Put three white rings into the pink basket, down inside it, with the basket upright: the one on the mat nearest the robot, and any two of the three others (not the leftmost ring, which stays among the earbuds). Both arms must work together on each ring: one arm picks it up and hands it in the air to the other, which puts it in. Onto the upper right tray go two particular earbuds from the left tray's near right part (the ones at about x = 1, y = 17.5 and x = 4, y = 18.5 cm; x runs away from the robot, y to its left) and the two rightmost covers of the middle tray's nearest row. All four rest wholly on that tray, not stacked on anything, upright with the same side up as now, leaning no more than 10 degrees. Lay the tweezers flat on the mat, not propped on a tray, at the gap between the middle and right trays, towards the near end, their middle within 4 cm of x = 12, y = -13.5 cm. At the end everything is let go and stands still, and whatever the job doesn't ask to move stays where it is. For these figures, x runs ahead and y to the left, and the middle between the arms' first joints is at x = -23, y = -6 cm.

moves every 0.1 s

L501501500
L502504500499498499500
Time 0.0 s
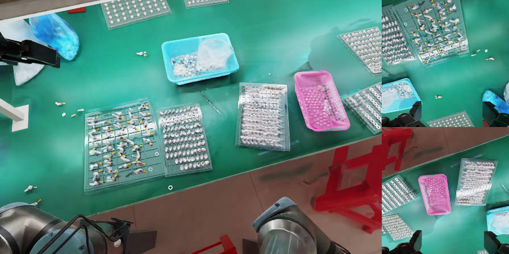C566 R597588314501588548400499505088 L416592328504589545400500509087

L505508501499497498500
L508513501498494496500
L512519501497492495500
L515525501496489493500
L519531501495486492500
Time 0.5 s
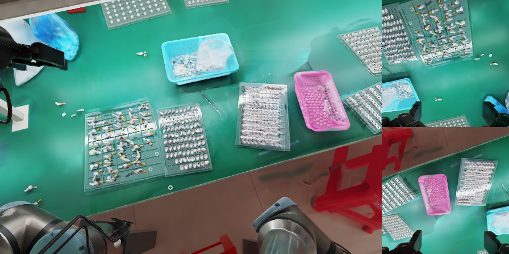C566 R597588314501588548400499505088 L419597328505590543400504502087

L522537500494483490500
L525542499493481489500
L527547497492479489500
L528551495491477488500
L529555493490475488500
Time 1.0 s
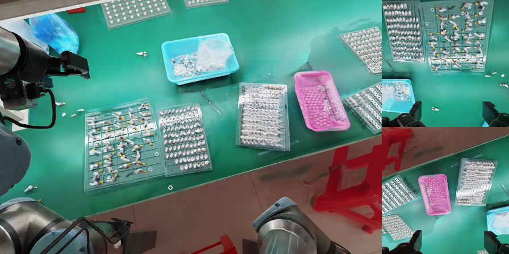C566 R597588314501588548400499505088 L425608328507592539402514484087

L530558491489473488500
L530560489489471488500
L530562486488470489500
L530564483488469490500
L529565480488468490500
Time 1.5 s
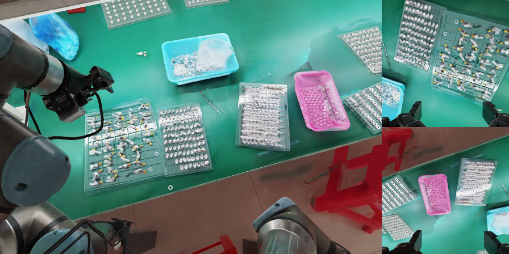C566 R597588314501588548400499505088 L434625325508595530414522455087

L527566477488467491500
L525566474488466492500
L523566472488465493500
L520565470488465494500
L518563468488465495500
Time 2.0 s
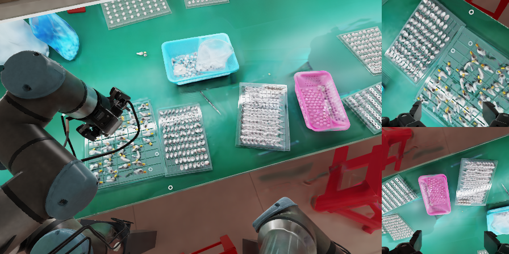C566 R597588314501588548400499505088 L442645318508598521437521425087

L515562467488466496500
L512559466489466497500
L509557466489467498500
L506554466490468499500
L504551466491469500500
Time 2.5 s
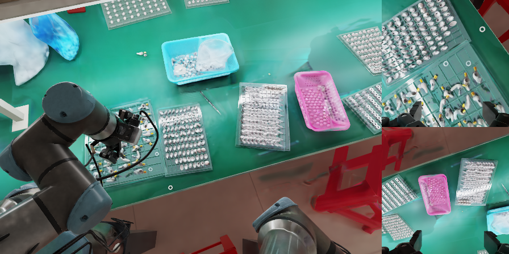C566 R597588314501588548400499505088 L446663308506599511468513406087

L502547467492471500500
L500543469493472501500
L498539471493474501500
L497535473494477502500
L497531476495479502500
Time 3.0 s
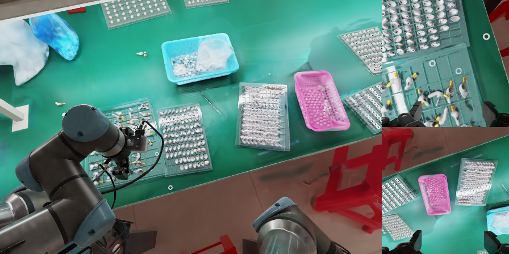C566 R597588314501588548400499505088 L446677298503600504499504400087

L496527479496482502500
L496522482496485502500
L497518486497488501500
L498513489498492501500
L499508493499495501500
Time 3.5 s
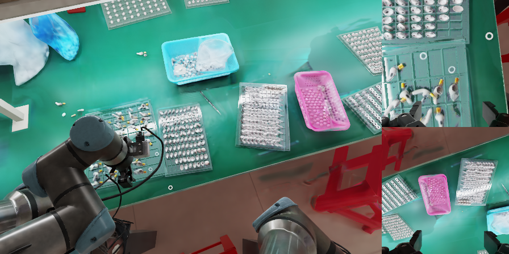C566 R597588314501588548400499505088 L446684293500600501514501401087

L499505496499497500500
L500502498
hold
hold
hold
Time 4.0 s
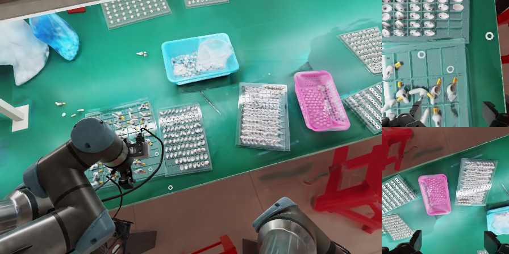C566 R597588314501588548400499505088 L446684292500600500516500401087

R498503502500498500500
R494510507498494499500
R486523515496487498500
R474539525494479497500
R460556533491471496500
R443573539489463494500
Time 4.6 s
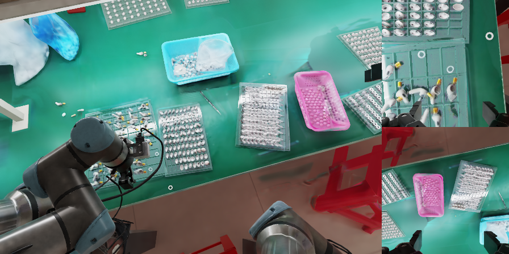C566 R591596319496590544401501489088 L445684292501600500516500401087

R425589540488455492500
R436573531490463493500
R422583526490459492500
R407592518489454491500
R423575512491463493500
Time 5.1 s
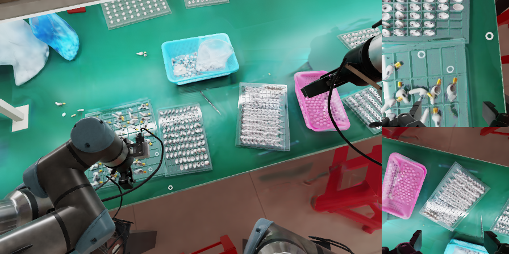C566 R570621329487595530414505449088 L445684292501600500516500401087

R407587502490457491500
R395597489490452489500
R414579488492461491500
R403588474492456490500
R399593460492454489500
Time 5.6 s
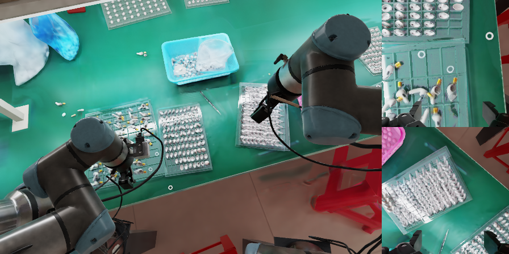C566 R545644328487598516442505419088 L445684292501600500516500401087

R420574464494463491500
R417579452494460490500
R421578443494459490500
R424579435494458489500
R432574432495459490500
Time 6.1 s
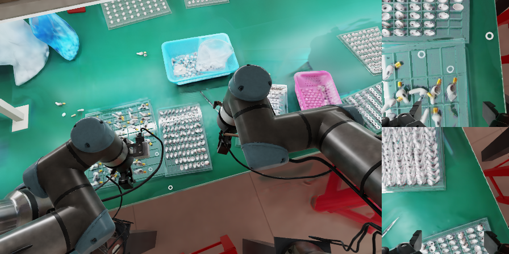C566 R516670313493600504486503401088 L445684292501600500516500401087

R445563437496465491500
R461547450497473493500
R476531467498483495500
R487518480499490497500
R494510490500495499500
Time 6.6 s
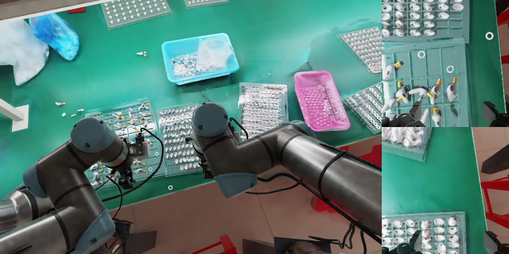C566 R505683300500600500512500401088 L445684292501600500516500401087

R497505495
R499503497
R499502498
hold
hold
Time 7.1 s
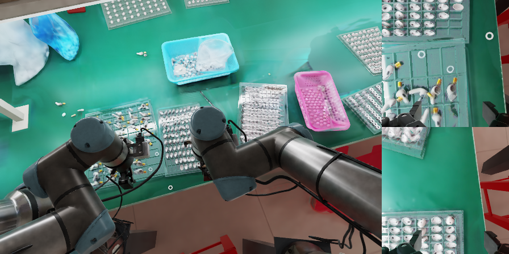C566 R504684299500600500514500401088 L445684292501600500516500401087

hold
hold
hold
R501500501499500500460 L500501500500500500460
R501501501499500500460 L501502500500500500460
R502502501499500500460 L501503500500500500460
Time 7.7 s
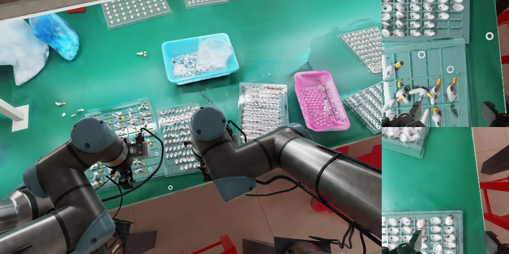C566 R505685298500600500514500401083 L446684292501600500516500401081

R502502502 L502504500
R502502502500500500460 L502504500500500501460
R502502502500500500460 L501505500500500501460
R502502502501500500470 L501504500500500501465
R502503501501500500470 L501504500500500500467
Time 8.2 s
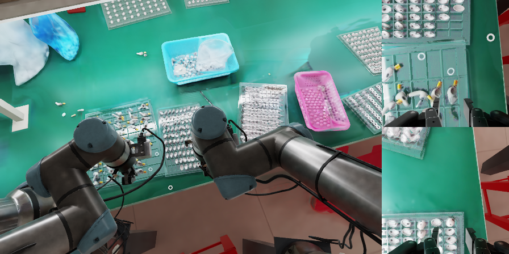C566 R505685299500600499514499401036 L446685292500600500516500401032

R503503501500500500475 L501504500500500500475
R503503501500500500488 L501505499500500500488
R502502501 L501504499
R502502501 L501504499
R502503501 L501504499
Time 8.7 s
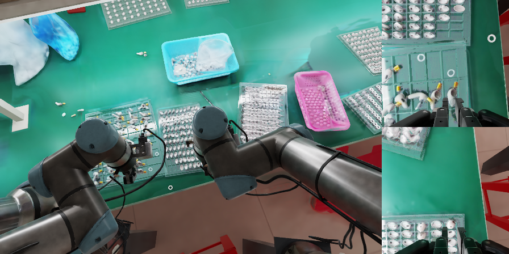C566 R506686299500600499514499401017 L447686292500600500516500401013

R502503500 L501504499
R502503500 L501505500
R502503500 L501505500
R502503501 L501505500
R502503501 L501505499
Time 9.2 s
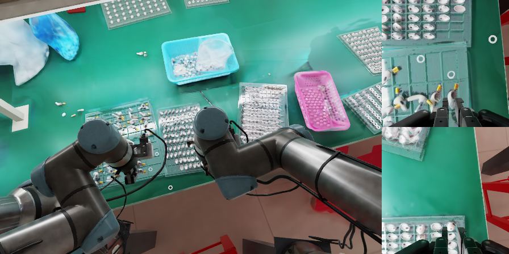C566 R506687299500600499514499401017 L448687292500600500516500401013

R502503501 L501505499
R502503501 L501505499
R502503501 L500505499
R502503501 L500504500
R502503501 L500504500
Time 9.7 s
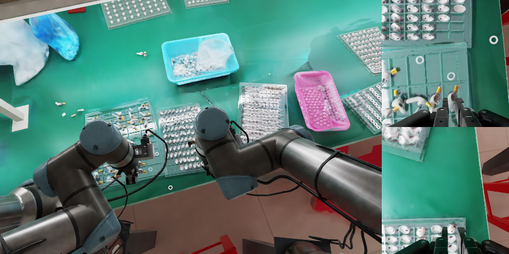C566 R507688299500600499514499401017 L448688292500600500516500401013

R502503500 L501504500
R502503500 L501504500
R502503500 L500504499
R502503500 L500505499
R501503501 L499505499
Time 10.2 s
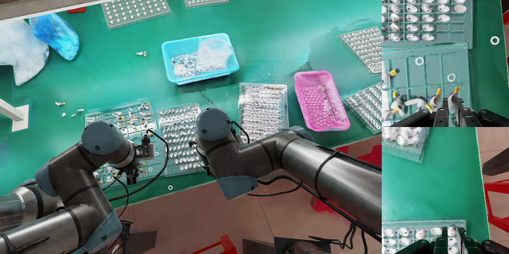C566 R507689299500600499514499401017 L448689292500600500516500401013

R501503501 L499505499
R501503501 L499505499
R502503501 L499505499
R502503500 L500505499
R501502500 L500504499
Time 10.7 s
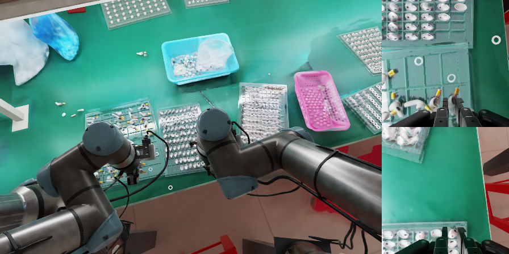C566 R508690300500600499514499401017 L449690292500600500516500401013

R501502500 L499504499
R500503500 L499504499
R500503500 L499505499
R500504500 L499505500
R500503500 L499504500
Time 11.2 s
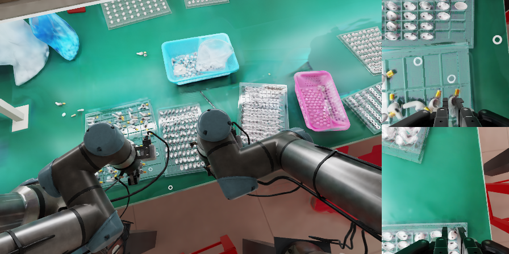C566 R508691300500600499514499401017 L449692292500600500516500401013

L499503500
L499502499
L499502499
L499501499
hold
hold
L499501500
R500501500 L499502500
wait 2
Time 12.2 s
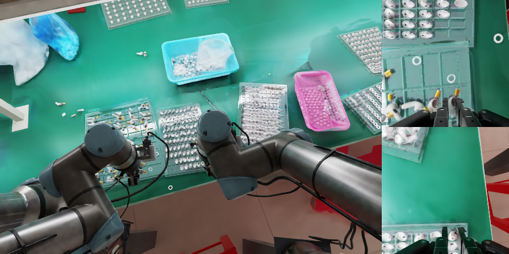C566 R508691300500600499514500401017 L448693292500600500516500401013

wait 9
L500501500
hold
hold
hold
hold
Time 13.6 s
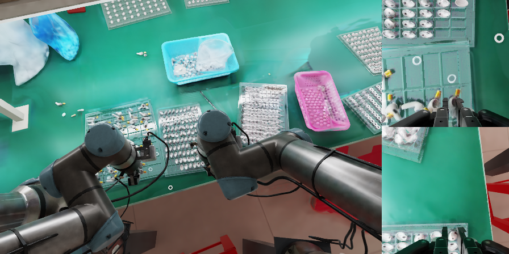C566 R508691300500600500514500401017 L448693292500600500516500401013

hold
L500501500
hold
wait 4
R500500500500500500491 L500500500500500500489
R500500500500500500491 L500500500500500500489
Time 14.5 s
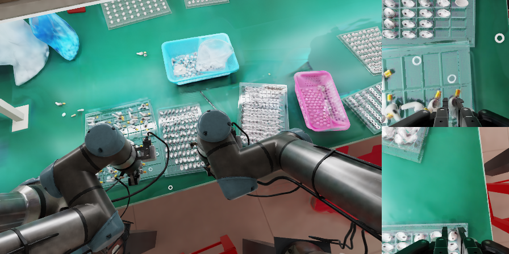C566 R508691300500600500514500401017 L448693292500600500516500401013

R500500500500500500491 L500500500500500500489
hold
R500495500 L499494498
R500490500 L500491499
R500475500 L500482499
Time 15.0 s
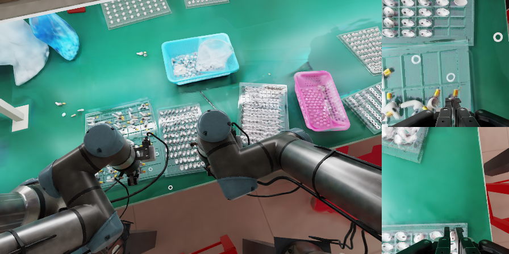C566 R508691300500600499514499401011 L448693292500600500516500401006

R500461501 L501474500
R500462501 L501476501
R500468501 L501480501
R500479501 L501486501
R500487501 L501491501
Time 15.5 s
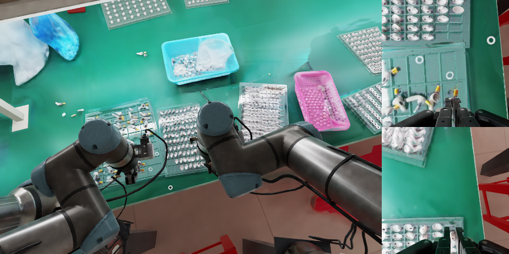C566 R508682299500600499514499401011 L448687292500600500516500401006

R500493501 L501495501
R500495501 L501497501
R500497501 L501498500
R500497501
R500498501
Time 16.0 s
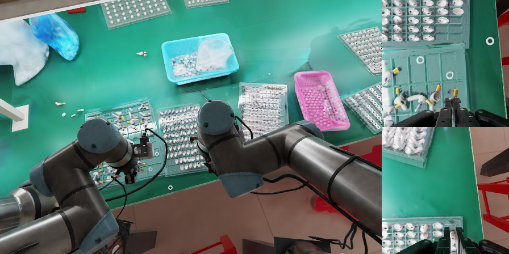C566 R508681299500600499514499401011 L448686292500600500516500401006

hold
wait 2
R505500505
R522501516
R546501532
R575501546
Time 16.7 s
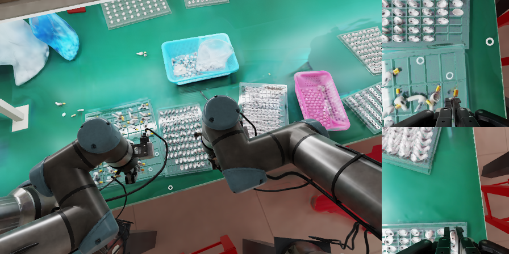C566 R513680304500600500514500401011 L448685292500600500516500401006

R603501555
R624502555
R602502541
R607502533
R606502524
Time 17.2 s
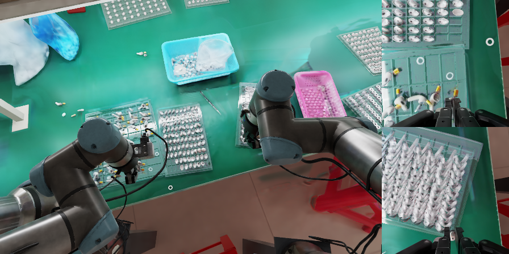C566 R544680319500600500514500401011 L448685292500600500516500401006

R602501517
R585501511
R559501505
R535501502
R518502500
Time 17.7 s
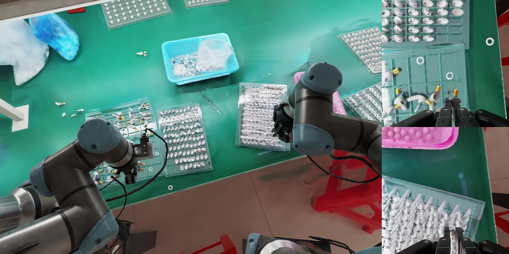C566 R567680323500600500514500401011 L448686292500600500516500401006

R508502499
R503502499
R501502499
hold
hold
hold
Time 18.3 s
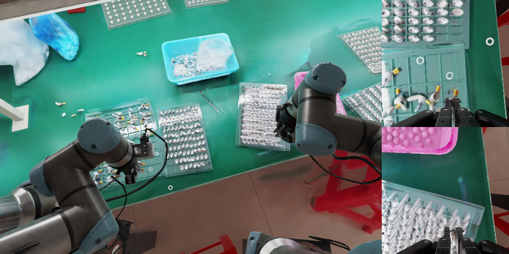C566 R568681322500600500514500401011 L448686292500600500516500401006

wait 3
R499504500
R499513500
R500518500
R500516500
R500511500
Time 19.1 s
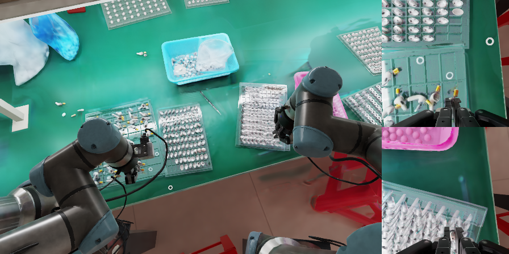C566 R568684322500600499514499401011 L448686292500600500516500401006

R500506500
R500503500
hold
hold
hold
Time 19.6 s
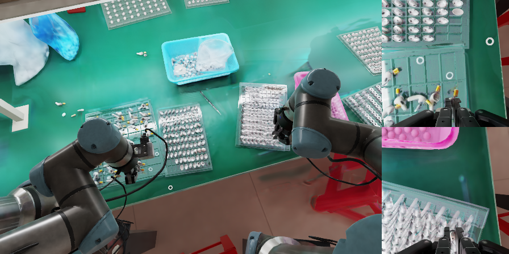C566 R568685322500600499514500401011 L448686292500600500516500401006

R500500500500500499508
R500500500500500499508
R500495500500500499508
R501490500500500500508
R503475500500500500505
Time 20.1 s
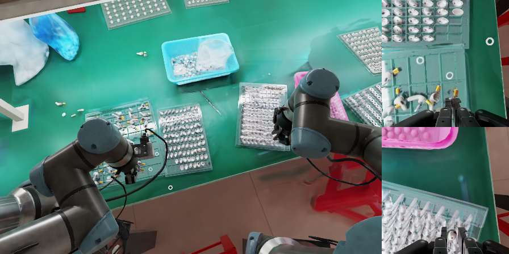C566 R568685322500600499514499401019 L448686292500600500516500401006

R506461500
R522447499
R537437498
R551431496
R544445497
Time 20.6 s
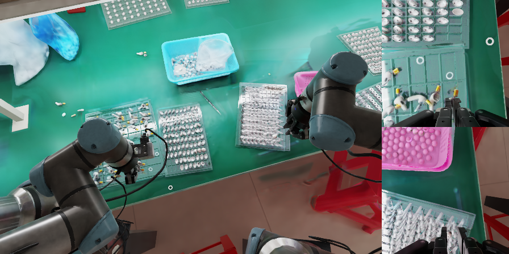C566 R574672322500600499514499401019 L448686292500600500516500401006

R549444496
R553442495
R559436495
R548448495
R536460496
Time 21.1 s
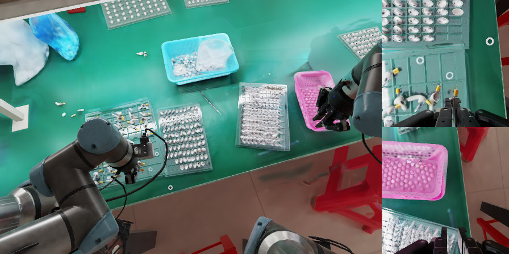C566 R591653321500600499514499401019 L448686292500600500516500401006

R524473497
R514483498
R508490499
R505494500
R503496500
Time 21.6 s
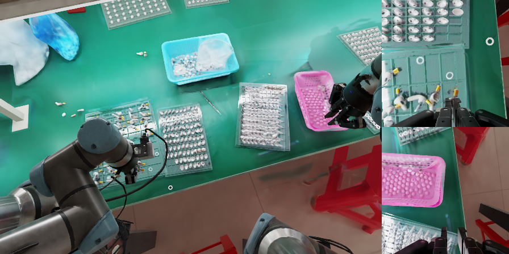C566 R595648320500600499514499401019 L448686292500600500516500401006

R502497500
R501498500
R500498501
hold
hold
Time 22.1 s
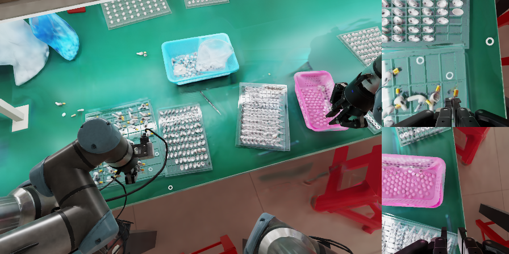C566 R596648320500600499514499401019 L448686292500600500516500401006

L503498503
L513492509
L529484519500501500494
L548475531500502500494
L569468543500503500494
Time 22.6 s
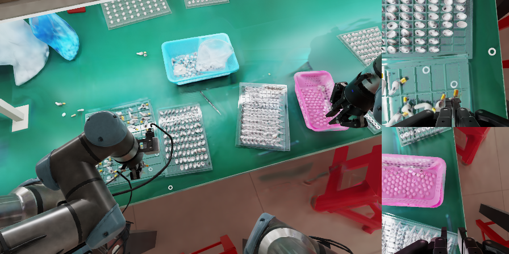C566 R596648320500600500514500401019 L452683295500600500516500401006

L589463554500504500494
L607463563500505500494
L588472551500504500494
L599477555500504500494
L610483559500505500494
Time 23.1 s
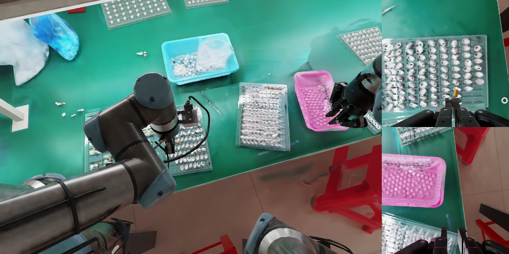C566 R595648320500600500514499401019 L482672312501600500511500401006

L589489547500504501494
L603494552500504501494
L612502553500504501494
L624510557500505500494
L600511544500504500494
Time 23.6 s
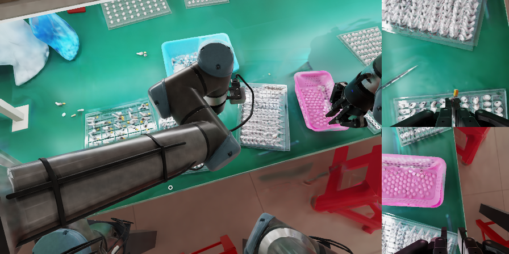C566 R595648320500600500514500401019 L510670327500600500507500400006

L601518543500504500494
L598524539500504500494
L598529537500504500494
L592532533500504500493
L578531526500503500494
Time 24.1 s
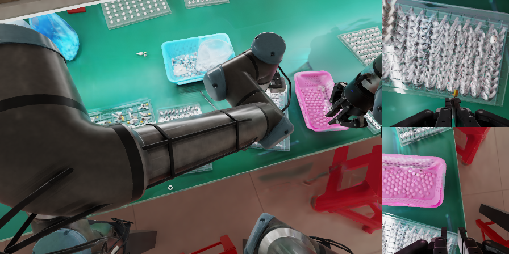C566 R595648320500600499514499401019 L543677341500600501503501400006

L558525519
L538518511
L522511506
L511506503
L505503501
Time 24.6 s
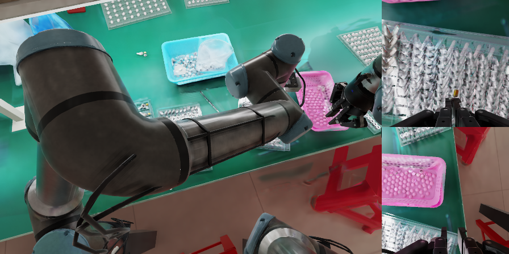C566 R595648320500600499514499401019 L555682345501600501502501400006

L502502500
hold
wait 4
L499504500
L500513500
L500518500
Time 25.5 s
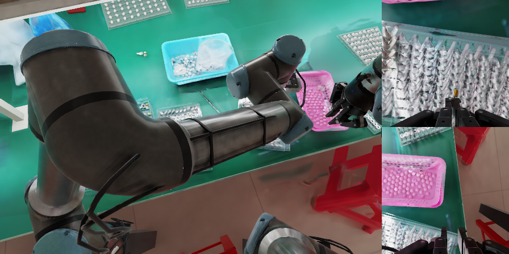C566 R595648320500600499514499401019 L555684345500600501502501400006

L500517500
L500513500
L499508500
L499504500
L500502500
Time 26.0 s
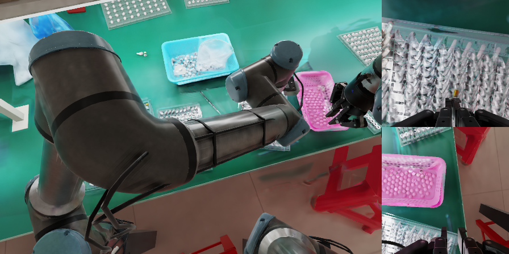C566 R595648320500600499514499401019 L555687345500600501502501400006

hold
hold
hold
L500499500500501500517
L500499500500501500517
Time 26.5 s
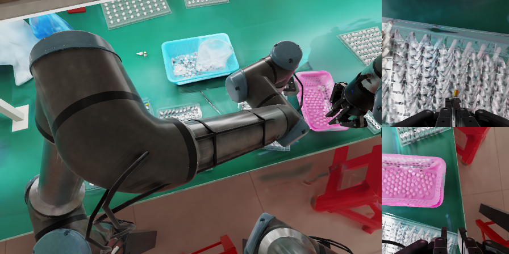C566 R595648320500600499514499401019 L555687345500600501502501400006

L500494500500501500517
L500489500500501500517
L499484500500500500510
L500478500
L501480501
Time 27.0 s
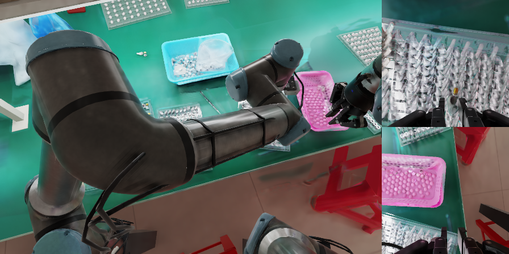C566 R595648320500600499514499401019 L555685345500600500501500400023

L501484501
L501489501
L501492501
L501494500
L501497500
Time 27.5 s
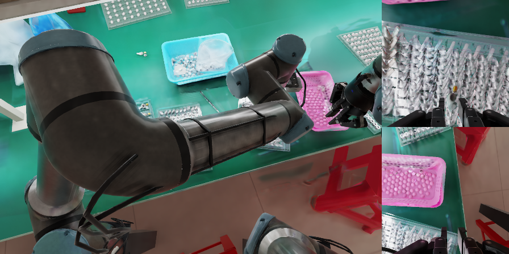C566 R595648320500600499514499401019 L555682345500600501501501400023

hold
hold
hold
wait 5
L499502500
hold
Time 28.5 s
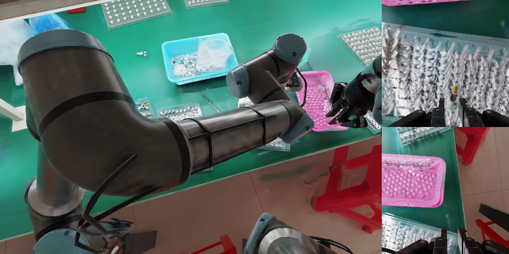C566 R595648320500600499514499401019 L555682345501600501501501400023

hold
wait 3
L496498500
L484495499500501500500
L466490497500502500500
L445483494500503500500
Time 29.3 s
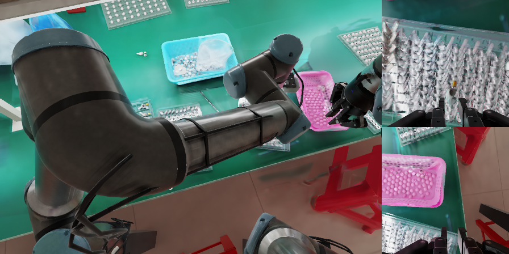C566 R595648320500600499514499401019 L552682344500600500500500400023

L422479489500504500500
L401477482500504500500
L382478474500505500500
L366482465500505500500
L393487471500504500500
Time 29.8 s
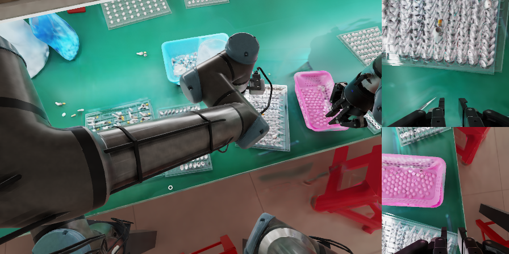C566 R595648320500600499514499401019 L526676340500600500496500400023

L386493463500505500500
L380499455500505499500
L405501463500504499500
L395507454500505499500
L390513447500505499500
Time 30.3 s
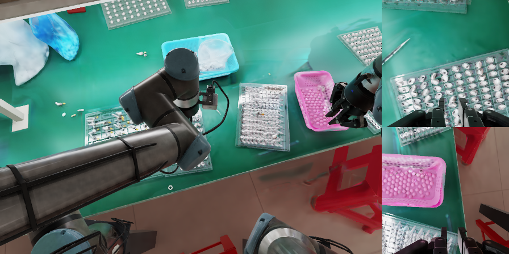C566 R595648320500600499514499401019 L492675328500600500491500400023

L382520438500505500500
L407518450500504500500
L410522447501504500500
L417525448501504500500
L421527448501504500500
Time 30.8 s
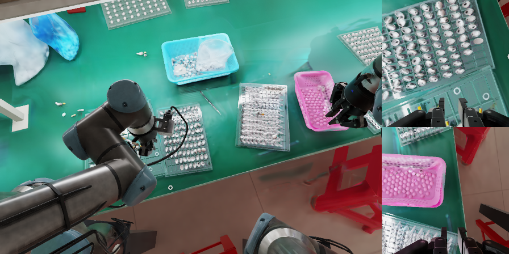C566 R595648320500600499514499401019 L459681310500600500486500401023

L431526453500503500500
L447522463
L466515476
L481509486
L491504493
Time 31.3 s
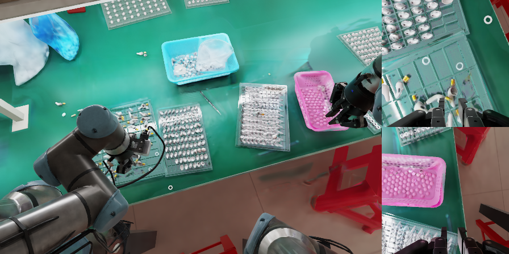C566 R595648320500600499514499401019 L444687300500600500484500401023

L496501497
hold
hold
R496502501
R483508506
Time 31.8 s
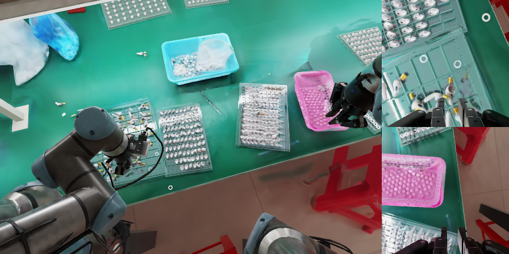C566 R595648320500600500514500401019 L443687299500600500484500401023

R462517512
R436528517
R409539518
R385548514
R404540509
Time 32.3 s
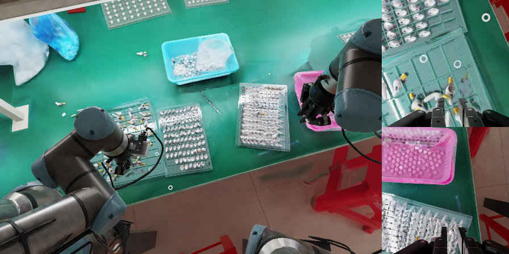C566 R575656325500600500514500401019 L443687299500600500484500401023

R390545500
R378550488
R401541486
R388546474
R382548460
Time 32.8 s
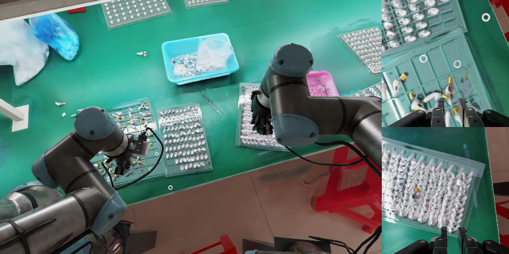C566 R546668324500600500514500401019 L443687299500600500484500401023

R406539464
R402542453
R406541444
R409541438
R420537439
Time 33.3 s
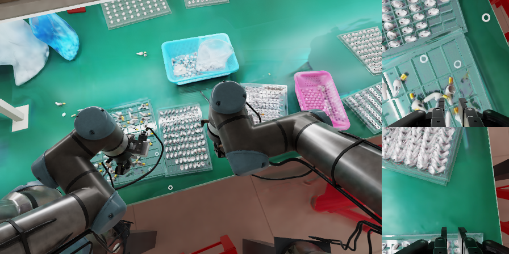C566 R513681309500600500514500401019 L443687299500600500484500401023

R439529449
R461520465
R478512478
R489507488
R495504493
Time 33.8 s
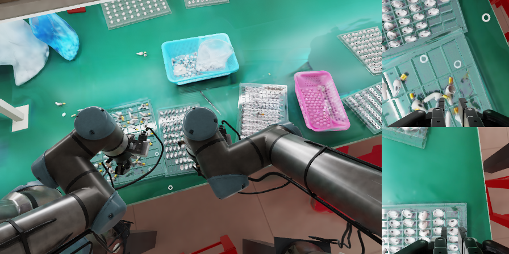C566 R500687299500600500514500401019 L443687299500600500484500401023

R498503496
R500502498
R500502499
hold
hold
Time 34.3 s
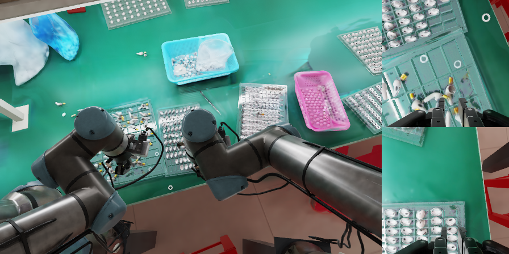C566 R500687298500600500514500401019 L443687299500600500484500401023

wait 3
R501499500 L500501500
L501501500
R503501501 L504502499500501500500
R505502501 L506503499
R506502501 L508504498500502500500
R507503502 L509504498
R506503502 L509504498
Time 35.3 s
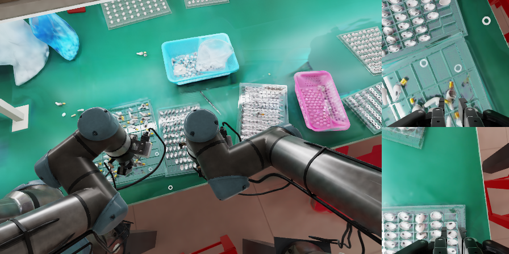C566 R502688298500600499514499401019 L445688299500600500483500401023

R506503501 L509504498500502500500
R505502501 L508504498
R504502501 L506503498
R504502501 L505504499
R503502501 L504504499
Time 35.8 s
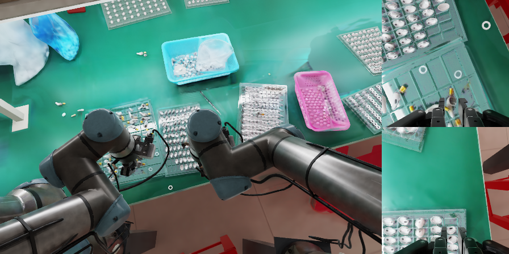C566 R503689299500600499514499401019 L448689299500600500482500402023

R503502501 L503505499
R502503501 L502505499
R502503500 L502505499
R502503500 L502505499
R502503500 L502504499
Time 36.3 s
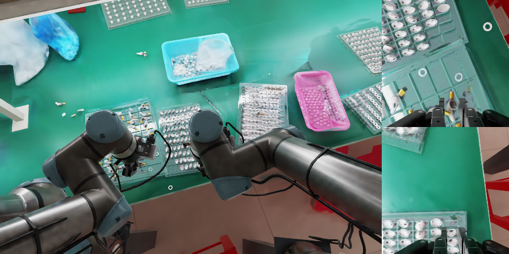C566 R504690299500600500514500401019 L449690299500600500481500402023

R502503500 L501504499
R501503500 L501504499
R501503500 L500504499
R501503500 L500504499
R500503500 L500504499
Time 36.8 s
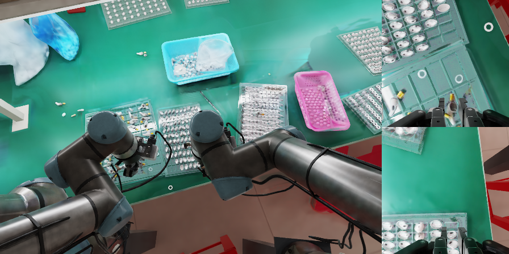C566 R504690299500600500514500401019 L449691299500600500481500402023

R500503500 L499504499
R500503500 L499505499
R500503500 L499505499
R500503500 L499504499
R500502500 L499503500
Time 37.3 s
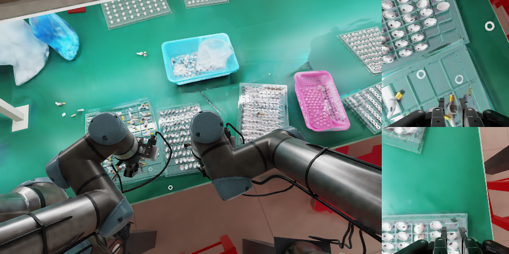C566 R504691299500600500514500401019 L449692299500600500481500402023

hold
hold
hold
hold
R500501500
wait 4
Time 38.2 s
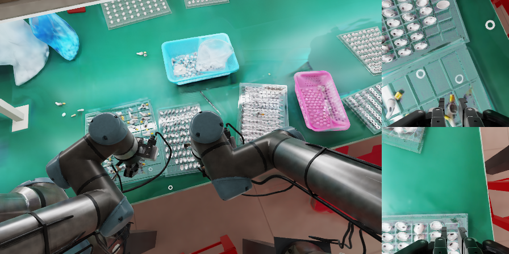C566 R504691299500600500514500401019 L449693299500600500481500402023

R500500500500500500487 L501499500500500500479
R500500500500500500487 L501499500500501500479
R500500500500500500487 L501499500500500500479
L501500500
R500495500500500500495 L501496500500500500490
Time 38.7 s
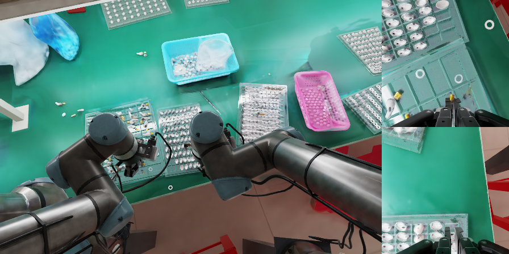C566 R504691299500600500514500401010 L449693298500600500481500402006

R500490500 L501493500
R500477500 L501484500
R500465501 L500476500
R499468501 L500478500
R499476501 L500484500
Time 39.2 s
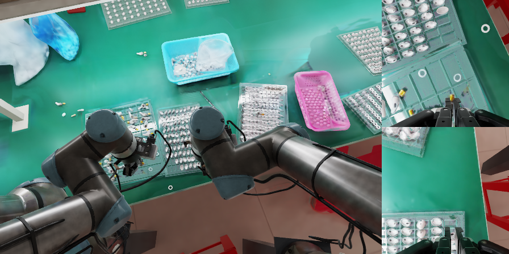C566 R504686299500600499514499401010 L449688298500600500481500402006

R499485501 L500490500
R500491500 L500495500
R500495501 L500498500
R500497501
R499498501
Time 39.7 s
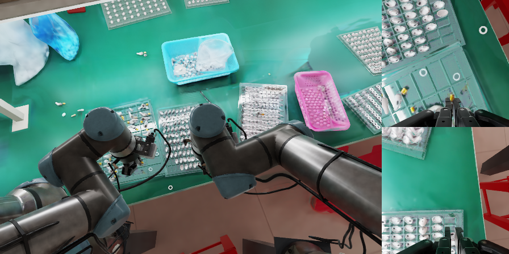C566 R504683299500600499514499401010 L449686298500600500481500402006

hold
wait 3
R507500505500503500500
R524500518500510500500
R551499535500521500500
R581497551500532500500
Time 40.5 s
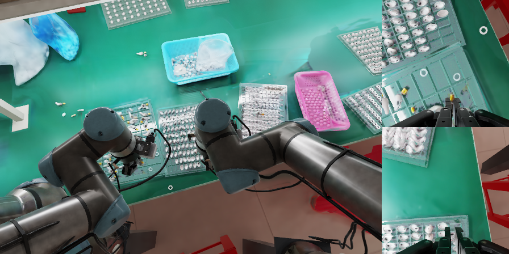C566 R509682303500600500506500400010 L449686298500600500481500402006

R608497559500542500500
R591498546500535500500
R603497542500538500500
R606497535500538500500
R605498528500537500500
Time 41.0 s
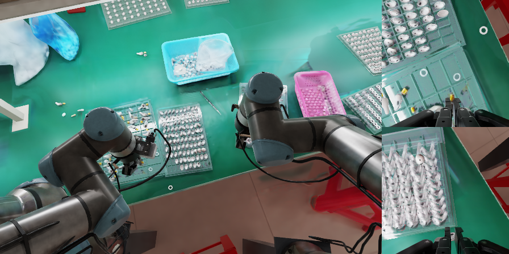C566 R539681318500600500468500405010 L449686298500600500481500402006

R589498520499531500500
R563499512499522500500
R538500505499513500500
R521500502500507500500
R510500501500503500500
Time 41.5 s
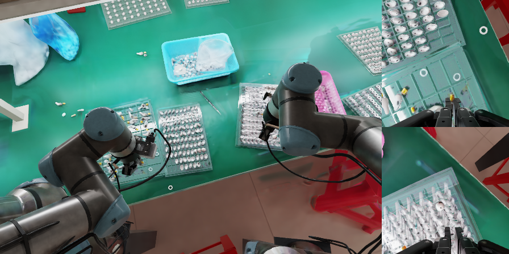C566 R556681322500600500448500415010 L449686298500600500481500402006

R505500500
R502501499
hold
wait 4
R500505500
R500513500
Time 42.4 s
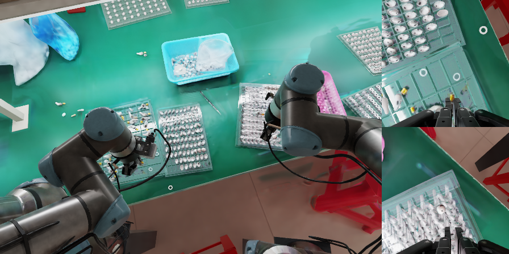C566 R558681322500600500447500415010 L449686298500600500481500402006

R500518500
R500517500
R500512500
R500507500
R500504500
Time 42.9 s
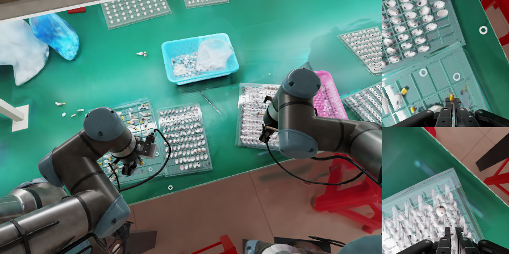C566 R558685322500600500447500415010 L449686298500600500481500402006

R500502500
hold
hold
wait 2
R500500500500501500512
R500500500500501500512
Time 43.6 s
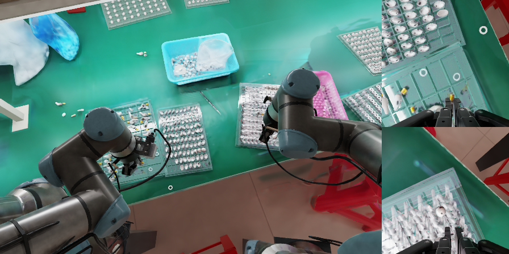C566 R558685322500600500447500415010 L449686298500600500481500402006

R500495500500501500512
R500490500500501500512
R502476500500500500507
R505462501
R521448499
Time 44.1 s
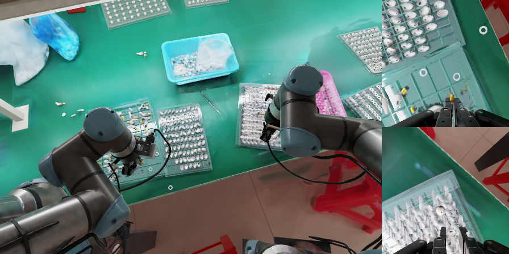C566 R558681322500600499446499416022 L449686298500600500481500402006

R537438498
R551431496
R544445496
R549443495
R552442495
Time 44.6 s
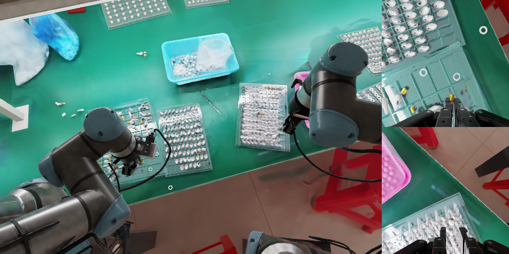C566 R571663321500600499447499416022 L449686298500600500481500402006

R559436495
R549446496
R538458496
R523473497
R513485498
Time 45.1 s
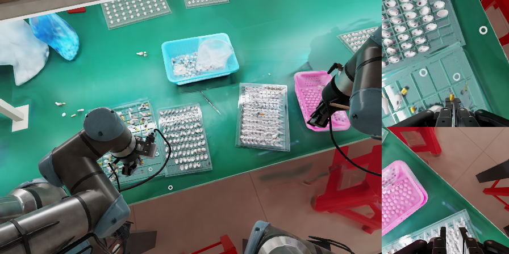C566 R583650320500600499447499416022 L449686298500600500481500402006

R507492499
R503495500
R502497500
R501498500
hold
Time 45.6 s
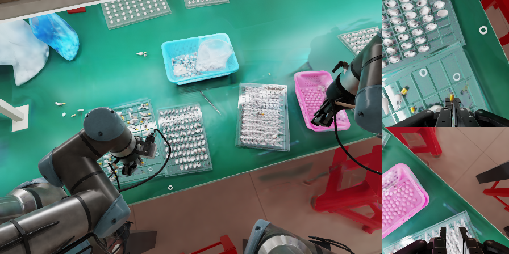C566 R585648320500600499447499415022 L449686298500600500481500402006

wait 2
L504498503
L516493510500498500494
L535486522500495500494
L558478534500492500494
L582473545500489500494
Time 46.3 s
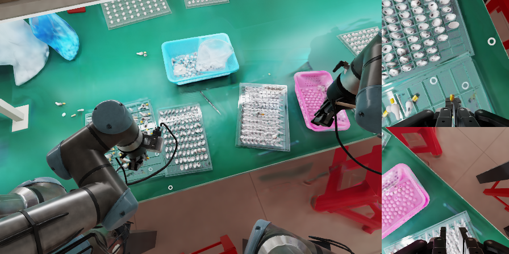C566 R585648320500600500447500415022 L456683303500600500484500401006

L605471554500486500494
L587478544500488500494
L602480547500487500494
L616484547500485500494
L595489537500488500494
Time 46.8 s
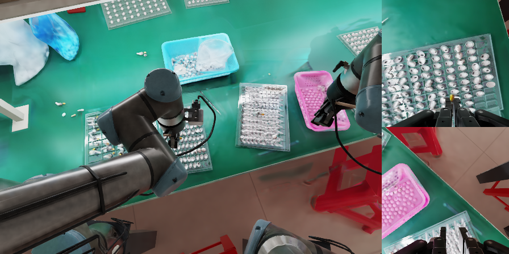C566 R585648320500600500447500415022 L486676318500600500498500400006

L611493538500486500494
L622499537500485500494
L599501528500488500494
L609507526500487500494
L613512522500486500494
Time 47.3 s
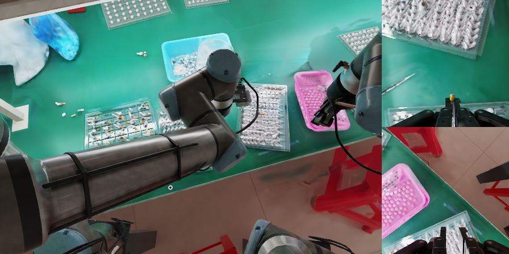C566 R585648320500600500447500415022 L518675328500600500512500401006

L617517519500486500494
L613520515500486500494
L598521510500488500494
L574518506500491500494
L548513503500494500494
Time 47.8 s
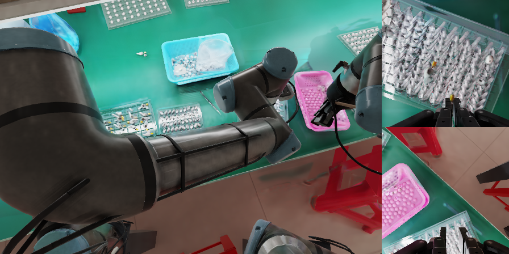C566 R585648320500600500447500415022 L549681333500600500525500403006

L528508501500497500494
L514504500
L507502500
L503501500
hold
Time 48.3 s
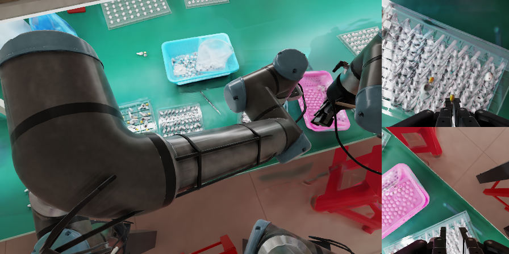C566 R585648320500600500447500415022 L554682333501600500527500404006

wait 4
L500505500
L500514500
L500518500
L499517500
L499513500
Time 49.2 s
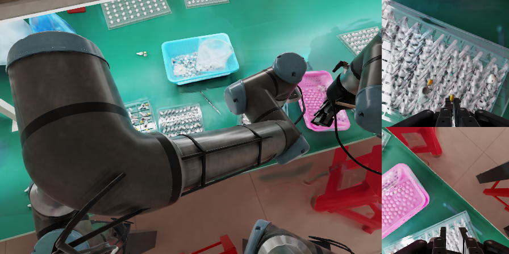C566 R585648320500600500447500415022 L554685333500600500527500404006

L499508500
L499504500
L499502500
hold
hold
hold
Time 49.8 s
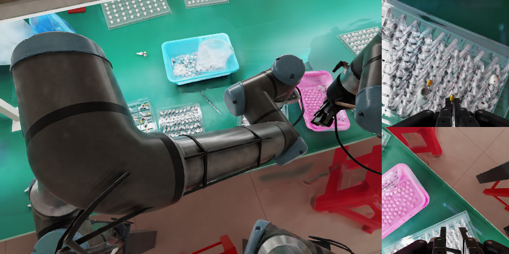C566 R585648320500600500447500415022 L554687333500600500527500404006

L499500500500500500514
L500500500500500500512
L500495500500500500512
L500490500500500500512
L500485500500500500505
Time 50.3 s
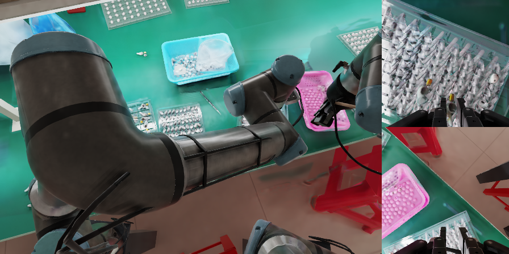C566 R585648320500600500447500415022 L554687333500600500527500404018

L501480500
L501482501
L501487501
L501491501
L501494501
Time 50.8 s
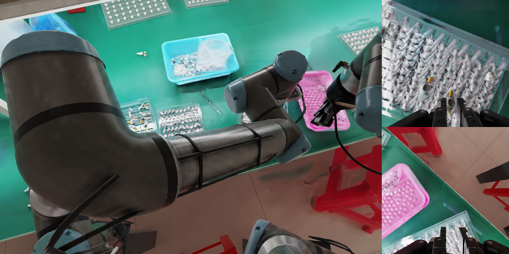C566 R585648320500600500447500415022 L554683333500600500527500404018

L501496501
L501496500
L501497500
L501498500
hold
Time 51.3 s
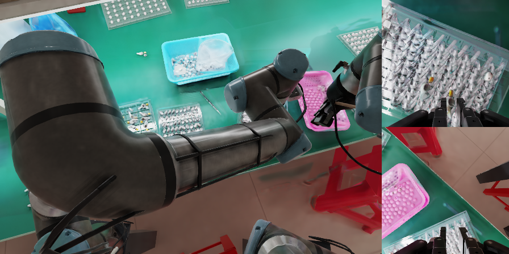C566 R585648320500600500447500415022 L554682333500600500527500404018

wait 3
L495500500
L482498500
L461496499500501501500
L434494497
L409492493500502502500
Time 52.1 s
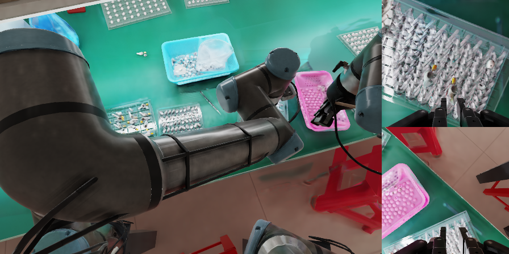C566 R585648320500600500447500415022 L546680333500600500526500403018

L386493487500503502500
L367496480500504503500
L393498482500503502500
L384502475500503502500
L378507468499503502500
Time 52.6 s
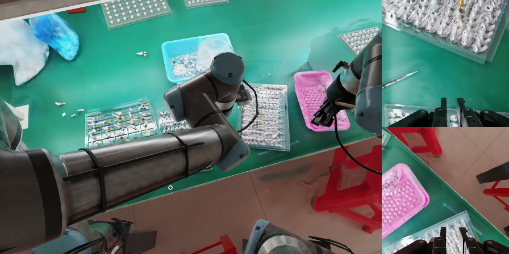C566 R585648320500600500447500415022 L512679328498600500523501403018

L403507473
L394511466499503502500
L392516461499503502500
L388519456499503502500
L392522454500503502500
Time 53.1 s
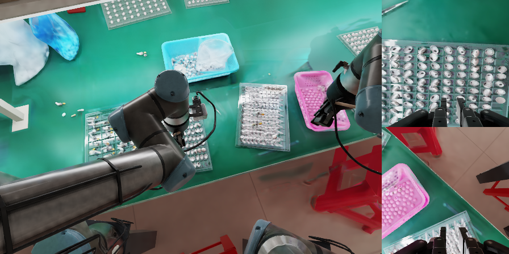C566 R585648320500600500447500415022 L480682317496600500520500402018

L406521457
L429518465
L453513476
L472508486
L485505492
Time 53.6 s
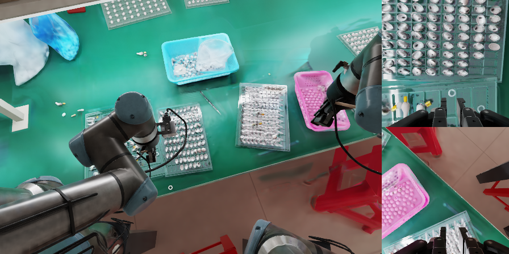C566 R585648320500600500447500415022 L461686308495600500519501402018

L492503496
L496502498
L498502499
hold
hold
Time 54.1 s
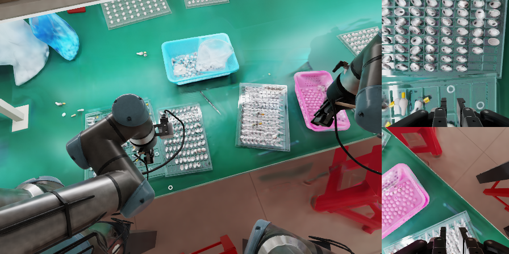C566 R585648320500600500447500415022 L459687307495600500519501402018

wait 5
L501501500
L502502500
L502502501
L503503501
L503503500
L503503500
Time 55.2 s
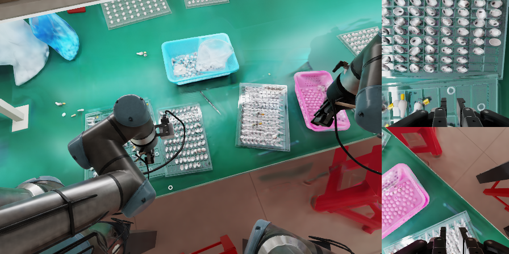C566 R585648320500600500447500415022 L459688307495600500519501402018

L503503500
L502503500
L502504500
L502504500
L502504500
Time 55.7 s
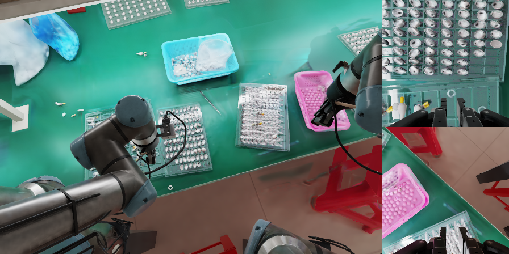C566 R585648320500600500447500415022 L460689308495600500519501402018

L502504500
L501504500
L501504500
L501504499
L501504499
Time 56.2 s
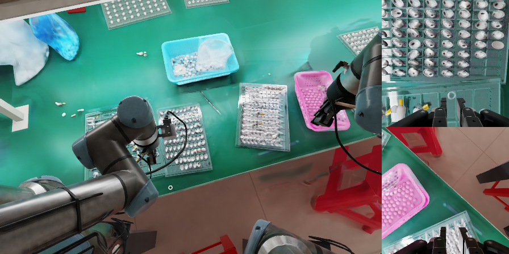C566 R585648320500600500447500415022 L461690308495600500519501402018

L501504499
L501504499
L500504500
L500504500
L500504500
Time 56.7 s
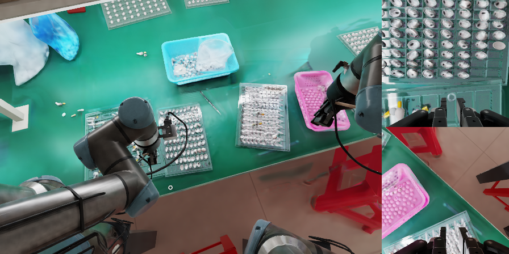C566 R585648320500600500447500415022 L461691308495600500519501402018

L500503499
L500503499
L500504499
L500503499
L500502499
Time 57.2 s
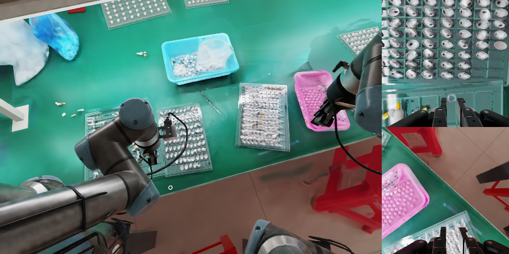C566 R585648320500600500447500415022 L461692308495600500519501402018

hold
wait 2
L500502500
L500502500
L500502500
hold
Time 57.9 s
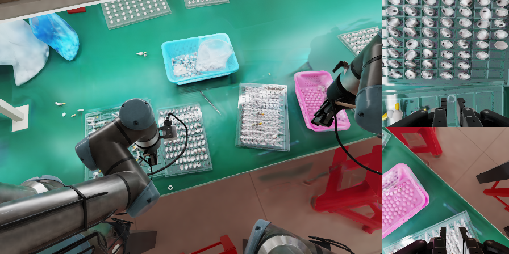C566 R585648320500600500447500415022 L461693308495600500519501402018

hold
hold
hold
L500501500
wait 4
L500500500499500500482
L500500500499501500482
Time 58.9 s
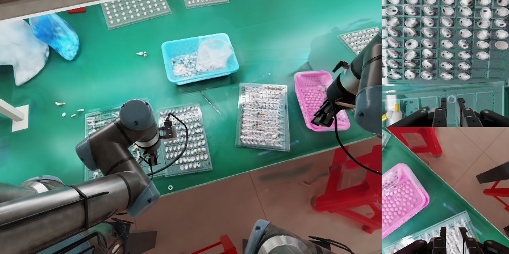C566 R585648320500600500447500415022 L461693308495600500519501402018

L500500500499500500482
hold
L499493500500500500488
L499488500500500500488
L500478500500500500488
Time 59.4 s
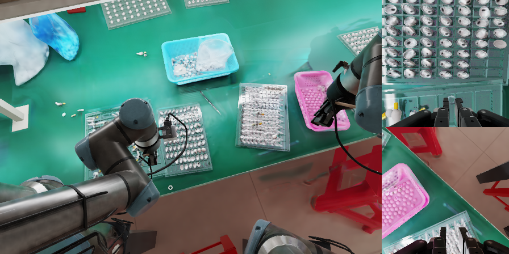C566 R585648320500600500447500415022 L461692307495600499518500402012

L501469501
L501473501
L501479501
L500487501
L500493501
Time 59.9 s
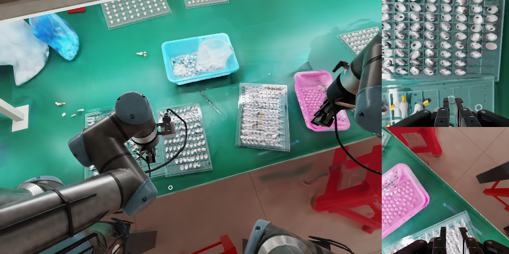C566 R585648320500600500447500415022 L461686307495600499518500402012

L500496501
L501498501
hold
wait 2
L504500501500500499490
L515500503500500495490
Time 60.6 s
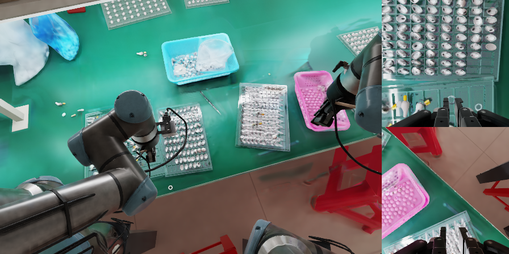C566 R585648320500600500447500415022 L461685308495600499518500402012

L532500507500501490490
L551499511500502483490
L570497516500503477490
L586493519500505471490
L597489522500506467490
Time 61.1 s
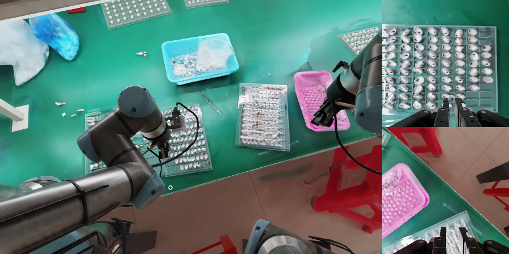C566 R585648320500600500447500415022 L474684311510599499517497401012

L603484523501508464490
L604479522502510462490
L600475520503512462490
L591472517504512463490
L580472513504513466490
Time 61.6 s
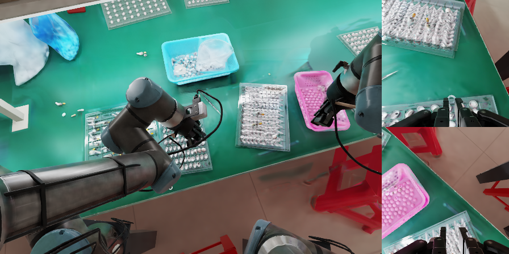C566 R585648320500600500447500415022 L508678318550587498504495400012

L566473510505512470490
L552477506504510475490
L536483504504508481490
L523489502502505488490
L512494501501503493490
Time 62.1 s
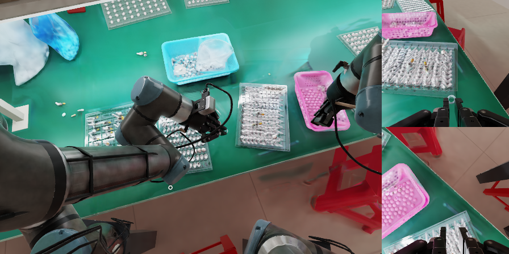C566 R585648320500600500447500415022 L523671320569572495494499400012

L506498500501502497490
L503500500
L501501499
hold
hold
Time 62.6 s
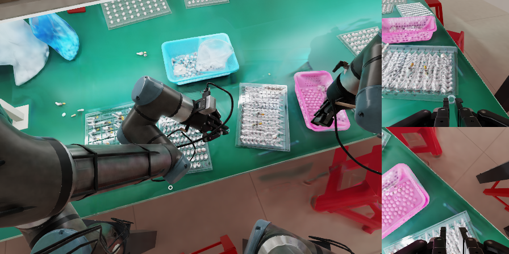C566 R585648320500600500447500415022 L524670320570571495492500400012

R497502501500501501500
R490507502500505504500
R478514503500511508500
R463523504500517514500
R448530505499524519500
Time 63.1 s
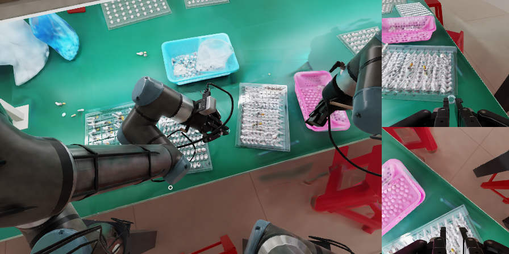C566 R581651321494600500440497420022 L524671320570571495492500400012

R435535505497530524500
R425537504494535528500
R417536503491539532500
R413533501488542534500
R412528499485543535500
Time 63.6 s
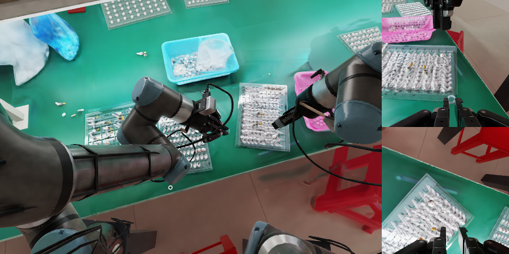C566 R561660322469595502422475443022 L524671320570571495492500400012

R414522498482542534500
R420516497480540533500
R428511496479536531500
R438506496479531527500
R450503496482525523500
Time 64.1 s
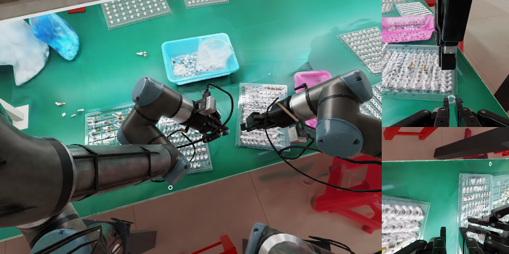C566 R537666321440580504421441485022 L524671320570571495492500400012

R463501497486518517500
R476501498491512511500
R486500498494507506500
R493501499497503503500
R496501499
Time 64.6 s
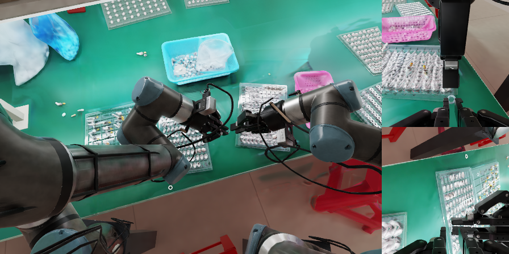C566 R528666320430571506429430504022 L524671320570571495492500400012

R498501499
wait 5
R497503500
R492508500
R489511500
R490509500
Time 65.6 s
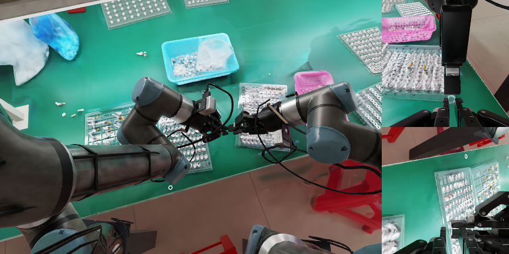C566 R527668320429571505429429505022 L524671320570571495492500400012

R493507500
R496504500
R498502501
hold
hold
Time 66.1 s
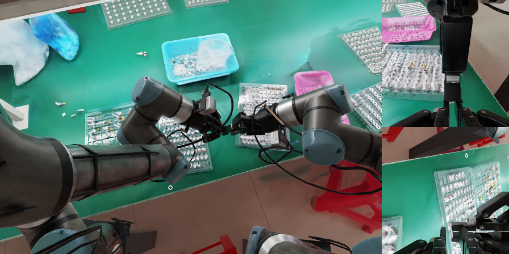C566 R525669320429571505429429505022 L524671320570571495492500400012

hold
hold
R500499500500500500478
R501499500500500500478
R501499500500500500478
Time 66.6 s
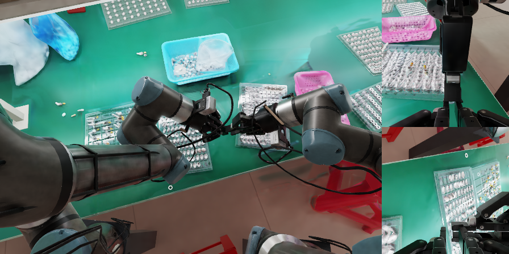C566 R525669320429571505430429505017 L523671320570571495492500400012

hold
R501499500500500500487
hold
hold
L500500500500500500514
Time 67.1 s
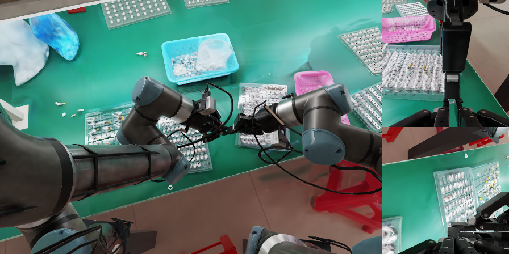C566 R525669320429571505430429505002 L524671320570571495492500400012

L500500501500500500506
L500500501500500500506
L500500501500500500506
hold
hold
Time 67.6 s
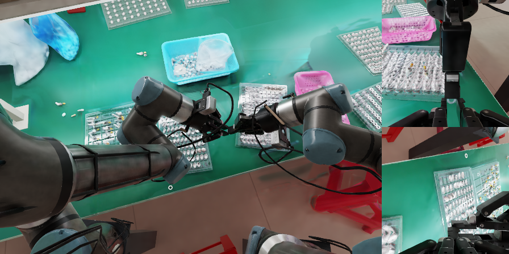C566 R525669320429571505430429505002 L524671320570571495492500400017

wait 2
R509502506500500498498
R537506522502499493498
R579512542503497486498
R628517559503495479498
R614515550503496481498
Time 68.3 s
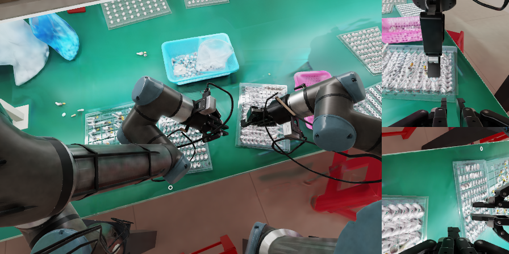C566 R541671329437577506423436502002 L524671320570571495492500400017

R646517551501494477498
R611513535500495483498
R640514532499494480498
R607511521498495486498
R629511517497494484498
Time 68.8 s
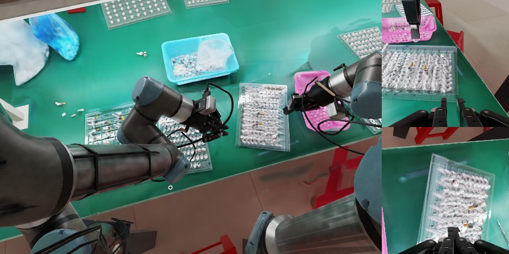C566 R575675340452588504412452497002 L524671320570571495492500400017

R632510511496493484498
R605508506496494487498
R587506502496495490498
R556505499497497494498
R533503499498498496498
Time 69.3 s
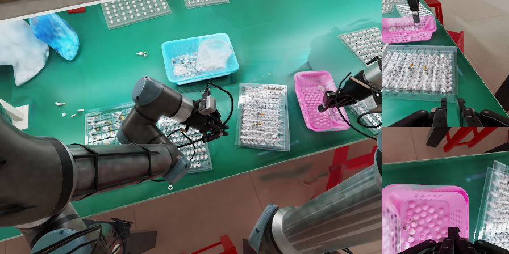C566 R607677343464593499407464493002 L524671320570571495492500400017

R518502499
R509502499
R504501499
R502501499
hold
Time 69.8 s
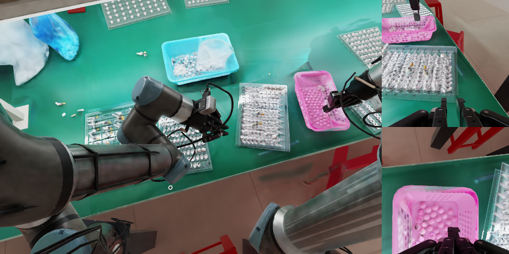C566 R611677343466594497406466492002 L524671320570571495492500400017

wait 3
R499510500
R499528501
R499538500
R499534500
R499524500
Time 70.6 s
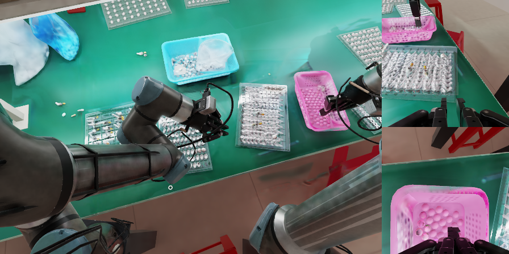C566 R612684343466594497406466492002 L524671320570571495492500400017

R499514500
R499507500
R499504500
R499502500
hold
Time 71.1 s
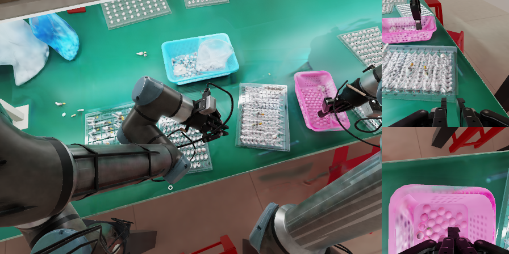C566 R612687343466594497406466492002 L524671320570571495492500400017

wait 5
L499501496499499501500
L497503488497498504500
L492507474493496510500
L485513459490494516500
L475518443488492523500
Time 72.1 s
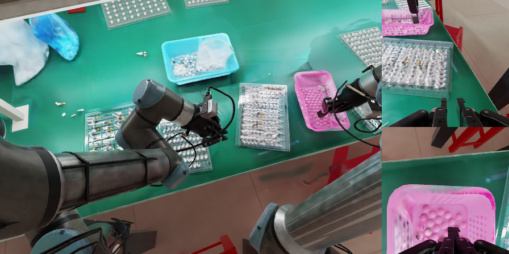C566 R611687343466594497406466493002 L522672315566575493495495400017

L462523431487490529500
L447527423488489534500
L432530421490488538500
L418532424494487540500
L408531431498487541500
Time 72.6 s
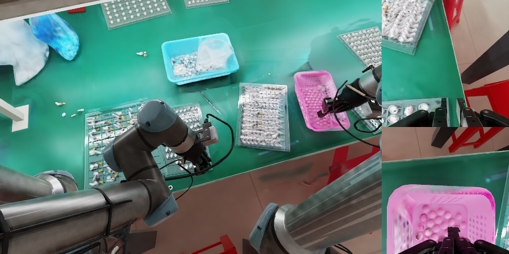C566 R611687343466594497406466493002 L509679294541591489509484402017

L403530442502488539500
L404527455506490536500
L411523467508492531500
L424518478509494525500
L443513487507496518500
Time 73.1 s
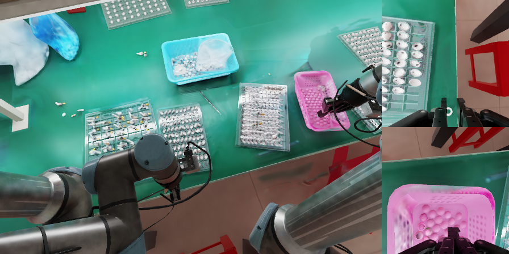C566 R611687343466594497406466493002 L480688278503600495525495403017

L462508493505497512500
L478504497503498507500
L489502499502499504500
L495501499
L498501500
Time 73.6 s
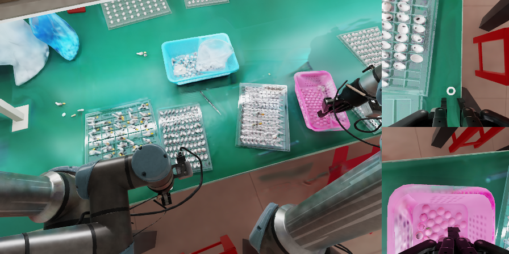C566 R611687343466594497406466493002 L473689277495600499527500404017

hold
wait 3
L502504500
L506511501
L508514502
L507512501
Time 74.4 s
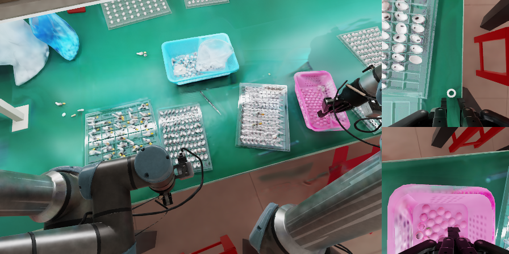C566 R611687343466594497406466492002 L473691277494600499527501404017

L505509501
L503505501
L502502500
hold
hold
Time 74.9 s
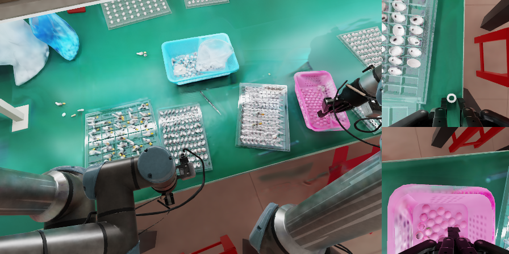C566 R611687343466594497406466492002 L474693278494600499527501404017

hold
hold
R500500499500500500520 L500501500
R500500500500500500520 L500502500
R500500500500500500520
R500500500500500500520
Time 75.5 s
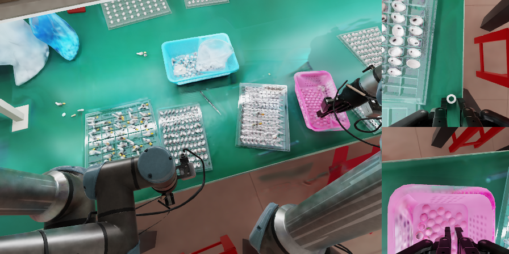C566 R612687343466594497406466492016 L474693278495600499527501404017

R500500500500500500512
hold
hold
hold
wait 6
L500500500500500500482
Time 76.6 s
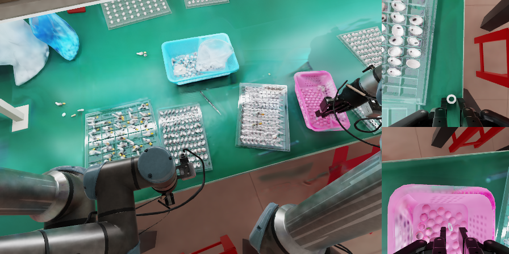C566 R612687343466594497406466492022 L474694278495600499527501404017

L500500500500500500482
L500500500500500500482
hold
R500495500 L500498500500500500488
R500490500 L500495500500500500488
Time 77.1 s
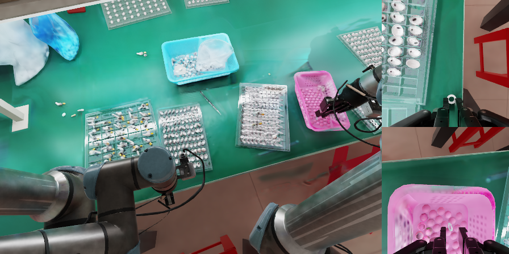C566 R611687343466594497406466492022 L474694278495600499527501404012

R500475500 L500487500500500500488
R500462500 L501479500
R500461500 L502479501
R500465500 L501481500
R500476500 L501486500
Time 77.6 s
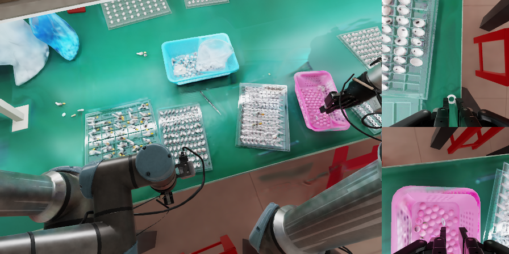C566 R611678343466594497406466493022 L474689277494600499527501404012

R500485500 L501491500
R500491501 L501495500
R501495501 L502497500
R501497501 L502498500
L502498500
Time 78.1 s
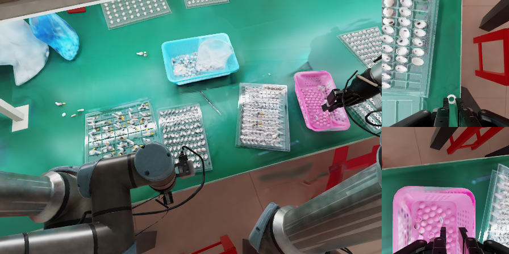C566 R611675343466594497406466492022 L474688277494600499527501404012

L502499500
L501499500
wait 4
L503500501499500499490
L513498502498501495490
L529495506495502490490
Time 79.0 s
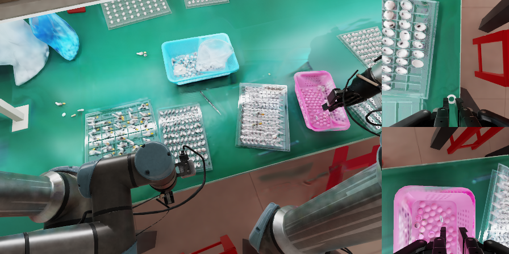C566 R612675343466594497406466492022 L475687278496600498527500404012

L547491511493504484490
L565487520492506478490
L579483530492507472490
L588479543494509467490
L591475556498511463490
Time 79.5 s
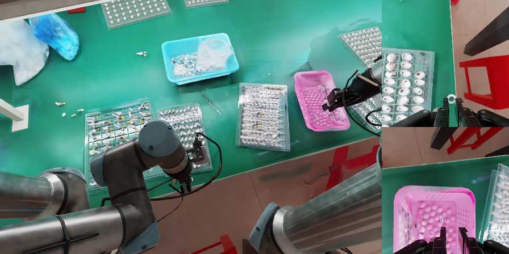C566 R612675343466594497406466492022 L495683284519598490519486403012

L588473567502512460490
L580472576506513459490
L568472581510513460490
L554474580513512463490
L539477575514511468490
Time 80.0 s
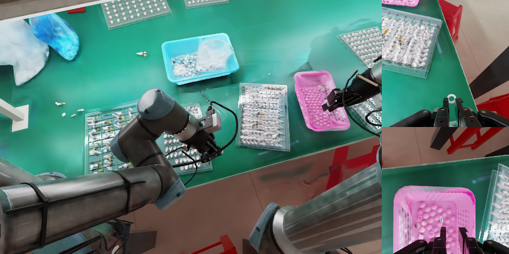C566 R612675343466594497406466492022 L518675306556583490501488401012

L526482563514509474490
L516487548511507481490
L509492531508504488490
L504496518505503493490
L502498509503501496490
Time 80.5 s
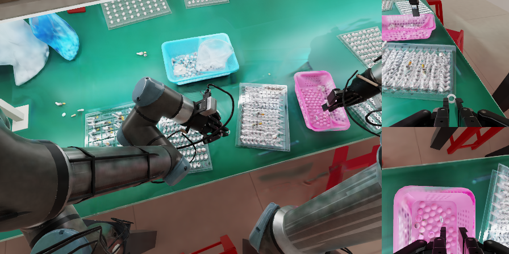C566 R612675343466594497406466492022 L524671319570571494493499400012

L500499505
L500500502
hold
hold
hold
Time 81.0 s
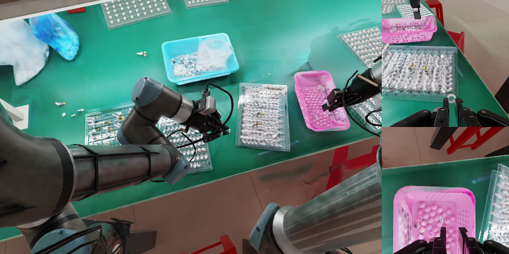C566 R612675343466594497406466492022 L524670320571570495493500400012

hold
hold
R487500500501501502500
R452499500502503506500
R403497496504505512500
R352493487505508519500
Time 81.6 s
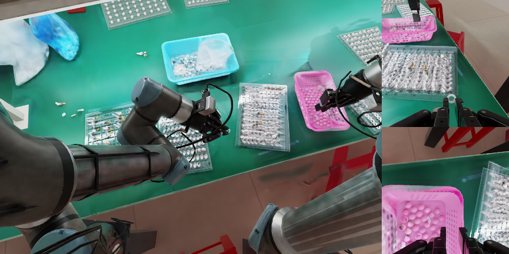C566 R601675343462592499408462494022 L524671320571570495493500400012

R370493487504507516500
R343490472503508521500
R383492476501506516500
R363489460500506520500
R398491467499504516500
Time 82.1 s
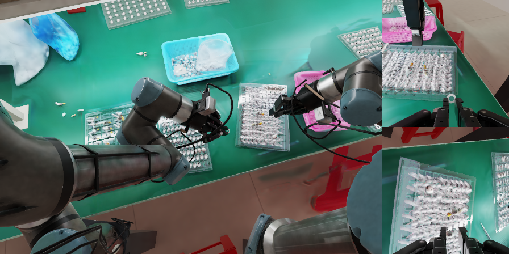C566 R560673336445583505417445499022 L524671320571571495493500400012

R383488454498505519500
R386488447497504519500
R400488450497504517500
R428491461497503513500
R456494475498502508500
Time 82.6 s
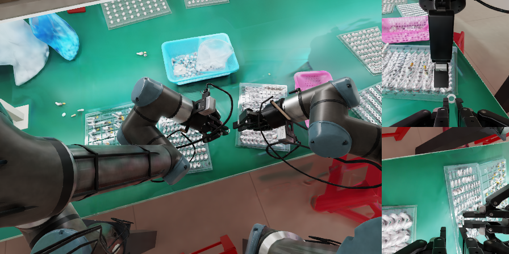C566 R531670324432573506427432504022 L524671320571571495493500400012

R476497486499501505500
R488498493
R494499497
R497499498
hold
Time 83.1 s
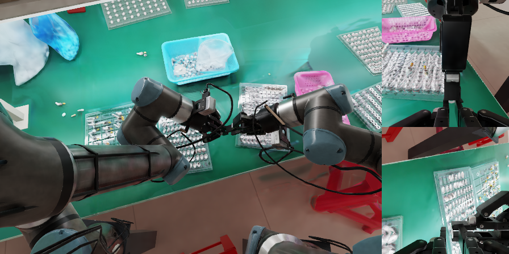C566 R525669320429570505430429505021 L524671320571571495493500400012

hold
hold
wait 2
R501500501500500499478
R501500501500500499478
R501500501500500499478
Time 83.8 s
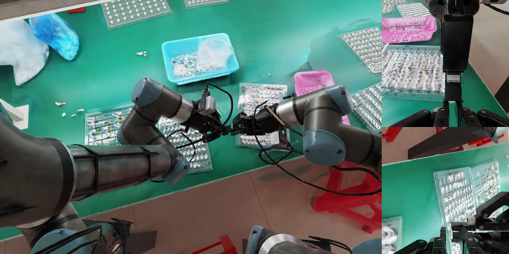C566 R525669320429570506430429505021 L524671320571571495493500400012

hold
R500500501500500500488
hold
hold
L500500500500501500514
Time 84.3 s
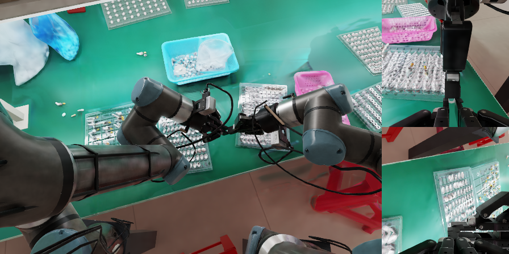C566 R525669320429571506430429505002 L524671320571571495493500400012

L500500500500501500506
L500500500500501500506
L500500500500500500506
hold
hold
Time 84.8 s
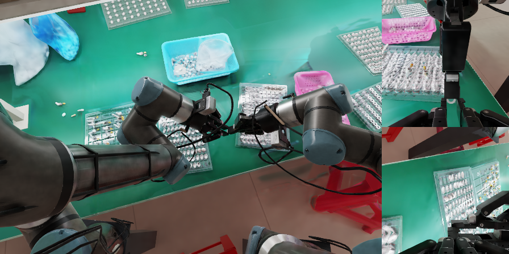C566 R525669320429571506430429505002 L524670320571570495492500400018

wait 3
R510501507500500498498
R538505524502499493498
R579510545503497486498
R627515564503495478498
R612514555503495481498
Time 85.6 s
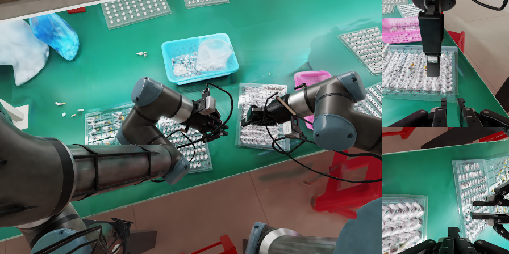C566 R541671330436577506423436502002 L524671320571571495493501400018

R645516558501493477498
R611512540500495483498
R639514539499493480498
R606510527499495485498
R629511524497493483498
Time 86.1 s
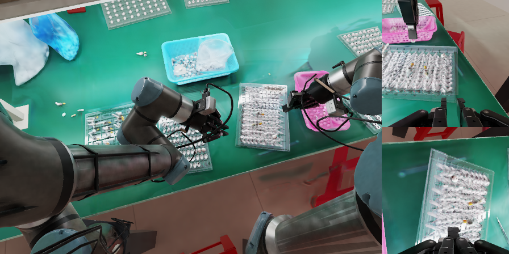C566 R575675343451587504413451497002 L524671320571571495493500400018

R632511518496493483498
R606508512496494487498
R588507507497495490498
R556504503498497494498
R534502501499498496498
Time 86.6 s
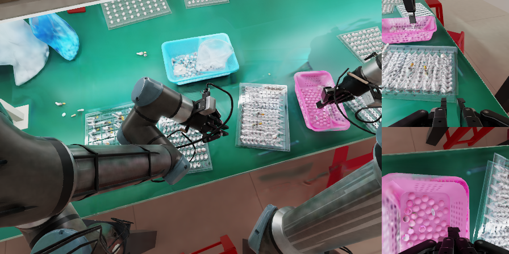C566 R608677347464593498407464493002 L524671320571571495493500400018

R518501500
R509501500
R504500499
hold
hold
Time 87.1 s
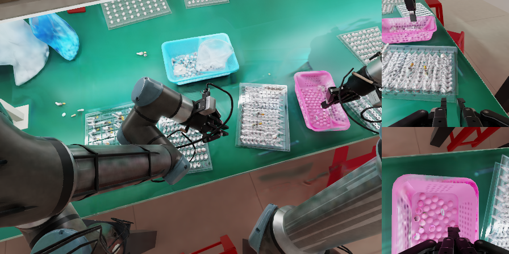C566 R611677347466594498406466492002 L524671320571571495493500400018

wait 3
R499510501
R499528501
R499538500
R499535499
R498525499
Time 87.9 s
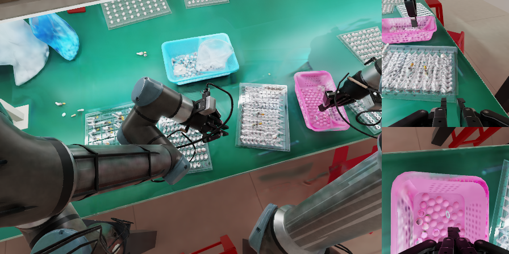C566 R612684348466594498406466492002 L524671320571571495493500400018

R499515499
R499508499
R499505500
R499503500
R499502500
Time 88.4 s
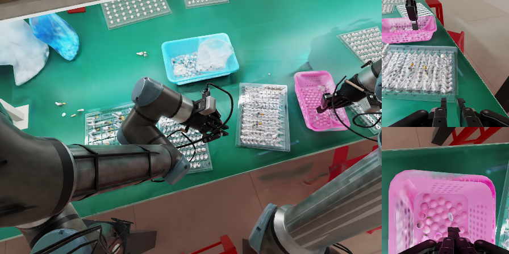C566 R611687348466594498406466492002 L524671320571571495493500400018

hold
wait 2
L498501499501501501500
L492503496503503504500
L483506492507507508500
L470510486511511513500
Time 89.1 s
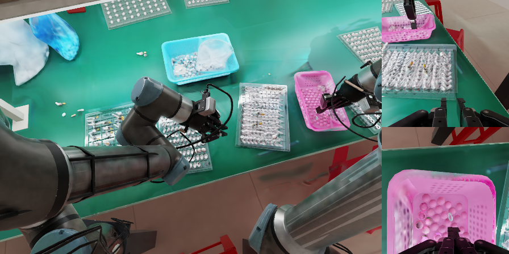C566 R611687348466594498406466492002 L522671319569573495490503401018

L457515481516517518500
L442519475519522522500
L428522471522528526500
L415525467523533530500
L404526464522538532500
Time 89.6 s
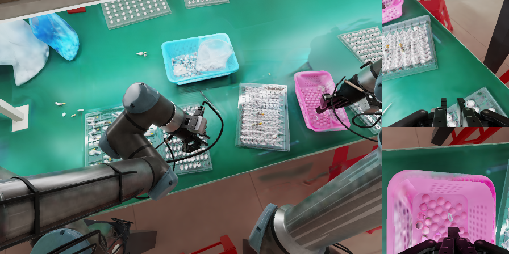C566 R611687347466594498406466493002 L505677312549587498465517408018

L396527463521541534500
L392526464518543534500
L392524467516544534500
L397521470513542532500
L407517475510538528500
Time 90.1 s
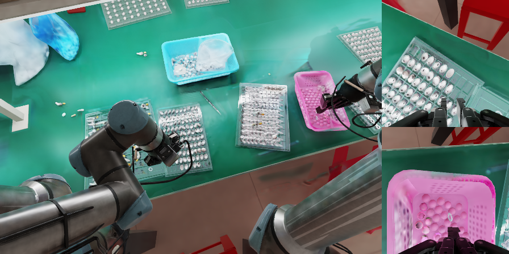C566 R611687347466594498406466492002 L473684302516599502425513435018

L422514480507532524500
L441510486504524518500
L461506491502516512500
L477504495501509507500
L488502497500505503500
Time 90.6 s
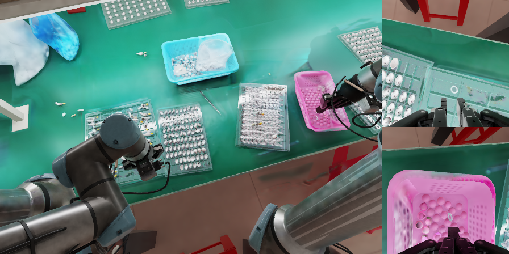C566 R611687348466594498406466492002 L457687298499600505411501455018

L494502498
L497501498
L498501499
L498501499
hold
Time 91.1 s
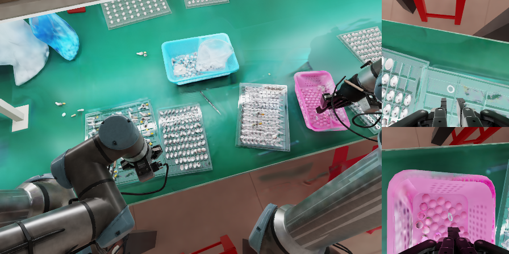C566 R611687348466594498406466492002 L456687298498600505410501457018

hold
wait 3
L502505499
L504516495
L504521493
L504519494
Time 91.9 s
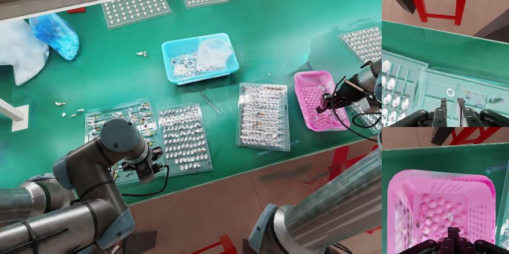C566 R611687348466594498406466492002 L456690297498600504410501457018

L502514496
L501508498
L501504499
hold
hold
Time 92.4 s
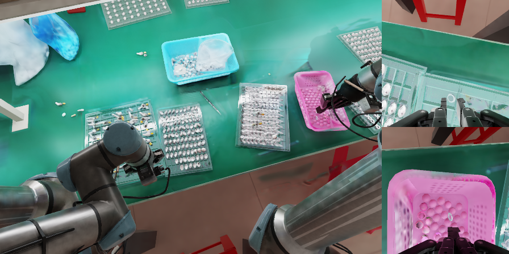C566 R611687348466594498406466492002 L456692296498600504410501457018

hold
hold
hold
R500500500500500500520 L500500500
R500500500500500500520 L500501500
R500500500500500500520
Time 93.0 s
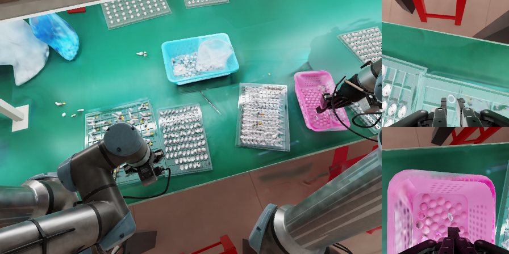C566 R611687348466594498406466492006 L457693296498600504410501457018

R500500500500500500520
R500500500500500500512
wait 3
L500501500
hold
hold
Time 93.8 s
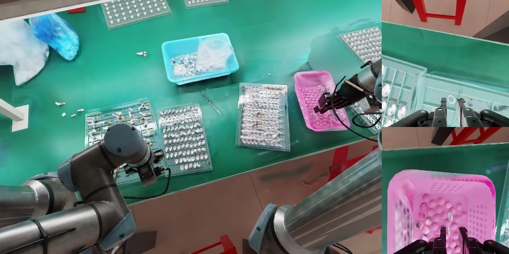C566 R611687348466594498406466492022 L457693296498600505410501457018

hold
hold
L500500500500500500481
L500500500500500500481
L500500500500500500481
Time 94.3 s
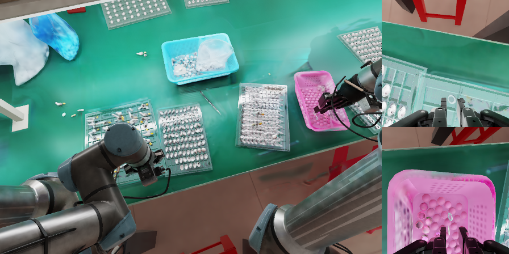C566 R611687348466594498406466492022 L457693296498600505410501457015

hold
R500495500 L498494499500500501488
R500490500 L499491499500500500488
R500475500 L499482499500500500488
R500461500 L500473500
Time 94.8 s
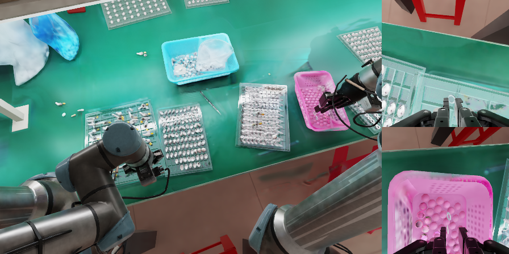C566 R611686347466594498406466492022 L456692296498600504410500457011

R500461500 L501474500
R500465500 L501476500
R500476500 L501483500
R500485500 L501489500
R500491500 L501494500
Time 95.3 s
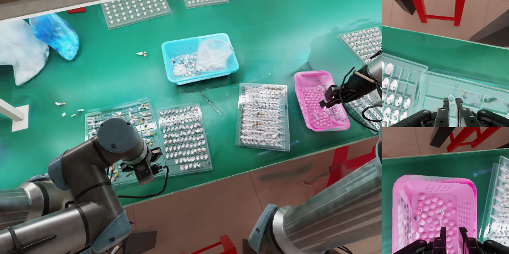C566 R611676347466594498406466492022 L456685296498600505410500457011

R500495500 L501496501
R500497500 L501498501
hold
hold
hold
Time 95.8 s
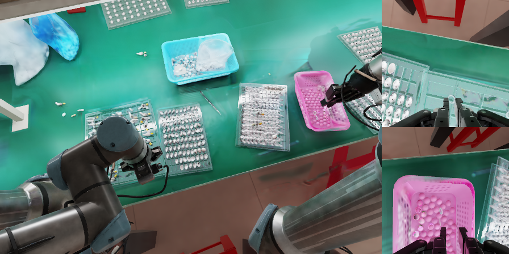C566 R611675347466594498406466492022 L456684296498600505410500457011

hold
hold
hold
hold
hold
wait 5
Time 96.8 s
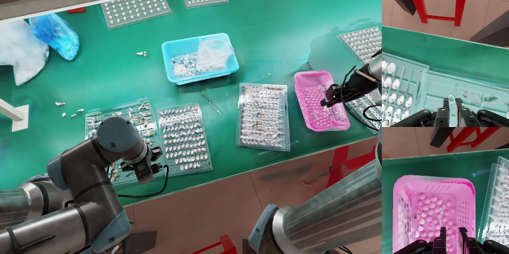C566 R611675347466594498406466492022 L456685296498600505410501457011

hold
L504499500500498499490
L514498502499494496490
L530495506498487491490
L550492511496480485490
L569488517494472480490
L585485523491466475490
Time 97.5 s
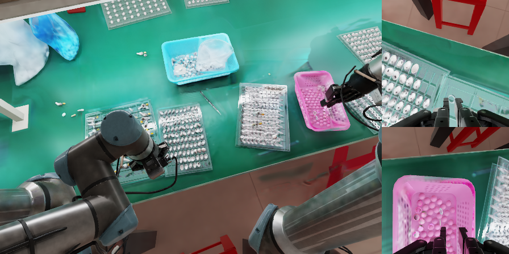C566 R611675347466594498406466492022 L466683298508600502418508443011

L597482529488461471490
L604480534485458468490
L607478538482457467490
L605477540479458466490
L598477540478461467490
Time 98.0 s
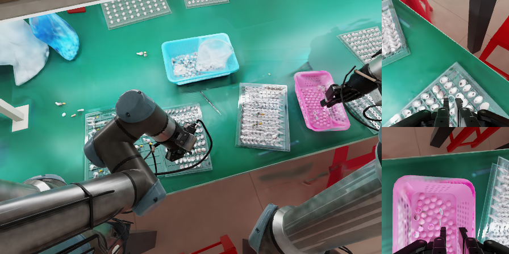C566 R611675347466594498406466492022 L497677307540592498454518413011

L589478539477465469490
L576480536477470471490
L563483531479475475490
L549487526482481479490
L534491519487487485490
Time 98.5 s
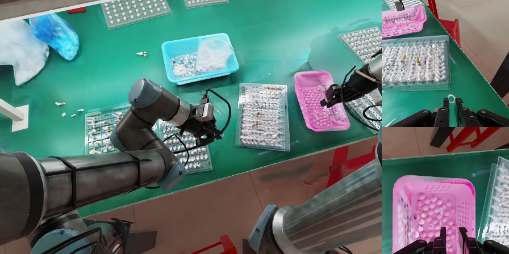C566 R611675347466594498406466492022 L519672317565575495487505401011

L522494512491492490490
L512496507495495494490
L507498504497497497490
L503498503
L502499502
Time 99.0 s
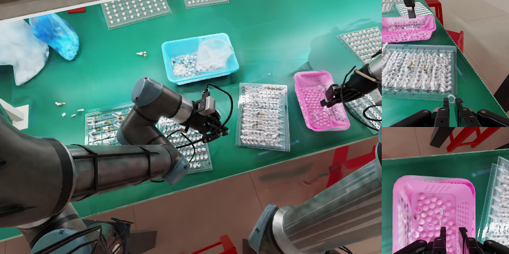C566 R611675347466594498406466492022 L523671320570571495493500400011

L501499502
hold
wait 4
R487500500500501502500
R452499498501503506500
R403496492503505512500
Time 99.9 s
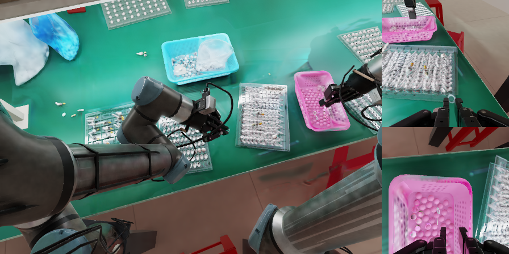C566 R607675347464593498407464493022 L524671320571571495493500400011

R351494479504508519500
R369494480503507517500
R343492464502508521500
R383494469501505516500
R363491452500506520500
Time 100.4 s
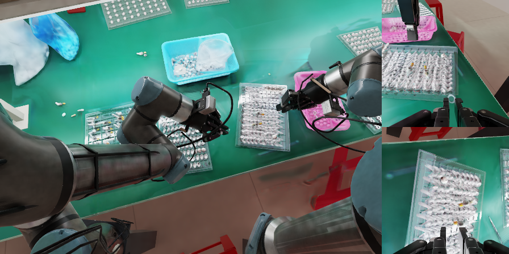C566 R567673341448585505415448498022 L524671320571571495493500400011

R397493461499504516500
R383490447498505519500
R386490441496504520500
R411492451497503516500
R428493457497503513500
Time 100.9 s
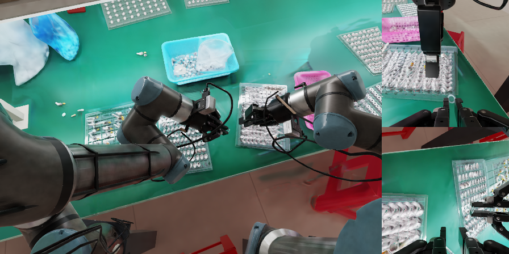C566 R534670326433574506426433503022 L523671320571571495493500400011

R455496471498502508500
R473498481498501505500
R485499489499501503500
R493500494
R496500497
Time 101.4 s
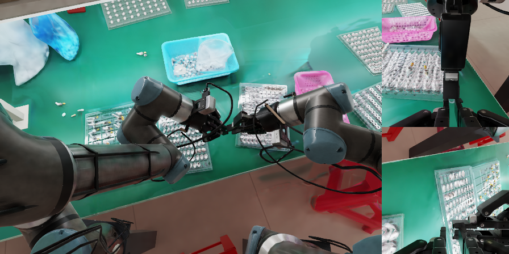C566 R526669321430571506429429505022 L524671320571571495493500400011

R498501498
R499501499
R499501499
hold
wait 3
R501500500500500500478
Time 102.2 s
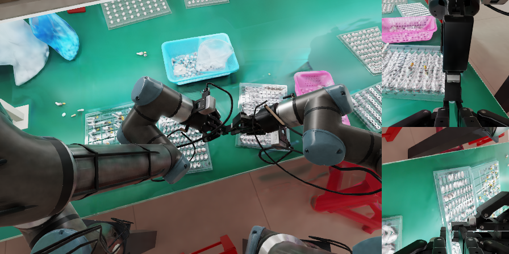C566 R525669320429570506430429505022 L524671320571571495493500400011

R501500500500500500478
R501500500500500500478
hold
R500500500500500500488
hold
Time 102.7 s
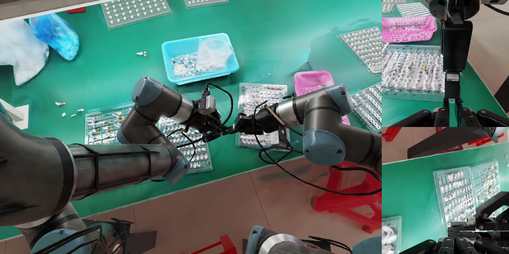C566 R525669320429570506430429505002 L524671320571571495493500400011

hold
L500500500501500500514
hold
hold
hold
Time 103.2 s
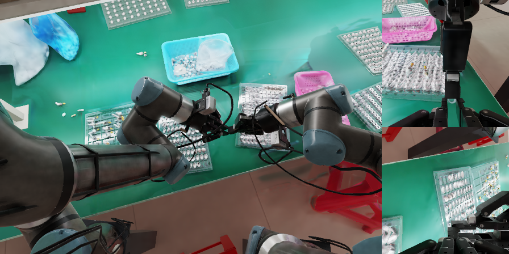C566 R525669320429570506430429505002 L524671320571571495493500400016

hold
L500500500500501500490
L500500500500501500490
R510501508500499498498 L500500500500501500490
R537504526501498493498
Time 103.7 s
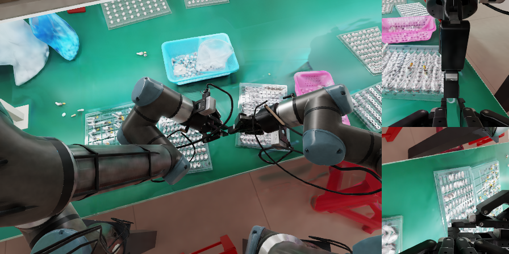C566 R526669321429571506430429505002 L524671320571571495492501400016

R578509550503497486498
R626514571503495478498
R612512561503495481498
R644515565502493477498
R611511546501495483498
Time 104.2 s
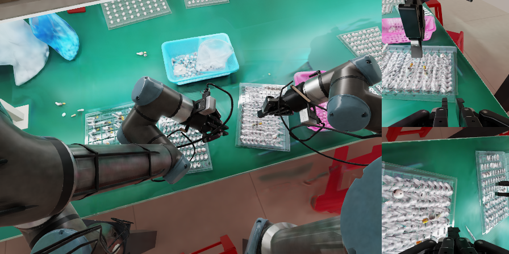C566 R556673338443582505418443500002 L524671320571571494492500400015

R639513547499493480498
R607510533499495485498
R629511531497493483498
R632511525496493484498
R606509517497494487498
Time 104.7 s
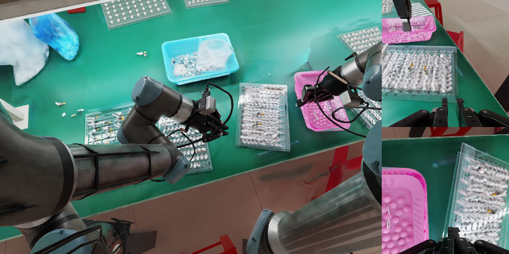C566 R593676349459591501409459495002 L524671320571571495492500400015

R588507511497495490498
R556504506498497494498
R534502503499498496498
R518501502
R509501501
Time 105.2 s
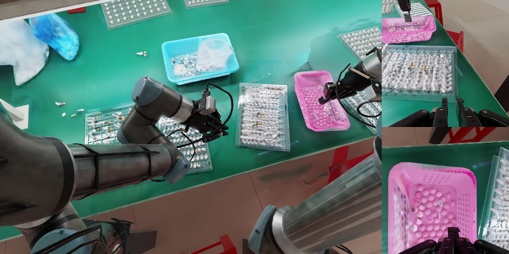C566 R610677352465594498406465493002 L524671320571571494492500400015

R504500500
R502500500
hold
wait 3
R500510500
R500528500
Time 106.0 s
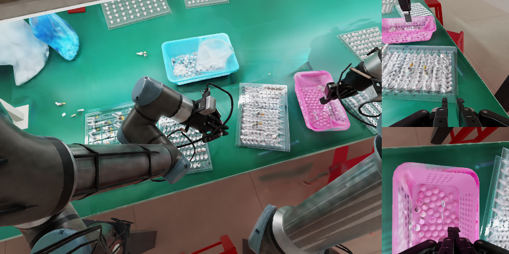C566 R611678352466594498406466492002 L524671320571571495492500400015

R499538500
R499534499
R499525499
R499514499
R499508499
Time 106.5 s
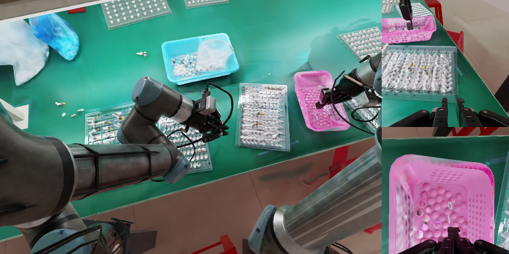C566 R611686352466594498406466492002 L524671320571571495492500400015

R499504499
R499502499
hold
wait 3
L500501502501500501500
L501505509503502503500
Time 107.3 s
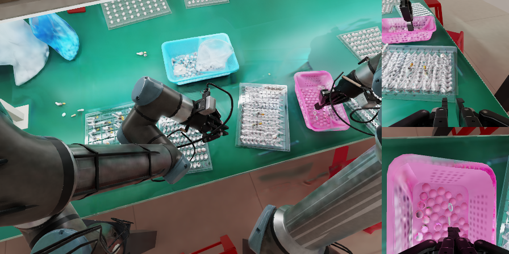C566 R611687352466594498406466492002 L524671320570571495492501400015

L502512520507504507500
L504519533511508512500
L503526545515512517500
L501530554517517522500
L497532561519522526500
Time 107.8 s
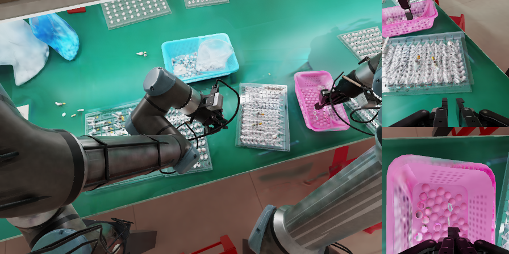C566 R611687352466594498406466492002 L524677330560580497482510402015

L491531564519526530500
L486528564519530532500
L480524562517534533500
L475518559514536533500
L472511554511536532500
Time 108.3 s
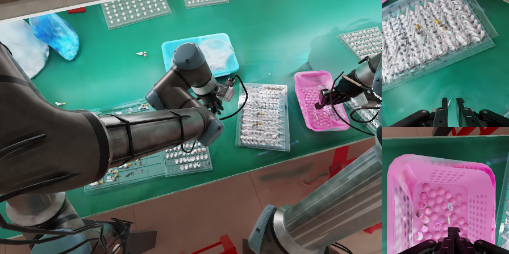C566 R611687352466594498406466492002 L520686349530595500448516416015

L471505547508535530500
L472500540505532527500
L476497532503527522500
L481496523501520517500
L488497515500513511500
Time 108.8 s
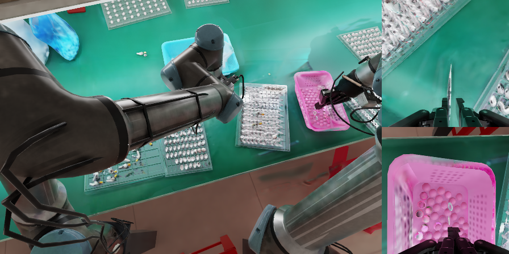C566 R611687352466594498406466492002 L512686360504600500422503437015

L493498509500508506500
L496499505500504503500
L498499503
L499499502
hold
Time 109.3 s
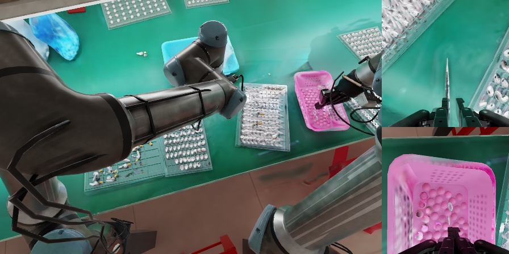C566 R611687352466594498406466492002 L510686361500600500419500441015

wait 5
L502507500
L504521501
L505527502500499500500
L505525501
L503518500
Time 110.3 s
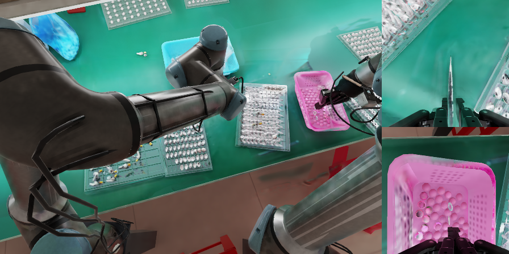C566 R611687352466594498406466492002 L511691362500600500419500441015

L502511499
L501506499
L500503499
L500502499
hold
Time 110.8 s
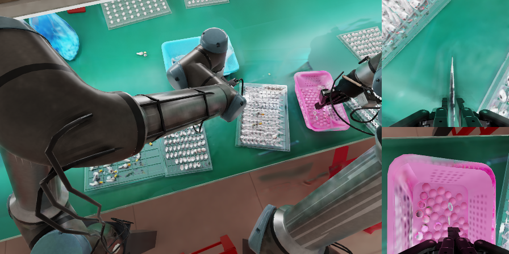C566 R611687352466594498406466492002 L512693362500600500420500440015

hold
hold
hold
R500500500500500500520 L500501499
R500500500500500500520
R500500500500500500520
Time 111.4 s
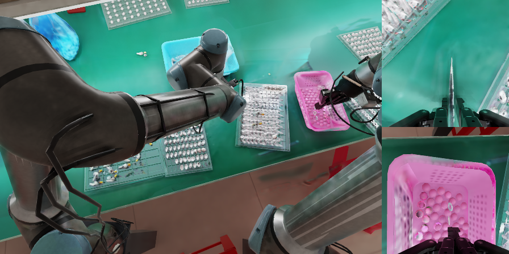C566 R611687352466594498406466492006 L512693362500600500420500441015

R500500500500500500520
R500500500500500500512
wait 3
L500501500
L500502500
L500502500
L500502500
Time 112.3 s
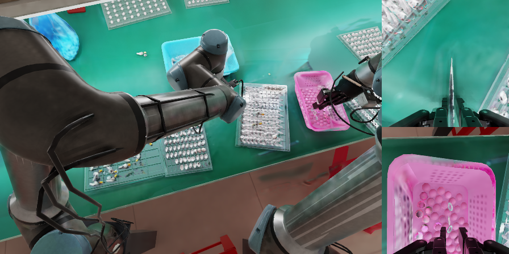C566 R611687352466594498406466492022 L512693362500600500420500441015

hold
hold
hold
hold
L500501500
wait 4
L500501500500500500485
L499501500500500500485
L499501500500500500485
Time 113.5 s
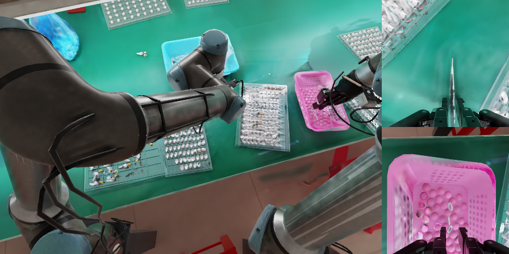C566 R611687352466594498406466492022 L512694362500600500420500441011

hold
R500495500 L499497500500500500493
R500490500 L498490499500500500493
R500475500 L498479499500500500493
R501460501 L499467499
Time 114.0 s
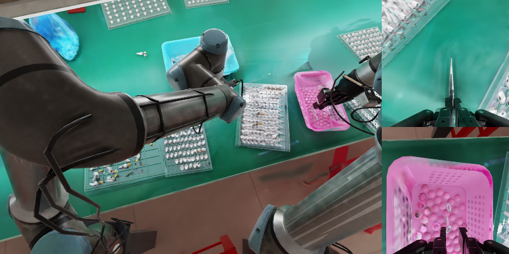C566 R611686351465594497406465493022 L511693362500600500420500441007

R501453502 L500462500
R501449501 L501459501
R501461501 L501468501
R501472501 L501477501
R501483501 L500486501
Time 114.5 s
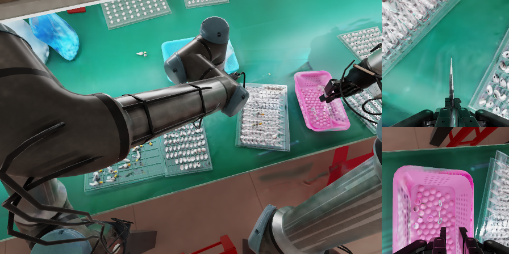C566 R611674351466594497406465493022 L511683362500600500420500441007

R501491501 L500491501
R501494501 L500495501
R501496501 L500498501
R500497501
hold
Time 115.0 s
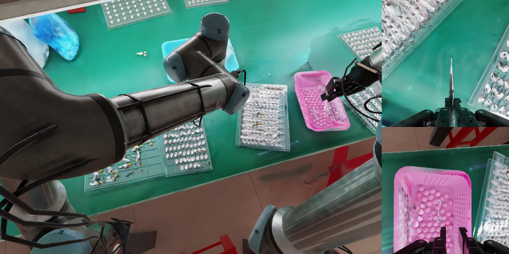C566 R611671352466594497406466492022 L511680362500600500420500441007

L500502500
L500502500
L500502500
L500502499
L500503499
L499502499
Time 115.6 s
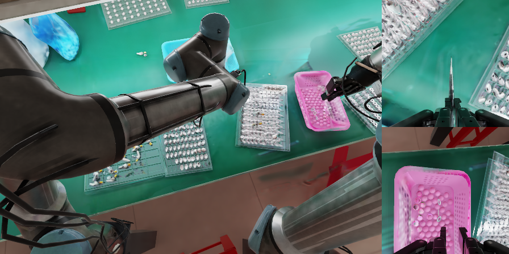C566 R611671352466594498406466492022 L512681362501600500420501441007

L499502499
hold
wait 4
L508499486500502500493
L524499450500508500493
L539500404500516500493
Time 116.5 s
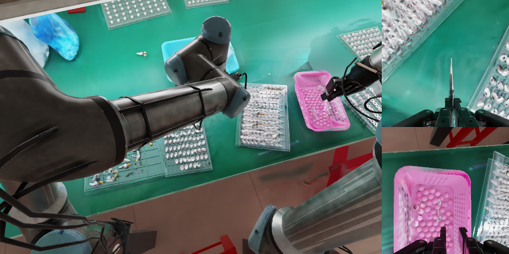C566 R611671352466594498406466492022 L513682357500600500418500442007

L546501364500522500493
L537501382500519500493
L528503378500520500493
L517503400500517500493
L510502428500512500493
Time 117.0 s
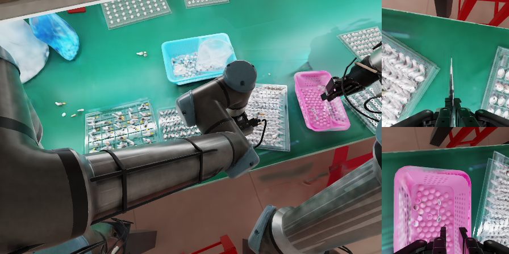C566 R611671352466594498406466492022 L524682323500600500408500460007

L505501454500508500493
L503500475500504500493
L502499488
L501499495
L501499498
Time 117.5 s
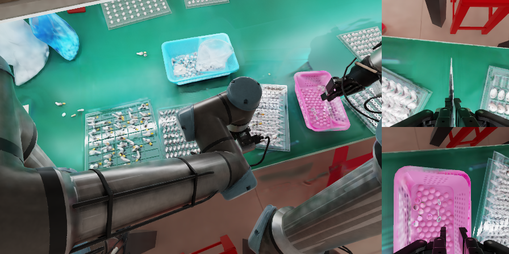C566 R611671352466594498406466492022 L525683314500600500406499465007

hold
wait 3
L500511501
L500531501
L499541500
L499537500
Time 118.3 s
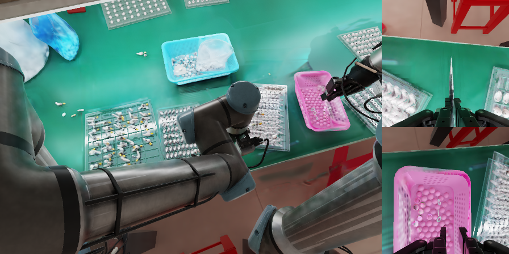C566 R611671352466594498406466492022 L525687314500600500406500465007

L499527500
L499516500
L499509500
L499505500
L499503500
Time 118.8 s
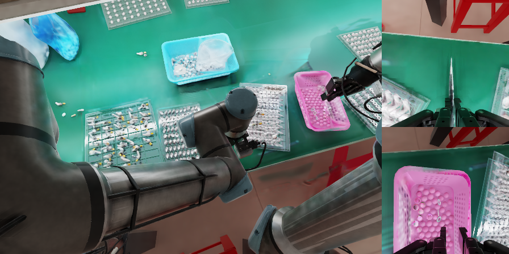C566 R611671352466594498406466492022 L525693314500600500406500465007

hold
hold
hold
hold
hold
L500499500500500500515
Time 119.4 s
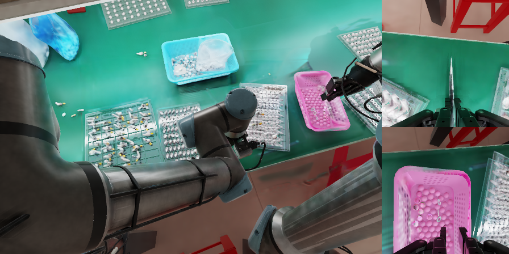C566 R611671352466594498406466492022 L525693314500600500406500465007

L500498500500501499515
L500493500500501499515
L500489500500501499515
L500475500500500500508
L500463500
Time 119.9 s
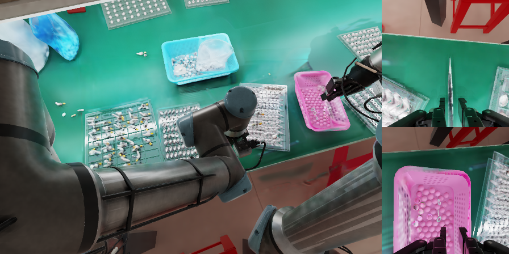C566 R611671352466594498406466492022 L525690314500600500406500465022

L501446500
L501434500
L501445500
L501460500
L501477500
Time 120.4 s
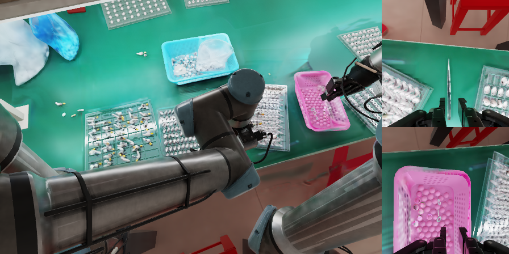C566 R611671352466594498406466492021 L525675314500600499406500465022

L501488500
L501494500
L501498500
hold
hold
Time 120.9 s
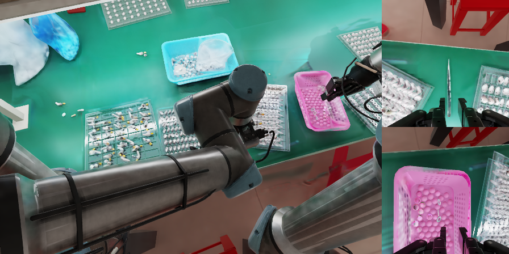C566 R611671352466594498406466492021 L525672314500600500406500465022

L500502500
L500502500
L500502500
L500502500
L499502500
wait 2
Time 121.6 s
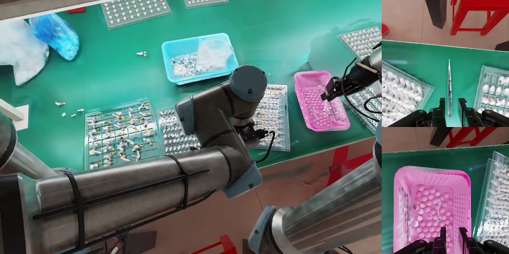C566 R611671352466594498406466492021 L525673314500600500406500465022

hold
hold
hold
hold
hold
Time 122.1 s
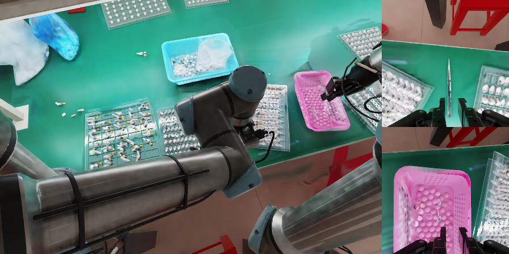C566 R611671352466594498406466492021 L525673314500600500406500465022

hold
hold
hold
hold
hold
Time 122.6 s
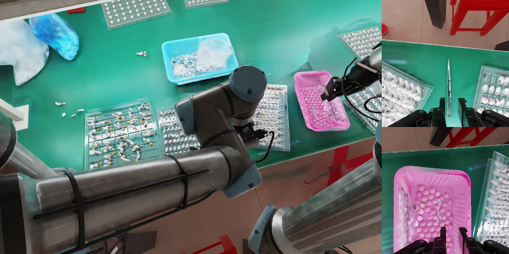C566 R611671352466594498406466492021 L525673314500600500406500465022

hold
hold
hold
hold
hold
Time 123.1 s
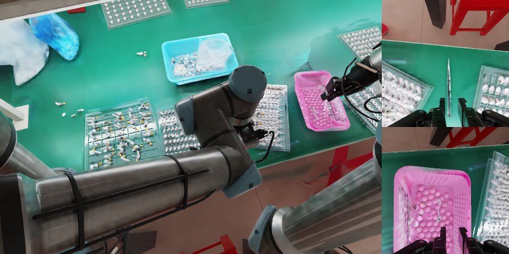C566 R611671352466594498406466492021 L525673314500600500406500465022

done
